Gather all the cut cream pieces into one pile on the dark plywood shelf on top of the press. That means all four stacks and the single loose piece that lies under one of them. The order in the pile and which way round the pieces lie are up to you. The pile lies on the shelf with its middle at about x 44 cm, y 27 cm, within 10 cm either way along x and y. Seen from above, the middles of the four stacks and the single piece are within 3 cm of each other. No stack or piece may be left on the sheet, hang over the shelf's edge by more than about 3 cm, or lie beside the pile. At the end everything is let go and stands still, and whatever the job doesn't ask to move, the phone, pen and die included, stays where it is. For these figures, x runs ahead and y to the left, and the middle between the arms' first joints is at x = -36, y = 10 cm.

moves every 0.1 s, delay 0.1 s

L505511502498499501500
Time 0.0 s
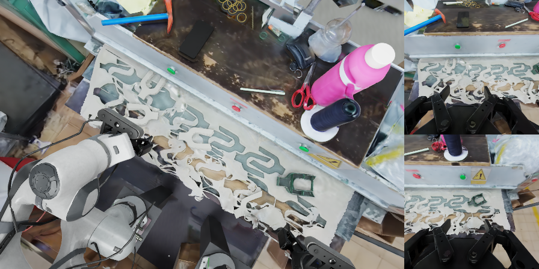C582 R577685199526588539585498447089e485640079 L448682281526587543584501446088e384639143

L510521504495497501500
L519542509491494503500
L529557515489490505500
L538571520488492506466
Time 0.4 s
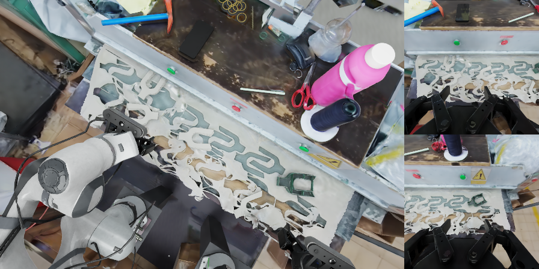C582 R577685199526588539585498447089e485640079 L450689281523589539585501448088e386635146

L544579523487495507466
L546583524487504507468
L548585524487512506478
L548582524489522505487
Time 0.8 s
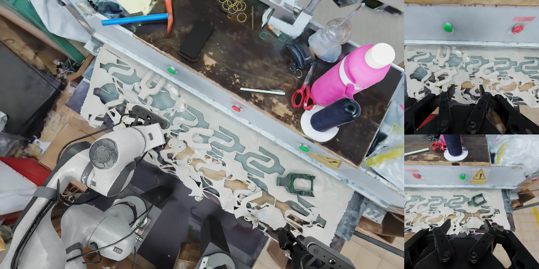C582 R577685199526588539585498447089e485640079 L459711285515595529586502449062e395621163

L547578526491530504500
L542571526494535503500
L538565526496537503500
L534558525498539502500
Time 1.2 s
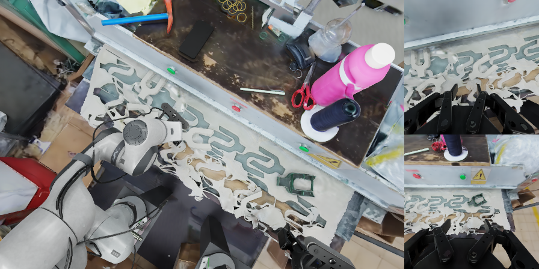C582 R577685199526588539585498447089e485640079 L470733288517597516568500427054e406612189

L531552523499540502500
L528547522500540501500
L526544521501540500500
L525542521502540500500
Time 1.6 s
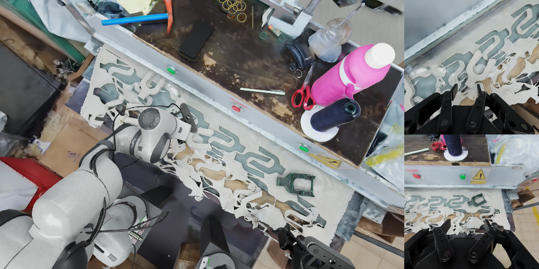C582 R577685199526588539585498447089e485640079 L478749291519598505535498406054e419612208

L524542520502540500500
L522539519502537500500
L522536517502534500500
L518525513501523499500
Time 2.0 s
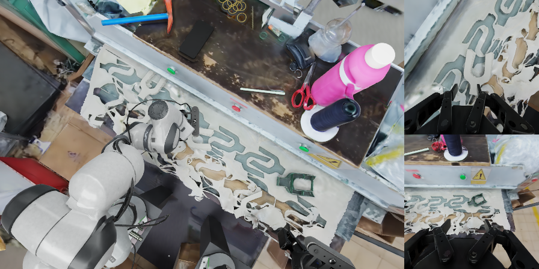C582 R577685199526588539585498447089e485640079 L483760295520598499497499400054e430616219

L514514509500514499500
L509505507500507499500
L506500505499504498500
L505498502
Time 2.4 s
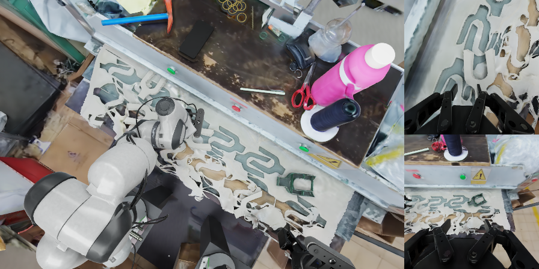C582 R577685199526588539585498447089e485640079 L485765297519598497482500402054e436619224

L505498501
L504499501
L503500500
L502501500
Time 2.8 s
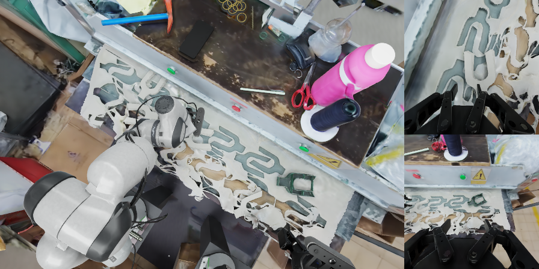C582 R577685199526588539585498447089e485640079 L486765298520598496480500402054e436619224

hold
hold
hold
hold
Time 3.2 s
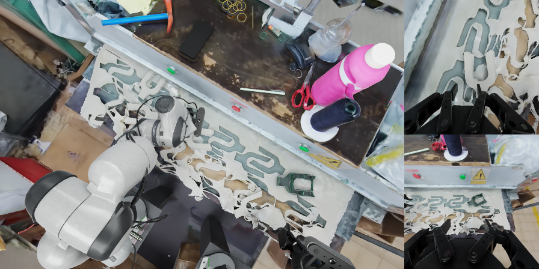C582 R577685199526588539585498447089e485640079 L487765298521598495480499402054e436619225

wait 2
L508505497501499500500
L517511494
L525518493501498501500
L528523494
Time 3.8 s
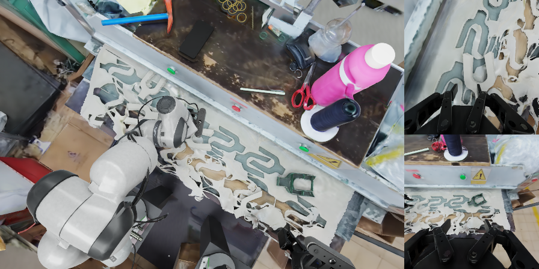C582 R577685199526588539585498447089e485640079 L489766296521598494480498402054e437620225

L523526498502497501500
L517528501502497501500
L509524504503497501500
L504520506503497501500
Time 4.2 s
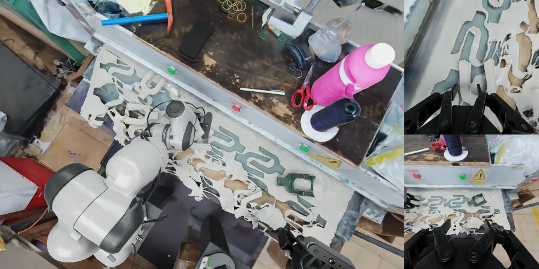C582 R577685199526588539585498447089e485640079 L495773293521598493480497402054e442623228

L502513506503498501500
L501507506503499500500
L500503506503499500500
L500501506503500500500
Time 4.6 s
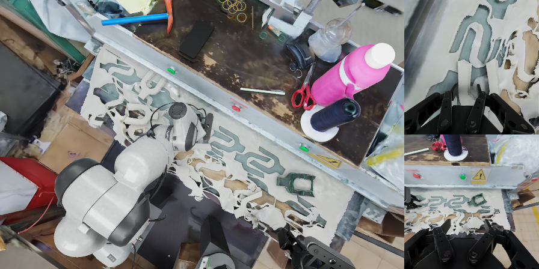C582 R577685199526588539585498447089e485640079 L496777293520598493482497402054e445625231

L499501506503500500500
L500501505503500500500
L500501504
L499501502
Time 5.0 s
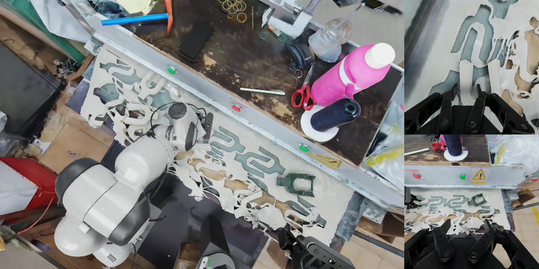C582 R577685199526588539585498447089e485640079 L496777295521598495482498402054e445626231

L499501500501500500460
L499500500501500500460
L499500499500500500460
L499500497500500500460
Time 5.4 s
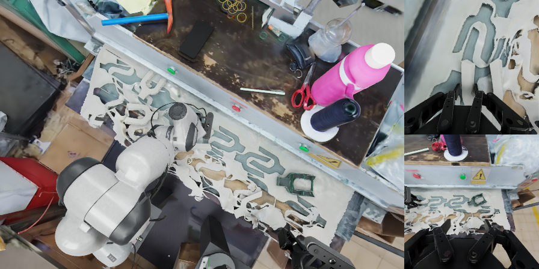C582 R577685199526588539585498447089e485640079 L496777295521598496482500402037e446626231

L498501497500500501467
L498502497500500501476
L498502497500500501478
L498502497500500501478
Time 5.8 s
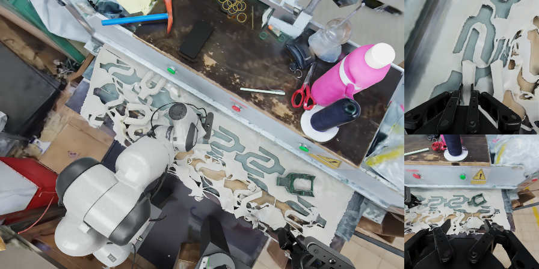C582 R577685199526588539585498447089e485640079 L496777296521598496482500402022e445626231

L498502497499500501478
L498502497
L498502497
L498502497
L498502497
L498496497
L498490498
L500479501
L502469504
L504461507
L507455512
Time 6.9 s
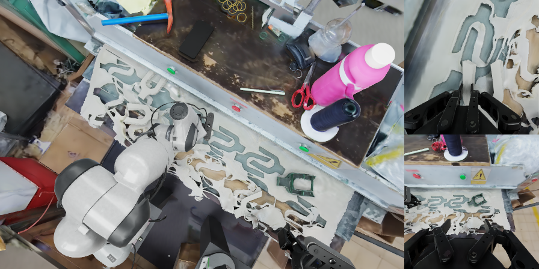C582 R577685199526588539585498447089e485640079 L496775295519598496481499402021e445625230

L508461511
L507469509
L506478507
L505483507
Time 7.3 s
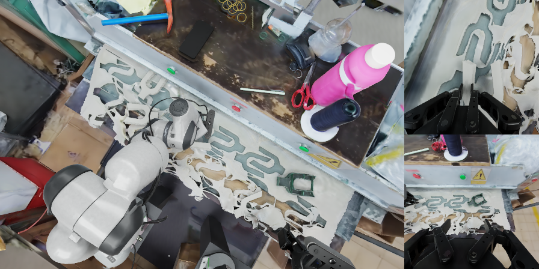C582 R577685199526588539585498447089e485640079 L497768296519598496481499402021e442622227

L505485506
L505485507
L505486506
L504489505
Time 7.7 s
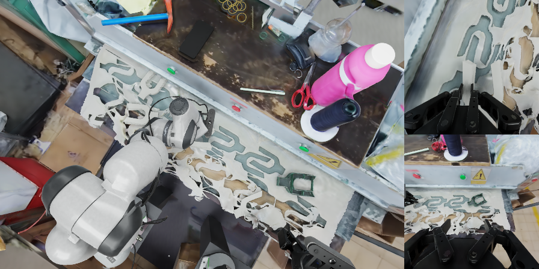C582 R577685199526588539585498447089e485640079 L497767297519598496482499402021e441622227

L502493503
L501498501
hold
L500503499
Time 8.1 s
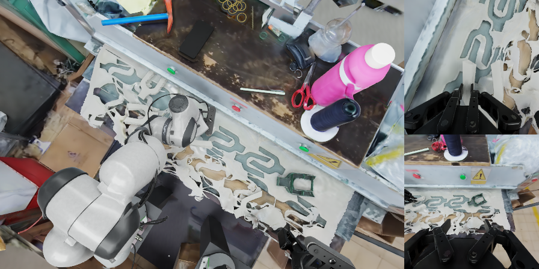C582 R577685199526588539585498447088e485640079 L498764298520598496482499402021e440621226

L500503500
L499503500
L499503500
L499503500
L499503500
L499502500
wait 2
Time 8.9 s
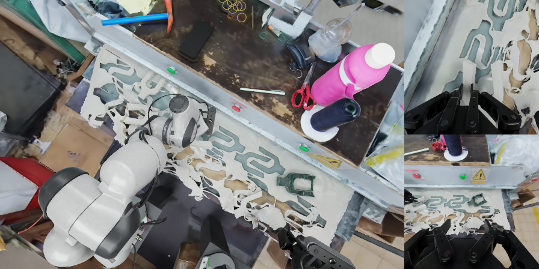C582 R577685199526588539585498447088e485640079 L498764298520598495482499402021e440621226

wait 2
L499485502501494499490
L499471502501489499490
L497446503501480499490
L496426500501474499490
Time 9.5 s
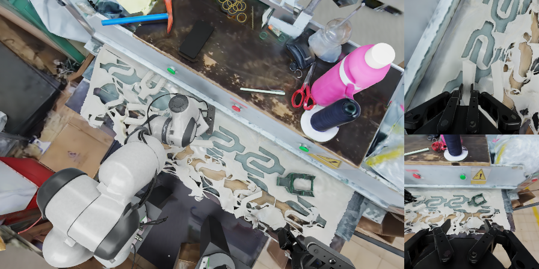C582 R577685199526588539585498447088e485640079 L498762299520598497489499401021e439620224

L494410496500470498490
L492403492499468498490
L490402491499466498490
L489403491499465498490
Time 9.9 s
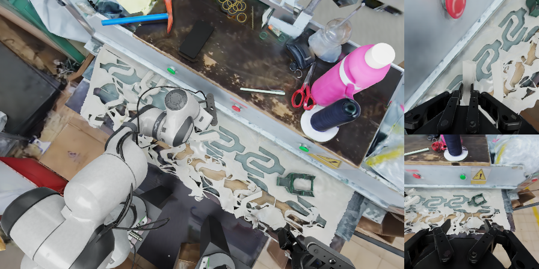C582 R577685199526588539585498447088e485640079 L498739302520598504518501402021e428614214

L492406496500465498490
L494407502500465498490
L502412516500466499490
L509416528500467499490
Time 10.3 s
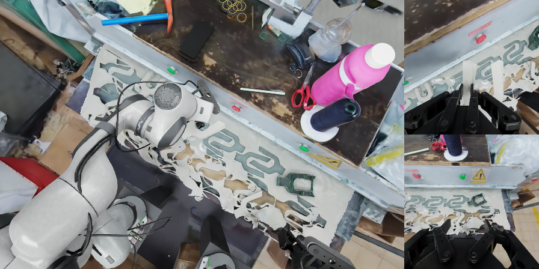C582 R577685199526588539585498447088e485640079 L495711302519597512551500414021e415611203

L520430545500472500490
L529443559500475500490
L538465572500482501490
L545482582499487501490
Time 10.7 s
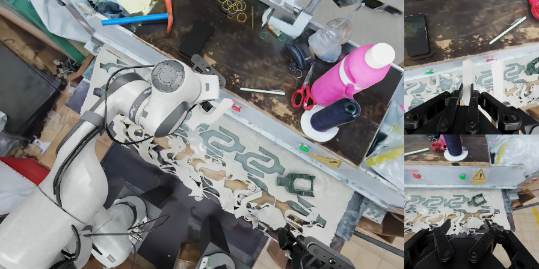C582 R577685199526588539585498447088e485640079 L499689313518597518574499432021e417612204

L550497587499492502490
L553504589498494501490
L555506587498496500490
L555505585498497499490
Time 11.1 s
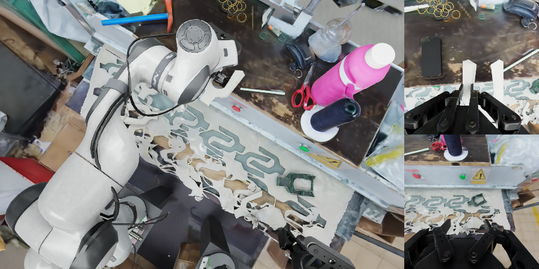C582 R577685199526588539585498447088e485640079 L509686335514597521580502440021e433618221

L551508577
L547512570
L538520553497500499490
L530527538496501499490
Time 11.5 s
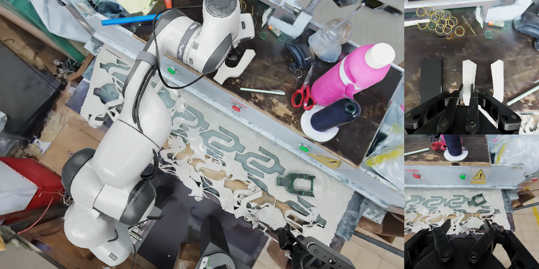C582 R577685199526588539585498447088e485640079 L520690356511597521582503442021e447632239

L522526523496501498490
L517521514496501498490
L512510507497501497490
L510500503497501496490
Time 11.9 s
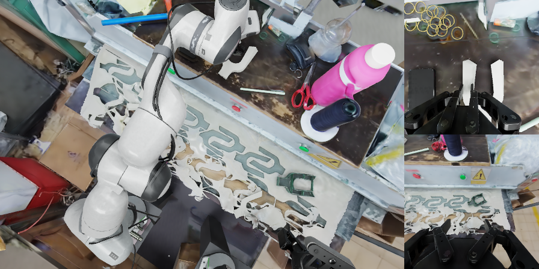C582 R577685199526588539585498447088e485640079 L524699363508598519582504443021e453644249

L509498501498501496490
L508499499498501496490
L508499499498501496490
L507499498498501496490
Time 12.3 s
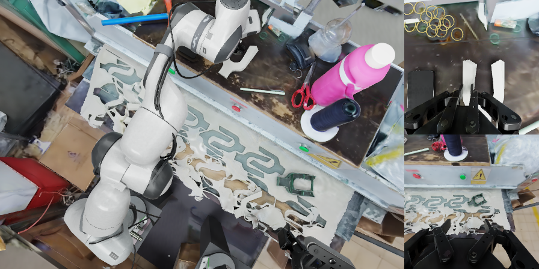C582 R577685199526588539585498447088e485640079 L525700364509598519582504443021e454646250

L506499499498501497533
L504500500498501498533
L502500500499501499532
L501500500500501500524
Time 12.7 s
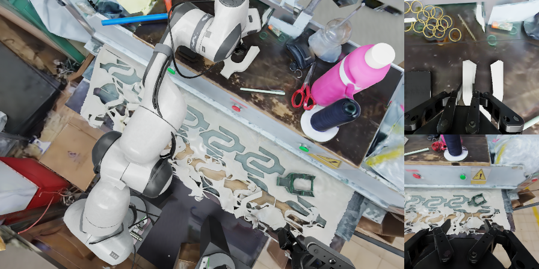C582 R577685199526588539585498447088e485640079 L526699364512598517582500443033e454647251

L500501500500501500516
L500501499500501500507
hold
hold
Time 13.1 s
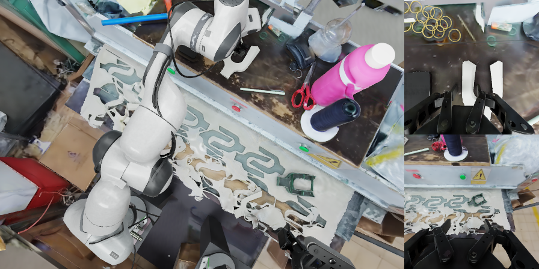C582 R577685199526588539585498447088e485640079 L526699364512598517582500442054e454648252

hold
L499488498501501500500
L498476496502501499500
L497465477503502498500
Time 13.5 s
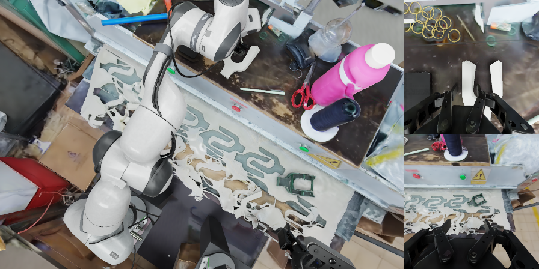C582 R577685199526588539585498447088e485640079 L527699364512598517581500442054e453647251

L496458458503503498500
L495466431503505498492
L494477412502506499492
L489490398501507501495
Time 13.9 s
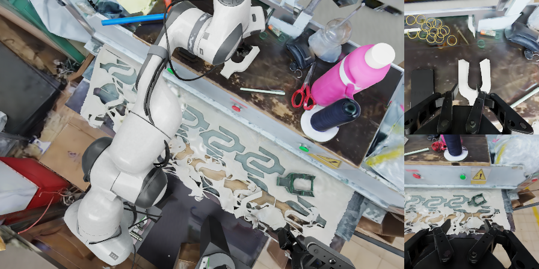C582 R577685199526588539585498447088e485640079 L529688356517597519579498439048e450638244

L483501390501507502500
L479510388500506502500
L478512389501506502500
L479513392502506501500
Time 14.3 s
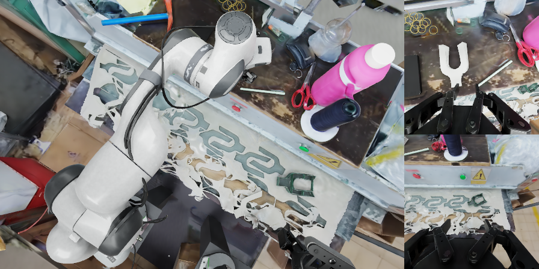C582 R577685199526588539585498447088e485640079 L531683328518597517573498432046e441621225

L480512395503506500500
L483519399504506500500
L485526403504506499500
L488538409504506499500
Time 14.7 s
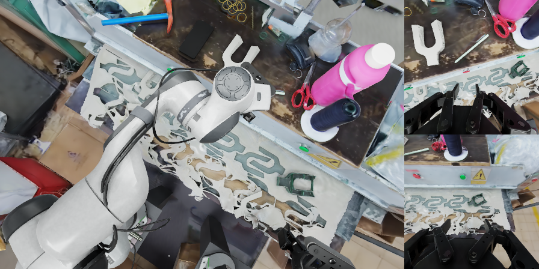C582 R577685199526588539585498447088e485640079 L530686298519597514566498425046e428613209

L490547415504507499500
L493558423504507499500
L495564430504507498500
L498570437504507498500
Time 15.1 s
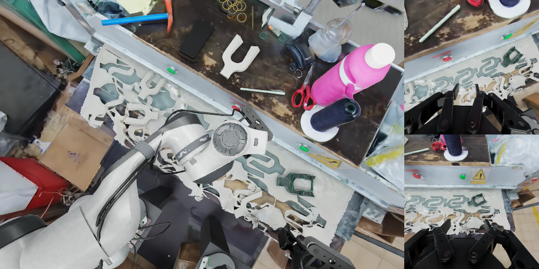C582 R577685199526588539585498447088e485640079 L532699272520597512558498419046e420611199

L499572441504507498500
L502572442503507498500
L506571442503507498500
L511570441503506498500
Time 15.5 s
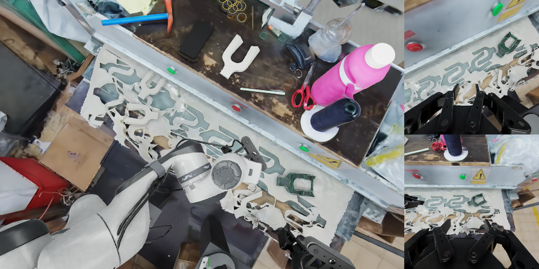C582 R577685199526588539585498447088e485640079 L533720254522597511550499413046e421611197

L515570440502506498500
L520568438502506498500
L523566437501506498500
L525562437501505498500
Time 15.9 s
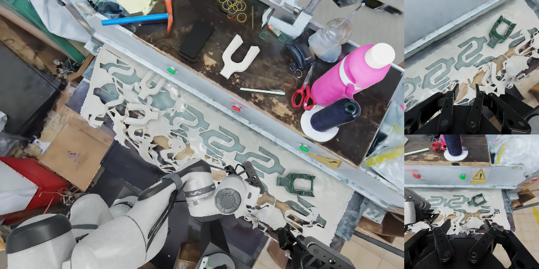C582 R577685199526588539585498447088e485640079 L538739235523597511543500410046e429612200

L527559438500504498500
L526551444500503498500
L527544449499502498500
L524535460499501497500
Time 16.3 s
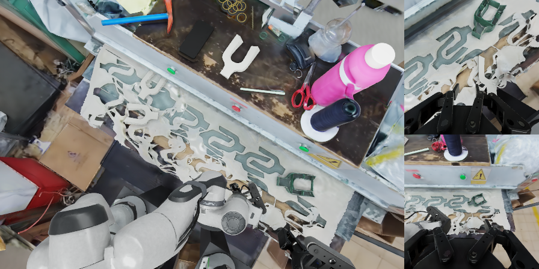C582 R577685199526588539585498447088e485640079 L544756217523597511537502407046e442616204

L521528469499501497500
L514519482
L509511491
L505505497
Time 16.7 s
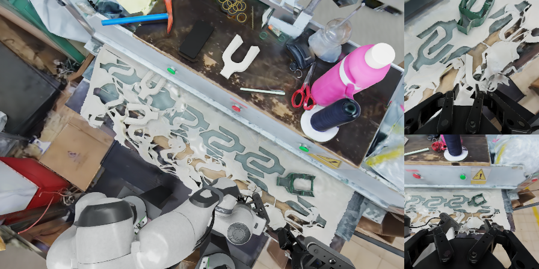C582 R577685199526588539585498447088e485640079 L549763208524597510535501406046e451621205

L503501499
L502500499
L500500497
L499501497
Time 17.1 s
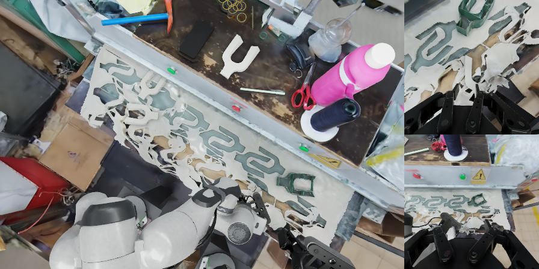C582 R577685199526588539585498447088e485640079 L550764208525596510536500407046e453621205

L497501497
L497501499
L497501500
L498500501
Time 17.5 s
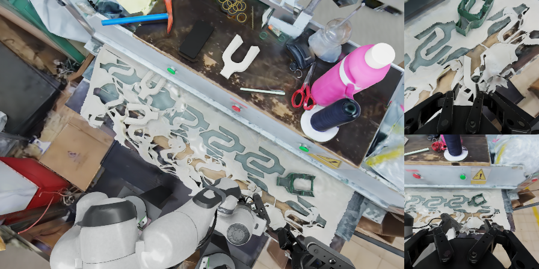C582 R577685199526588539585498447088e485640079 L550764207526596510536500407046e453621205

hold
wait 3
L507505504
L515511508
L522519511
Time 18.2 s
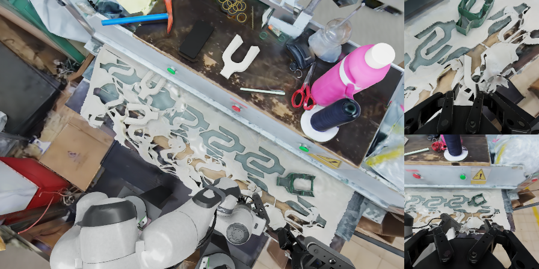C582 R577685199526588539585498447088e485640079 L550765208526596510536500407046e454622205

L528525512
L526530509
L522531505
L517527502
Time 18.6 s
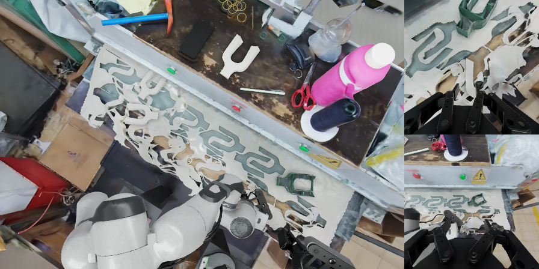C582 R577685199526588539585498447088e485640079 L555770211526596510536500407046e459625207

L513522500
L511514500
L509508500
L508504500
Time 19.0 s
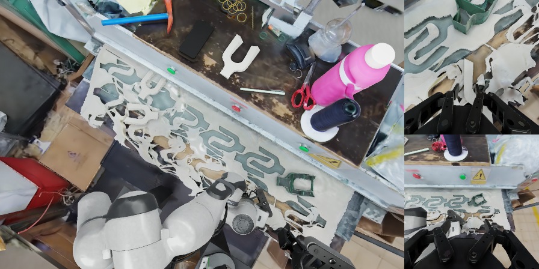C582 R577685199526588539585498447088e485640079 L556776212525596509536500407046e464629208

L508503501
L507502501
L507503501
L506503500
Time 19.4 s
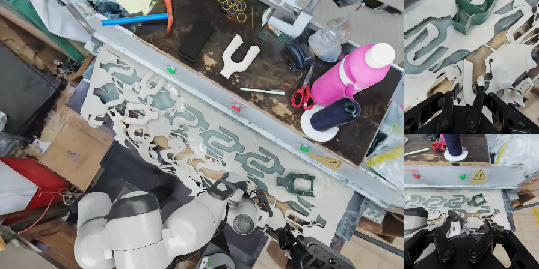C582 R577685199526588539585498447088e485640079 L557776212526596509536500407046e465630208

L504503500
L502502500500500500460
L500501500500500500460
L500500500500500500460
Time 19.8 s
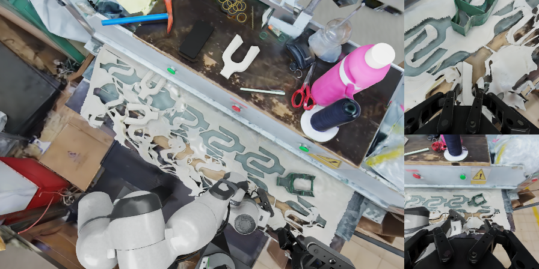C582 R577685199526588539585498447088e485640079 L558777212526596510536500407038e466631208

L499501497500500501466
L498502496500500501475
L497502496500500501477
L497502497500500501477
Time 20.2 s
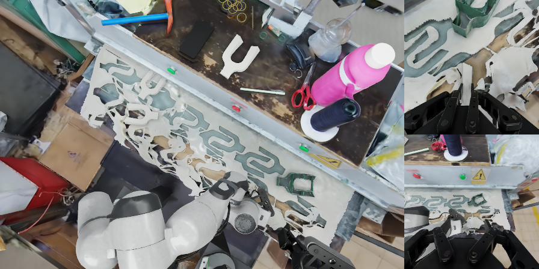C582 R577685199526588539585498447088e485640079 L559776212526596510536500407023e466630208

L497502497500500501477
L497502498
L497502498
L497502499
L497502499
L495497504
L492492510
L487482522
L481472534
L478462541
L479453541
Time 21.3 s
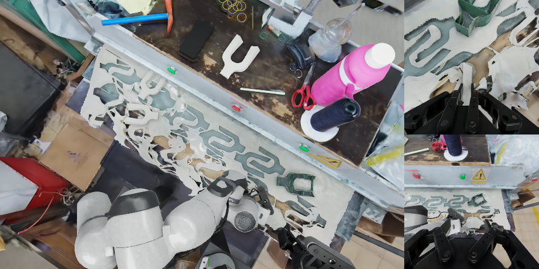C582 R577685199526588539585498447088e485640079 L557775215525596509537500407023e464629210

L483459529
L487468516
L490479507
L492485503
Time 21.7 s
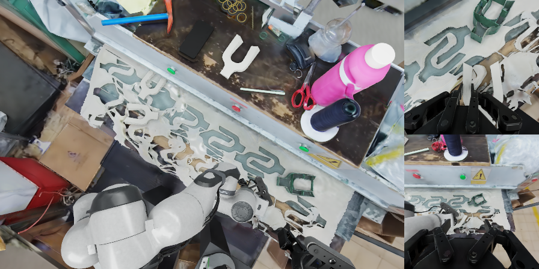C582 R577685199526588539585498447088e485640079 L554768223525596510537500407023e457625212

L494488504
L496489506
L497491506
L498494504
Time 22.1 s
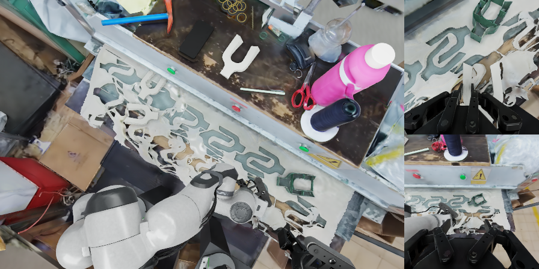C582 R577685199526588539585498447088e485640079 L553765223525596510536500407023e455623212

L499497501
hold
L501502499
L502502499
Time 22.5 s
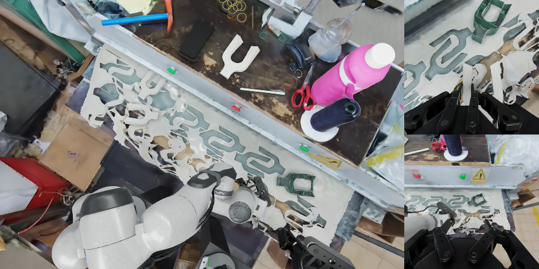C582 R577685199526588539585498447088e485640079 L552764224526596510536500407023e453622211

L502502500
L502502500
L502502500
L502502500
L502502500
L502502500
L496491508
L490481517500498500490
L479462531500497500490
L469446542501496500490
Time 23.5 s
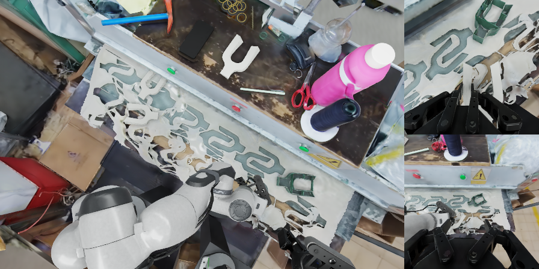C582 R577685199526588539585498447088e485640079 L552762226525596509537499407023e451621211

L461433548502495500490
L456426551503495500490
L455423549503494500490
L457423548502494500490
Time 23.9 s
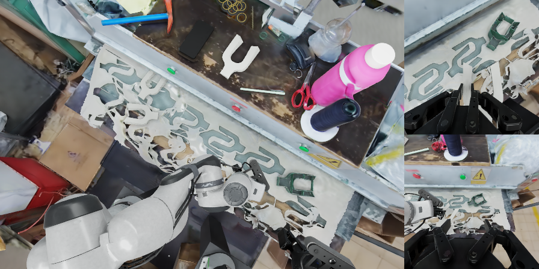C582 R577685199526588539585498447088e485640079 L544746241525596510543498410023e438616207

L461423547502493500490
L464424548502492500490
L469424550502491500490
L475423550501490500490
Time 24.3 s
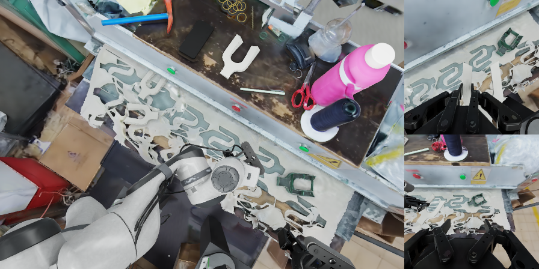C582 R577685199526588539585498447088e485640079 L534724255523596513549499413023e424612197

L479425554501490499490
L482428557500490499490
L485435565500489500490
L487441571500489500490
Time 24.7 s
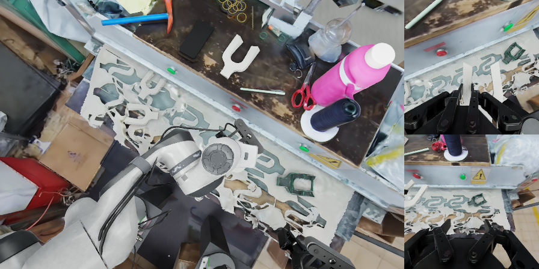C582 R577685199526588539585498447088e485640079 L527703271523596516558500419023e418611193

L491452579500489501490
L495462587500490501490
L499475594500491502490
L502485600500491502490
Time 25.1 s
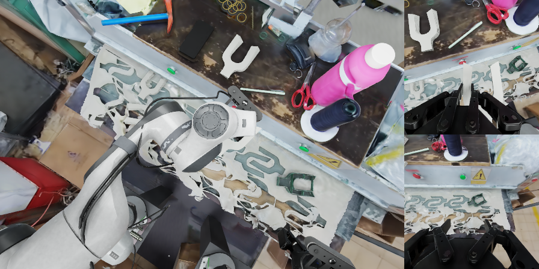C582 R577685199526588539585498447088e485640079 L523687290523596518567498426023e420611198

L505494603500491503490
L507499604501492503490
L508501605501492503490
L508502605501492503490
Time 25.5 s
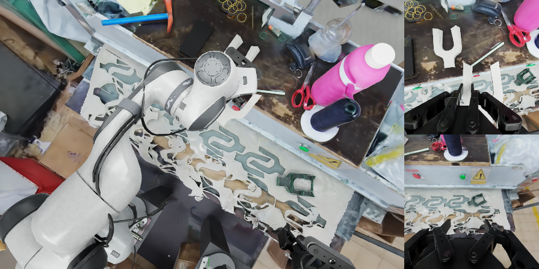C582 R577685199526588539585498447088e485640079 L523685317521596519573497432023e429615214

L507501605501492503490
L506500605501492503490
L506505597502493503490
L506510590502494503490
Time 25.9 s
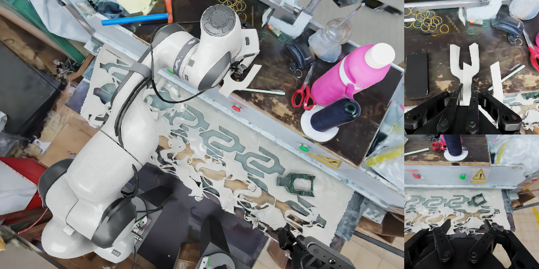C582 R577685199526588539585498447088e485640079 L525686343519596519578497438023e439624233

L506521569503495503490
L505529552503497503490
L503528534503498503490
L500521523503498503490
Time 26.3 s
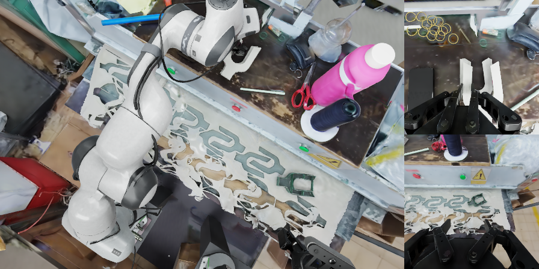C582 R577685199526588539585498447088e485640079 L527693359518596519580496441023e446637247

L497509517504499502490
L496500515505499502490
L495498514505499502490
L495498514505499502490
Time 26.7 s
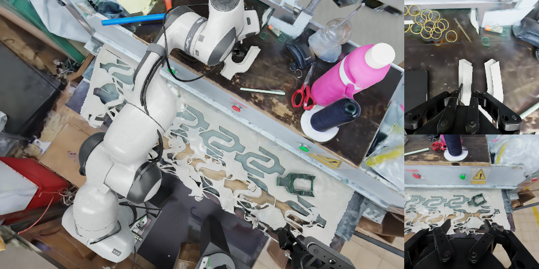C582 R577685199526588539585498447088e485640079 L528697361518597518581496441023e448640249

L495498514505499502490
L495499514505499502490
L496499512504499502523
L498500508503499501523
L500500505501499500523
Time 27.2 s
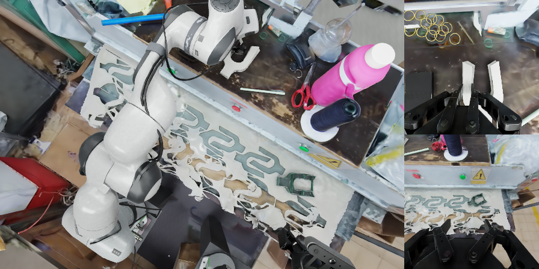C582 R577685199526588539585498447088e485640079 L526697363516596521581499441027e448641249

L501501502500499500516
L501501500500499500507
hold
L501500498
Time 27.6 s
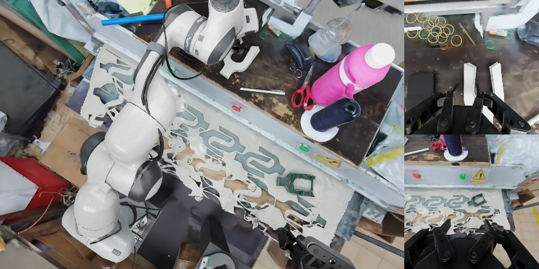C582 R577685199526588539585498447088e485640079 L526697365516596522581500441046e448641250

hold
hold
hold
hold
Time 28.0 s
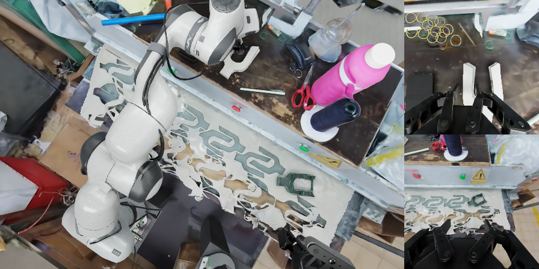C582 R577685199526588539585498447088e485640079 L527697364516596522581500441046e449641250

hold
L498488498
L497476496
L484467486501500500500
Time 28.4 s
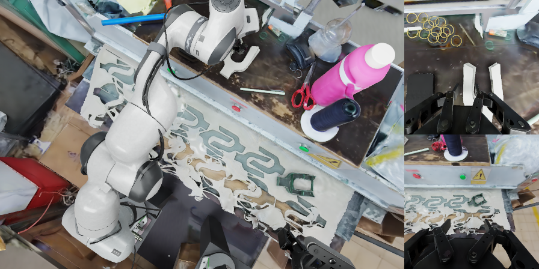C582 R577685199526588539585498447088e485640079 L527696365517596523581500442046e448641249

L470462474501500500500
L452471459501500499508
L438482448501501499508
L426493437502502498506
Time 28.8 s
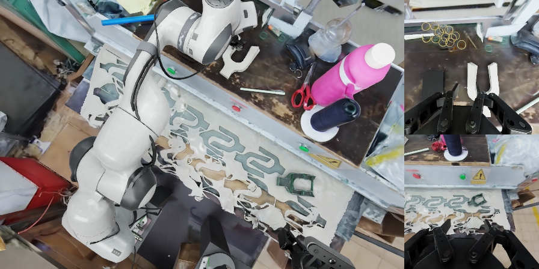C582 R577685199526588539585498447088e485640079 L522686362517595526582501443051e444634244

L418501428502503497500
L413511420502503496500
L409524414501503497500
L407541415500503497500
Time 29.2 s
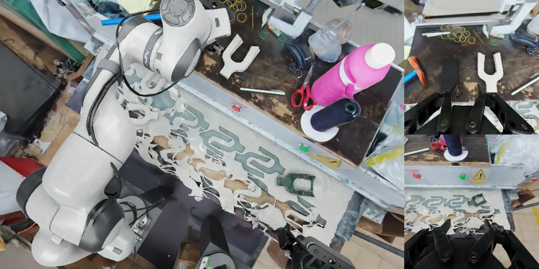C582 R577685199526588539585498447088e485640079 L502677352521592533582502443054e430618225

L407552419500503497500
L411557435502503496500
L415554450504503495500
L424558469505503495500
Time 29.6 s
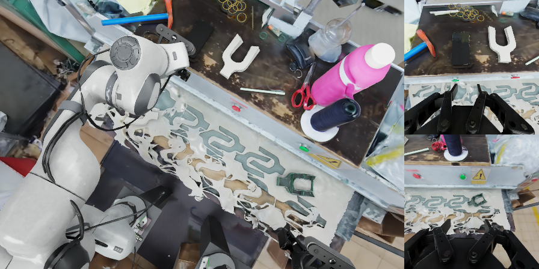C582 R577685199526588539585498447088e485640079 L476688336522591534582501443054e417611205

L431562483505503495500
L441568498504503496500
L449572509504503497500
L457572518504503498500
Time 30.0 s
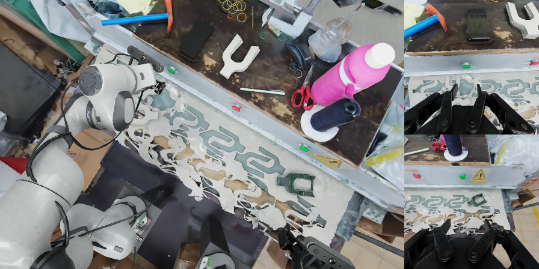C582 R577685199526588539585498447088e485640079 L454706334527589538582500443054e411611200

L463572524503503498500
L467569527503503499500
L469565528503502500500
L469562532503502501500
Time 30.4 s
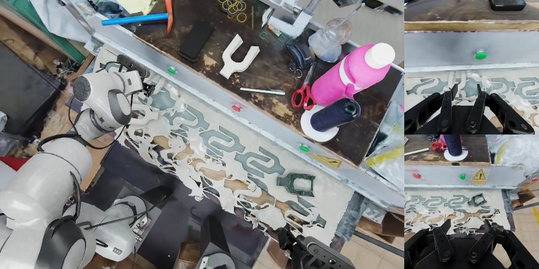C582 R577685199526588539585498447088e485640079 L441725339530587539582498442054e415613212

L468562534503502501500
L466565537504502501500
L463568538503502500500
L467564535503503499500
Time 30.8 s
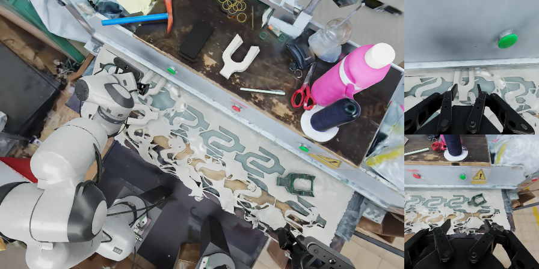C582 R577685199526588539585498447088e485640079 L430743347530586542582500442054e422618228

L473559532502503498500
L481547527502503498500
L488537523502503497500
L497523516502502497500
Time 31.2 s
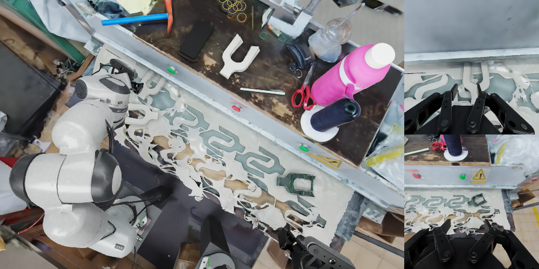C582 R577685199526588539585498447088e485640079 L420759355529586543581501442054e424627244

L503512510502502497500
L506505505502502497500
L508501502502502497500
L508500500502502497500
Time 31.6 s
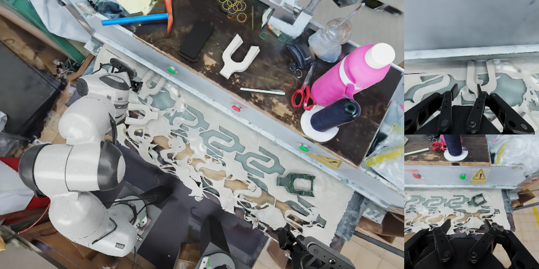C582 R577685199526588539585498447088e485640079 L418763358529585543581501442054e425631249

L507501499501502497500
L505501498501502497500
L503500499
hold
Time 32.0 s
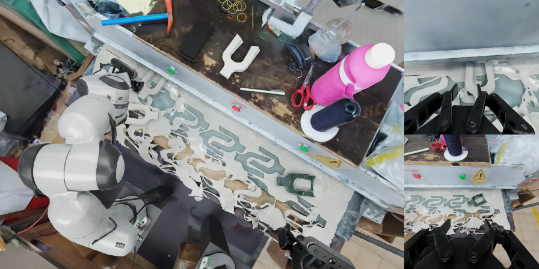C582 R577685199526588539585498447088e485640079 L419764358532584544580500441054e424631249

hold
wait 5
L505506506
L510512513
L514520520
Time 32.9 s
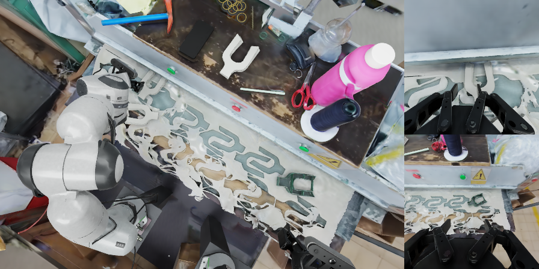C582 R577685199526588539585498447088e485640079 L420763359533584544580500440054e424632250

L515528525499501501500
L510533522
L506535518
L501531512
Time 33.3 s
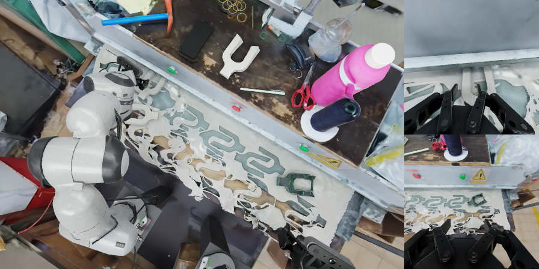C582 R577685199526588539585498447088e485640079 L425769363534583543579499439054e426636254

L499525509
L497517507
L496511506
L496507505
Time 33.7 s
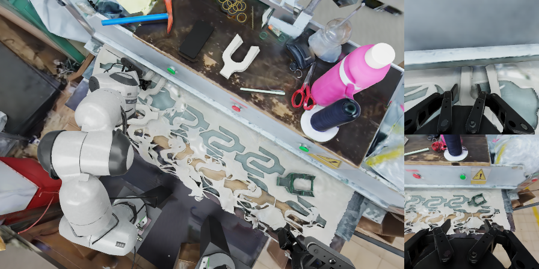C582 R577685199526588539585498447088e485640079 L426775365534584542579498439054e427640258

L497505504
L497505503
L497505502
L497505502
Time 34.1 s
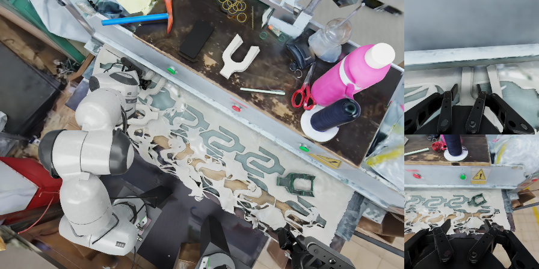C582 R577685199526588539585498447088e485640079 L426775365534584543579499439054e427641258

L497504501
L498502501500499501460
L499501501501499501460
L499500500501500501460
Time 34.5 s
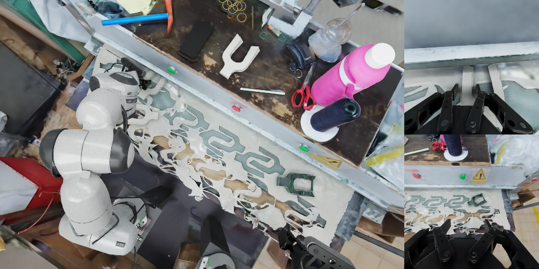C582 R577685199526588539585498447088e485640079 L425776366534584543579499439046e427642259

L501500499500500501460
L501501498499500500467
L499502498499500500476
L498502498499500500478
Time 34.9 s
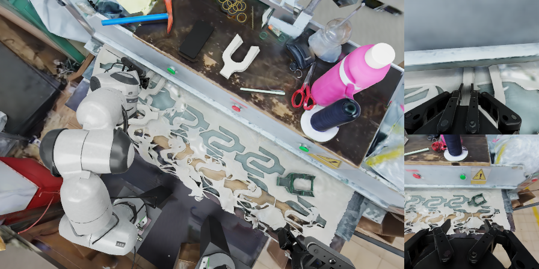C582 R577685199526588539585498447088e485640079 L426776366533584544580500439022e427642259

L498502498499500500478
L498502498499500500478
L498501498
L498501498
L498501498
L498501498
L497492495
L495483493
L490477483
L486472475
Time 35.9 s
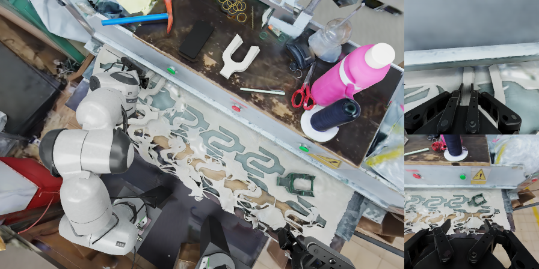C582 R577685199526588539585498447088e485640079 L424776366533584543579500439022e426641258

L488469472
L492468473
L496470476
L499473479502502499490
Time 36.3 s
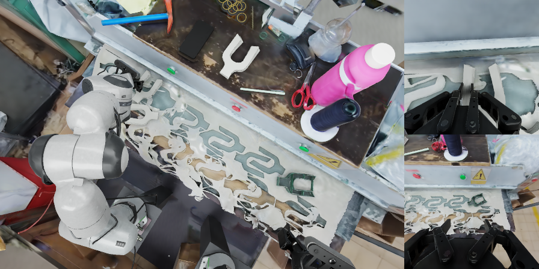C582 R577685199526588539585498447088e485640079 L419772360531585542581500441022e424637255

L500476482502502499490
L501479485502502499490
L501480487502502499490
L500481489502502499490
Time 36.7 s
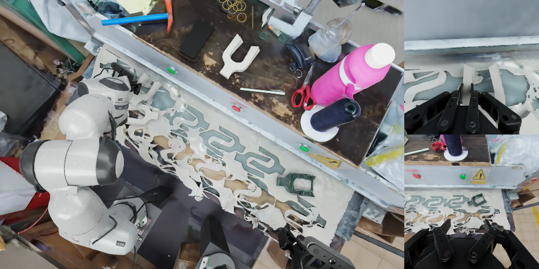C582 R577685199526588539585498447088e485640079 L417769356531585542581499441022e423633251

L500481490503502499490
L500481490503502499490
L502482493503502499490
L504483495503502499490
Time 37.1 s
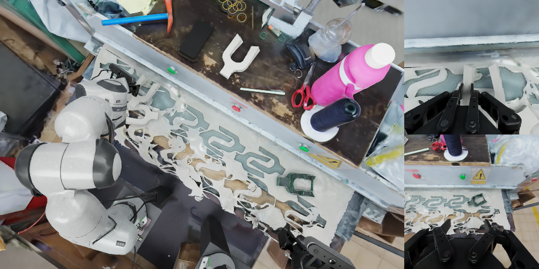C582 R577685199526588539585498447088e485640079 L416768353531585542581499441022e422631250

L505484497503502499490
L505485498502502499490
L505486499502502499490
L505486499502502499490
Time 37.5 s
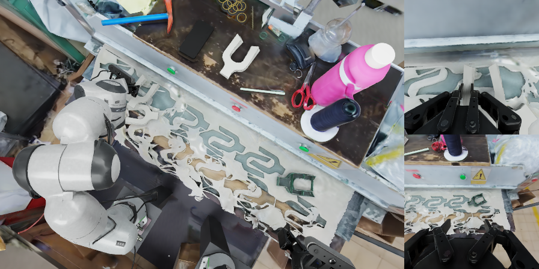C582 R577685199526588539585498447088e485640079 L415767352531585542581499441022e422630248

L505487499502502499490
L504491498
L504495498
L503499498
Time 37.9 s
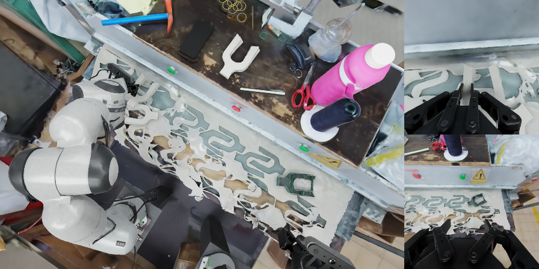C582 R577685199526588539585498447088e485640079 L416764352532584543580500440022e421629247

L502501499
L501502501
L500502502
L500502502
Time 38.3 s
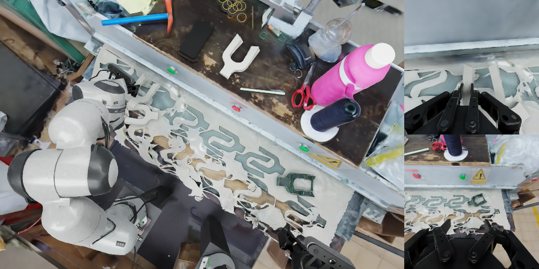C582 R577685199526588539585498447088e485640079 L417763352533584543579500439022e422628246

L499502502
L499502502
L499502502
L499502502
L500502502
L506489498
L512476494
L522455487
L530436480
L535422472500497500490
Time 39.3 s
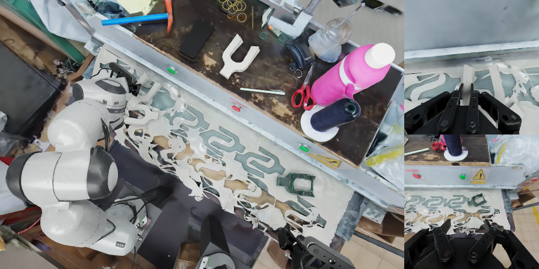C582 R577685199526588539585498447088e485640079 L421759352534584542578500437022e422626242

L537414467501496500490
L536415464501496499490
L534418463501496499490
L532421464501495499490
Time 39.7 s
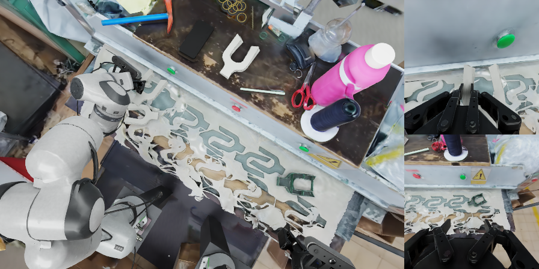C582 R577685199526588539585498447088e485640079 L432736346534585541578500437022e419616225

L531421465501495499490
L537421468502495499490
L542420469501496499490
L549424475501497499490
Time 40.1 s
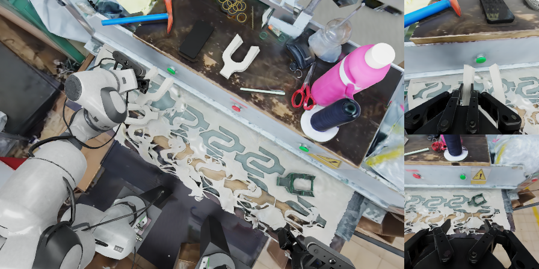C582 R577685199526588539585498447088e485640079 L443714339532585542579500439022e412612206

L553427481501497499490
L560436493501496499490
L566443504500496499490
L573456518500496500490
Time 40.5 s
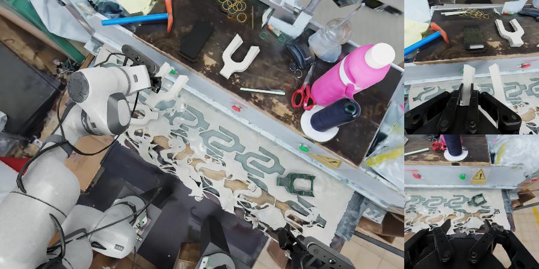C582 R577685199526588539585498447088e485640079 L460694333533584543579500439022e411611194

L577466528499496500490
L579479540499497500490
L581489548499497500490
L583496554499497500490
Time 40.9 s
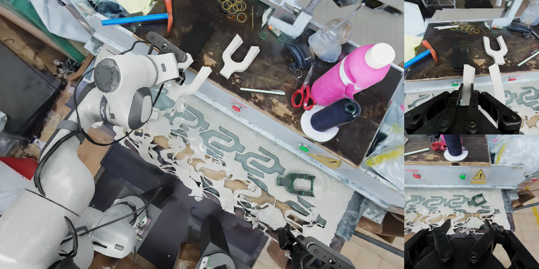C582 R577685199526588539585498447088e485640079 L481683337533584544580500440022e416611200

L585499556499497500490
L587498556499497499490
L587497555500497498490
L579501551500497498490
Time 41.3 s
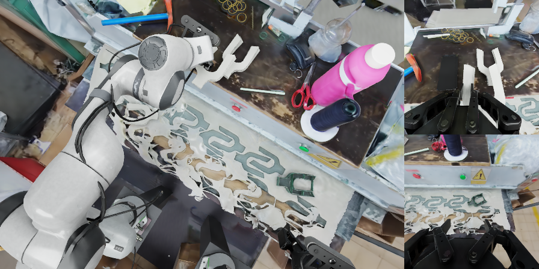C582 R577685199526588539585498447088e485640079 L503684350531585543580501440022e426615218

L572506547500497498490
L554516538500497498490
L539523530500497498490
L524522522500497498490
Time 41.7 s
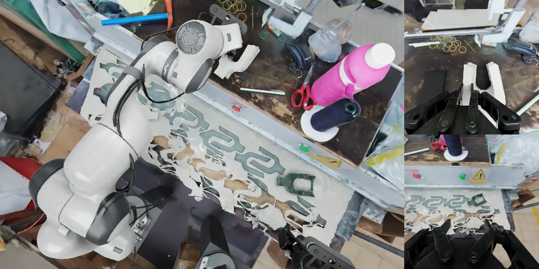C582 R577685199526588539585498447088e485640079 L522688360531585543580501441022e435622232

L514516516501498498490
L510505512502498497490
L508497509503498497490
L508497508503498497490
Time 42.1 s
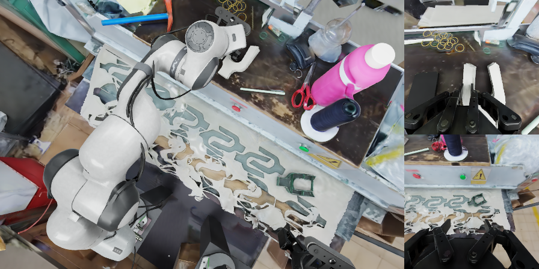C582 R577685199526588539585498447088e485640079 L524695363530586542581501441022e438626237

L508497508503498497490
L508497508503498497490
L507497508503498497490
L507498506502498498532
L506498504501499498532
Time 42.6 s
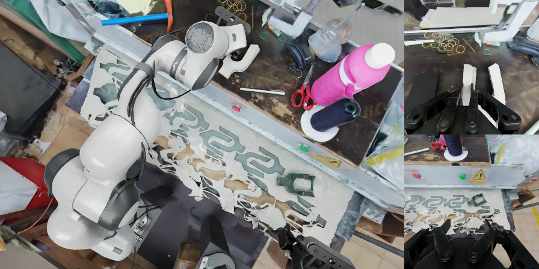C582 R577685199526588539585498447088e485640079 L525695364530585544581501442022e438626237

L505499502500499499532
L503499501500500499524
L501498500500500500516
L500498499500500500507
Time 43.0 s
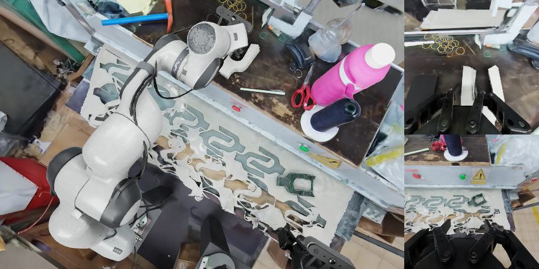C582 R577685199526588539585498447088e485640079 L526695365531584545582500443050e439627238

L499499499
L498500498
L498500498
L498500498
L498500498
L498500498
L498500498
L498500498
L498500498
L497489497
L496477496
L481467485499503501500
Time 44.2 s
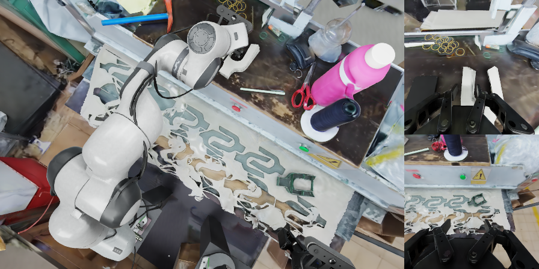C582 R577685199526588539585498447088e485640079 L527693365531584545582500443054e439627238

L465461475498506502500
L445471462496511503500
L431483450495514503500
L422496442495516503500
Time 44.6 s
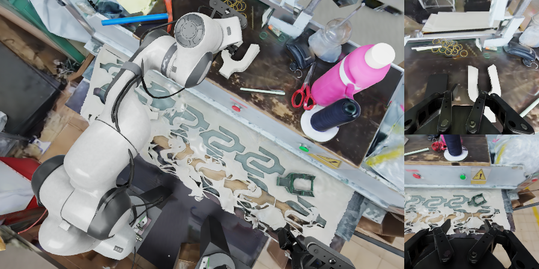C582 R577685199526588539585498447088e485640079 L518683361532584543579501439054e433622232

L420502436495516503500
L420505434496517503500
L421504433496517503500
L421507436497518502500
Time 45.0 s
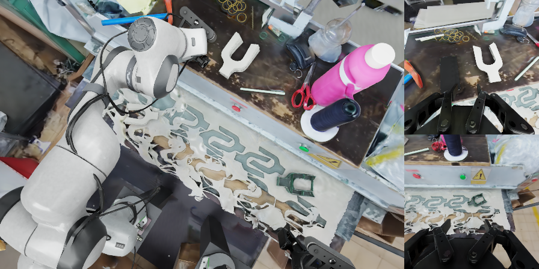C582 R577685199526588539585498447088e485640079 L495683348534587535570501428054e424614217

L421509439497518502500
L422518444497519502500
L424525449497519501500
L430536458497520500500
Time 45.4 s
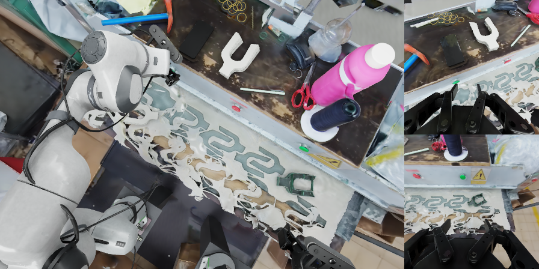C582 R577685199526588539585498447088e485640079 L471686333534590526557502418054e416611202

L434544465498521500500
L441554475498521499500
L446560482498521499500
L454566491499520499500
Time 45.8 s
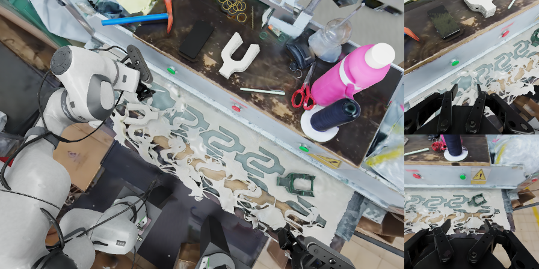C582 R577685199526588539585498447088e485640079 L449700324535592517542501409054e412611197

L458571499499519499500
L462575508500518499500
L462578514501518499500
L462580518501517500500
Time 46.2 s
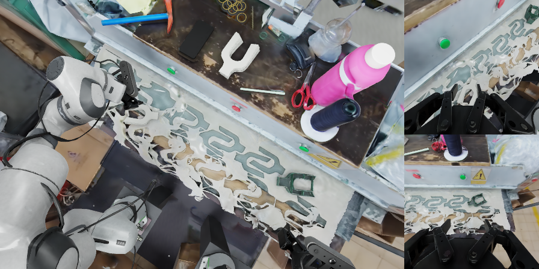C582 R577685199526588539585498447088e485640079 L434720321536593508525499403054e411612205

L461580519501517500500
L461576521502516501500
L462572523502516501500
L466564523503514501500
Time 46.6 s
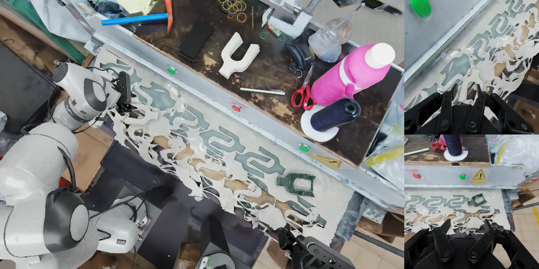C582 R577685199526588539585498447088e485640079 L422743322535594501509498400054e413615222

L470557522503512500500
L475546521503510500500
L480537519503509500500
L487523517503506500500
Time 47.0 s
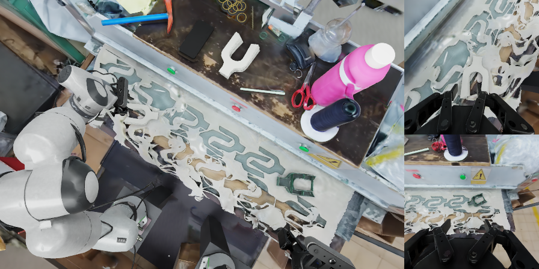C582 R577685199526588539585498447088e485640079 L413760324534594496498497400054e414621236

L494512516503504499500
L498505514503502499500
L500501512503501498500
L501501510503501498500
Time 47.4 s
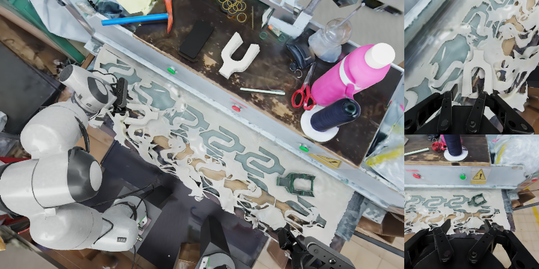C582 R577685199526588539585498447088e485640079 L411764326533594495494497400054e414624241

L501501509503501498500
L500502507
L499502505
L498501503
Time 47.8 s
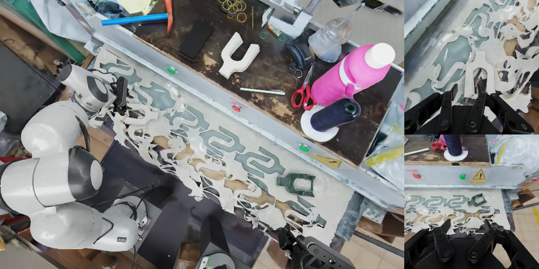C582 R577685199526588539585498447088e485640079 L411764328534594497493499400054e414625242

L498501502
hold
hold
hold
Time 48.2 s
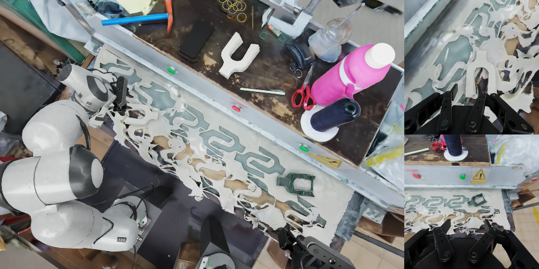C582 R577685199526588539585498447088e485640079 L411764328535594497493500400054e414625242

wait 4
L510506497
L519512496
L527520495
L532526493
L527528493
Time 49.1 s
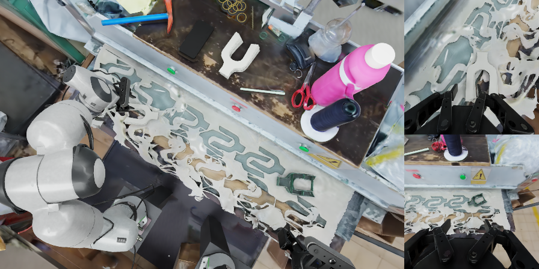C582 R577685199526588539585498447088e485640079 L415767328535594498494500400054e415626243

L519528494
L510523496
L505519497
L503512498
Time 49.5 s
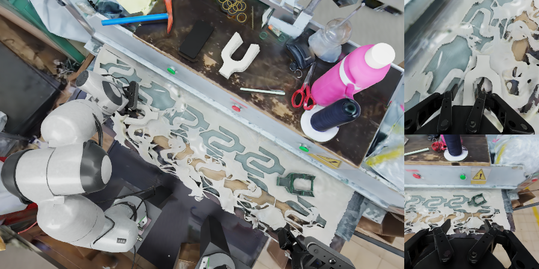C582 R577685199526588539585498447088e485640079 L420775327534594497493499400054e418629247

L503506499
L504502500
L504501501
L504500501
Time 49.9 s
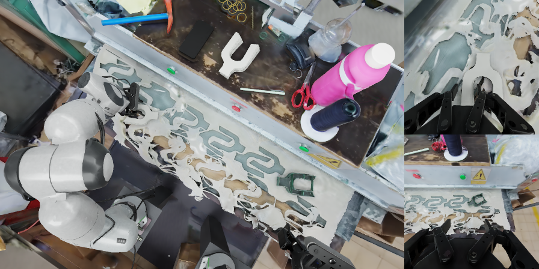C582 R577685199526588539585498447088e485640079 L420777326534594497493499400054e418630248

L503501501
L502501500
hold
L500500500500499500460
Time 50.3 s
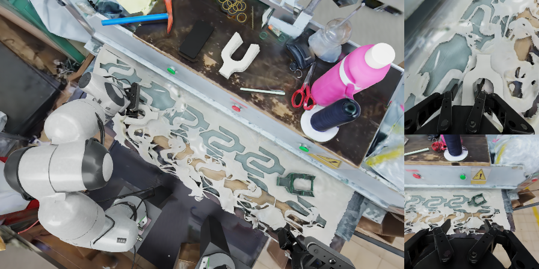C582 R577685199526588539585498447088e485640079 L421777327534594497493500400054e418630248

L500500500500499500460
L500500499500499500460
L500502498500500500460
L500503498500500500467
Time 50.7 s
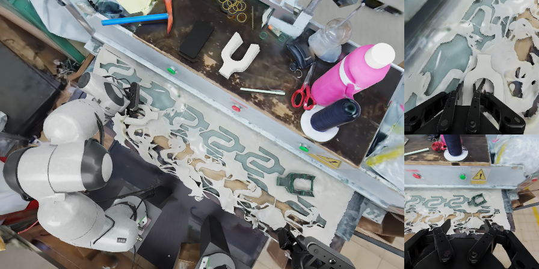C582 R577685199526588539585498447088e485640079 L421776327534594498494500400028e417629248

L500503498500500500476
L500503498499500501477
L500503498499500501477
L500503498499500501477
L500503498
L500503498
L500503498
L500503498
L501497498
L501491498
L502480501
L504470504
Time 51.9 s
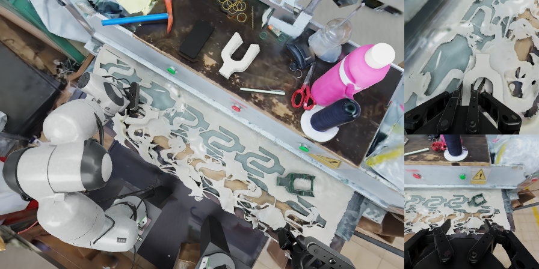C582 R577685199526588539585498447088e485640079 L421776327534594498494500400022e417629248

L506462508
L507455510
L505460507
L502468503
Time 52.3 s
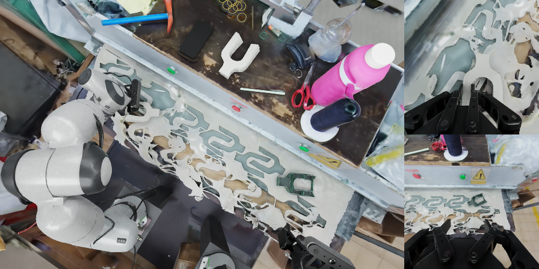C582 R577685199526588539585498447088e485640079 L423772330533594499493501400022e418628246

L499477499
L498482497
L498484497
L498484497
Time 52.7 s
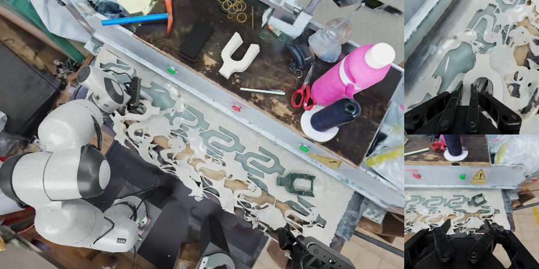C582 R577685199526588539585498447088e485640079 L423769331533594499494501400022e418626244

L499485498
L500488498
L501493499
L501498499
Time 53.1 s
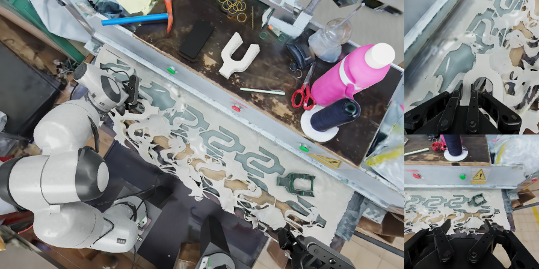C582 R577685199526588539585498447088e485640079 L423765330534594498494500400022e417625243

L501502499
L500503499
L500503499
L499503499
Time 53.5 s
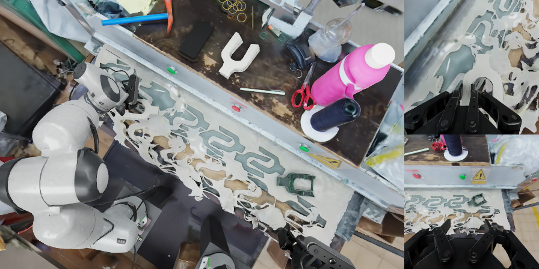C582 R577685199526588539585498447088e485640079 L423764330534594497494499400022e417625242

L499503499
L499503500
L499502500
L499502501
L499502501
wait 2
L499500502
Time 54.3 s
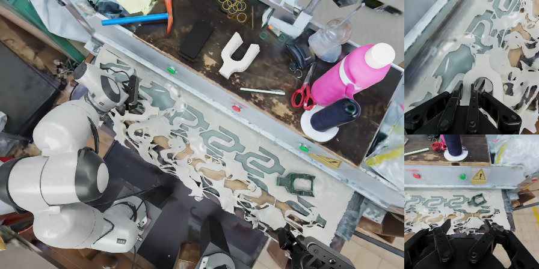C582 R577685199526588539585498447088e485640079 L423765329534594497494499400022e417625241

L499500502
L499500502
L506486500501497500490
L512472498501494500490
L523449495501490500490
L532430490501487500490
L538416483501484499490
L540409477500483499490
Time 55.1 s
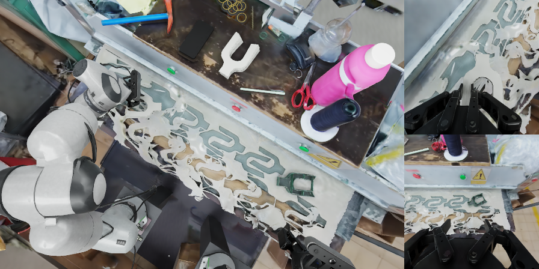C582 R577685199526588539585498447088e485640079 L428754331533594501503500400022e417621235

L540408473500482498490
L539409471499482498490
L539411471499482498490
L540413472498482498490
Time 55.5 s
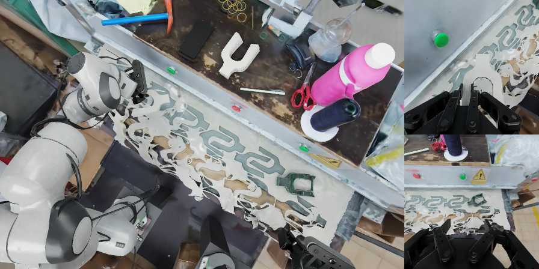C582 R577685199526588539585498447088e485640079 L440727329532594508521501402022e415613216

L544417477498481499490
L548420481498481499490
L555426491498480499490
L561431500498479500490
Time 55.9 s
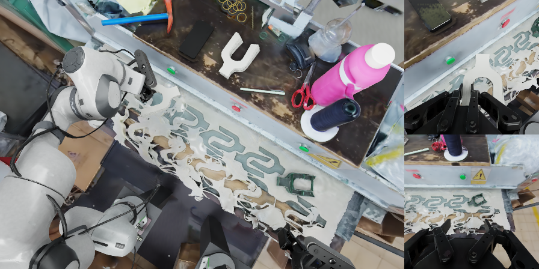C582 R577685199526588539585498447088e485640079 L453703324531594515539501408022e412611201

L568443512498478500490
L573452521498478500490
L577467532497478500490
L579479541497479500490
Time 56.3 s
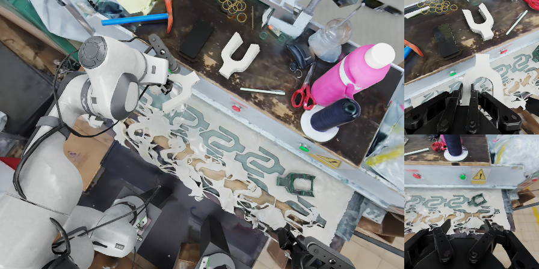C582 R577685199526588539585498447088e485640079 L473684327528593523558502419022e415611199

L581491549496480500490
L582498554496480500490
L582501557497480500490
L582501558497481500490
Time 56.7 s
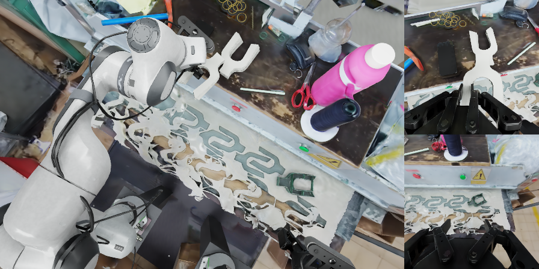C582 R577685199526588539585498447088e485640079 L495681338523593527573502432022e423614214

L575505554497483500490
L569509550497484500490
L551519539498488499490
L536527530498492499490
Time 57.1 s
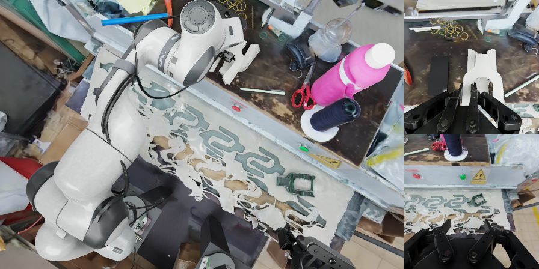C582 R577685199526588539585498447088e485640079 L516683351518594530583501445022e435622231

L519527520498495500490
L509521514499497500490
L505509509
L504500506
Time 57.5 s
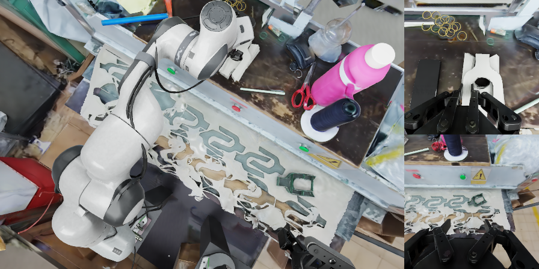C582 R577685199526588539585498447088e485640079 L522693356516595528586500449022e441628239

L504497505
L504498505
L504498505
L504499504
L503500503501499499531
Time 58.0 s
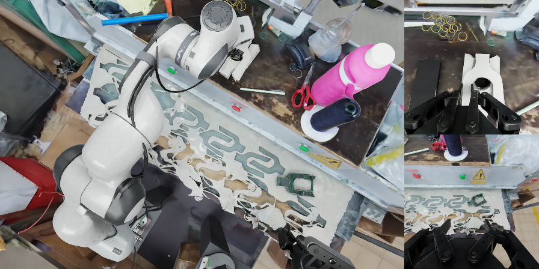C582 R577685199526588539585498447088e485640079 L522693357517594529586500450022e441629240

L502500502501500500532
L500500501500500500532
L499500500500500500524
L499501500500500500515
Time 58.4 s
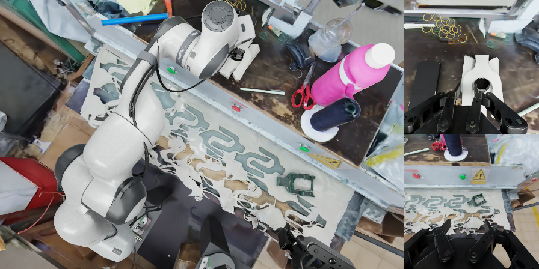C582 R577685199526588539585498447088e485640079 L523692358517594530587500450043e441629240

L499501499499500500507
hold
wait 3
L499489497
L498478496
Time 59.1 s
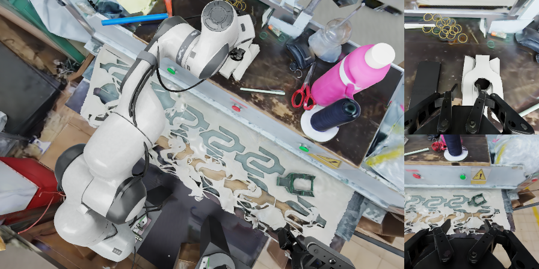C582 R577685199526588539585498447088e485640079 L523692358517594530587500450053e441629240

L491464484
L483453471
L476454458499500501535
L471458449498500501535
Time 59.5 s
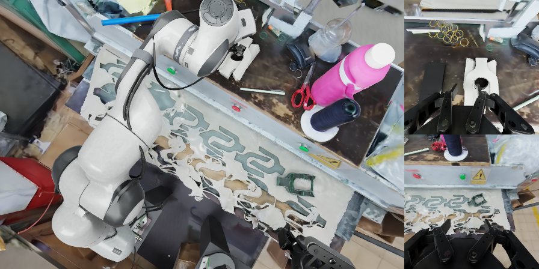C582 R577685199526588539585498447088e485640079 L521683357517593531587500450055e440627238

L470470447498501500532
L471481448497500500523
L477492460497500500515
L483500471497500500506
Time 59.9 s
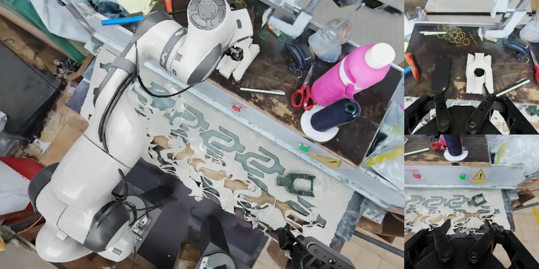C582 R577685199526588539585498447088e485640079 L516672347517593532587501450085e435620228

L488505480497500500500
L492507485497500500500
L494506488
L495504489
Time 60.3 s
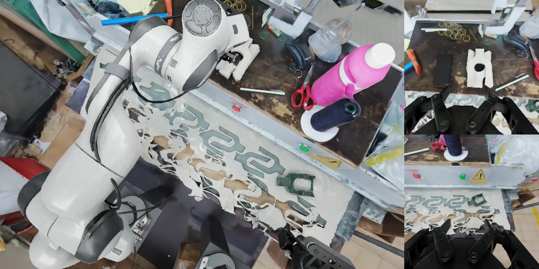C582 R577685199526588539585498447088e485640079 L513672343516594531587501450088e432618225

L495501491
L496499493
L498498495
L499499498
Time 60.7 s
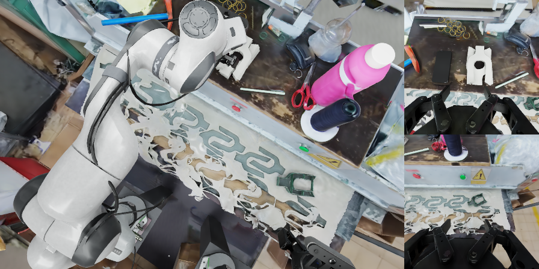C582 R577685199526588539585498447088e485640079 L512673341517594530587500451088e432617223

hold
L502501501
L502501502
L502501502
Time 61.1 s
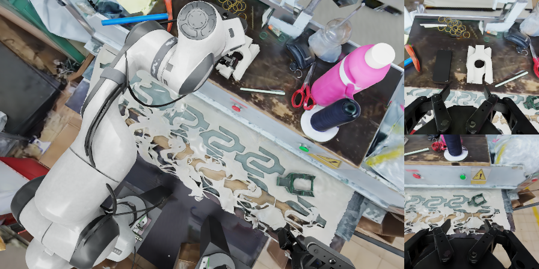C582 R577685199526588539585498447088e485640079 L512672340517594529587500451088e431617222

L502500502
L502500502
L502500502
L502500502
L502500502
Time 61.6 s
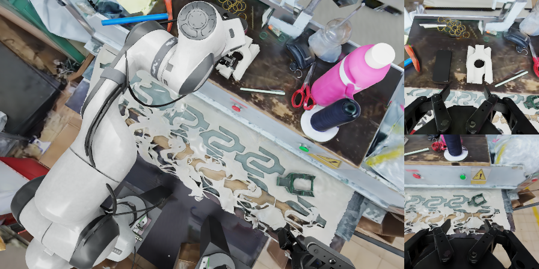C582 R577685199526588539585498447088e485640079 L512673340517594529587500450088e431617222

L502500502
L502500502
L502500502
L501499502
L501499502
L501499502
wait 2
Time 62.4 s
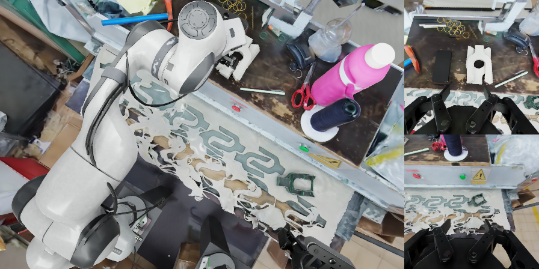C582 R577685199526588539585498447088e485640079 L512673341517594529587500450088e431617223

hold
hold
hold
hold
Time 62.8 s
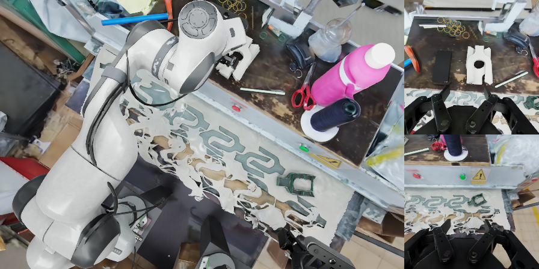C582 R577685199526588539585498447088e485640079 L512673341517594529587500450088e431617223

done
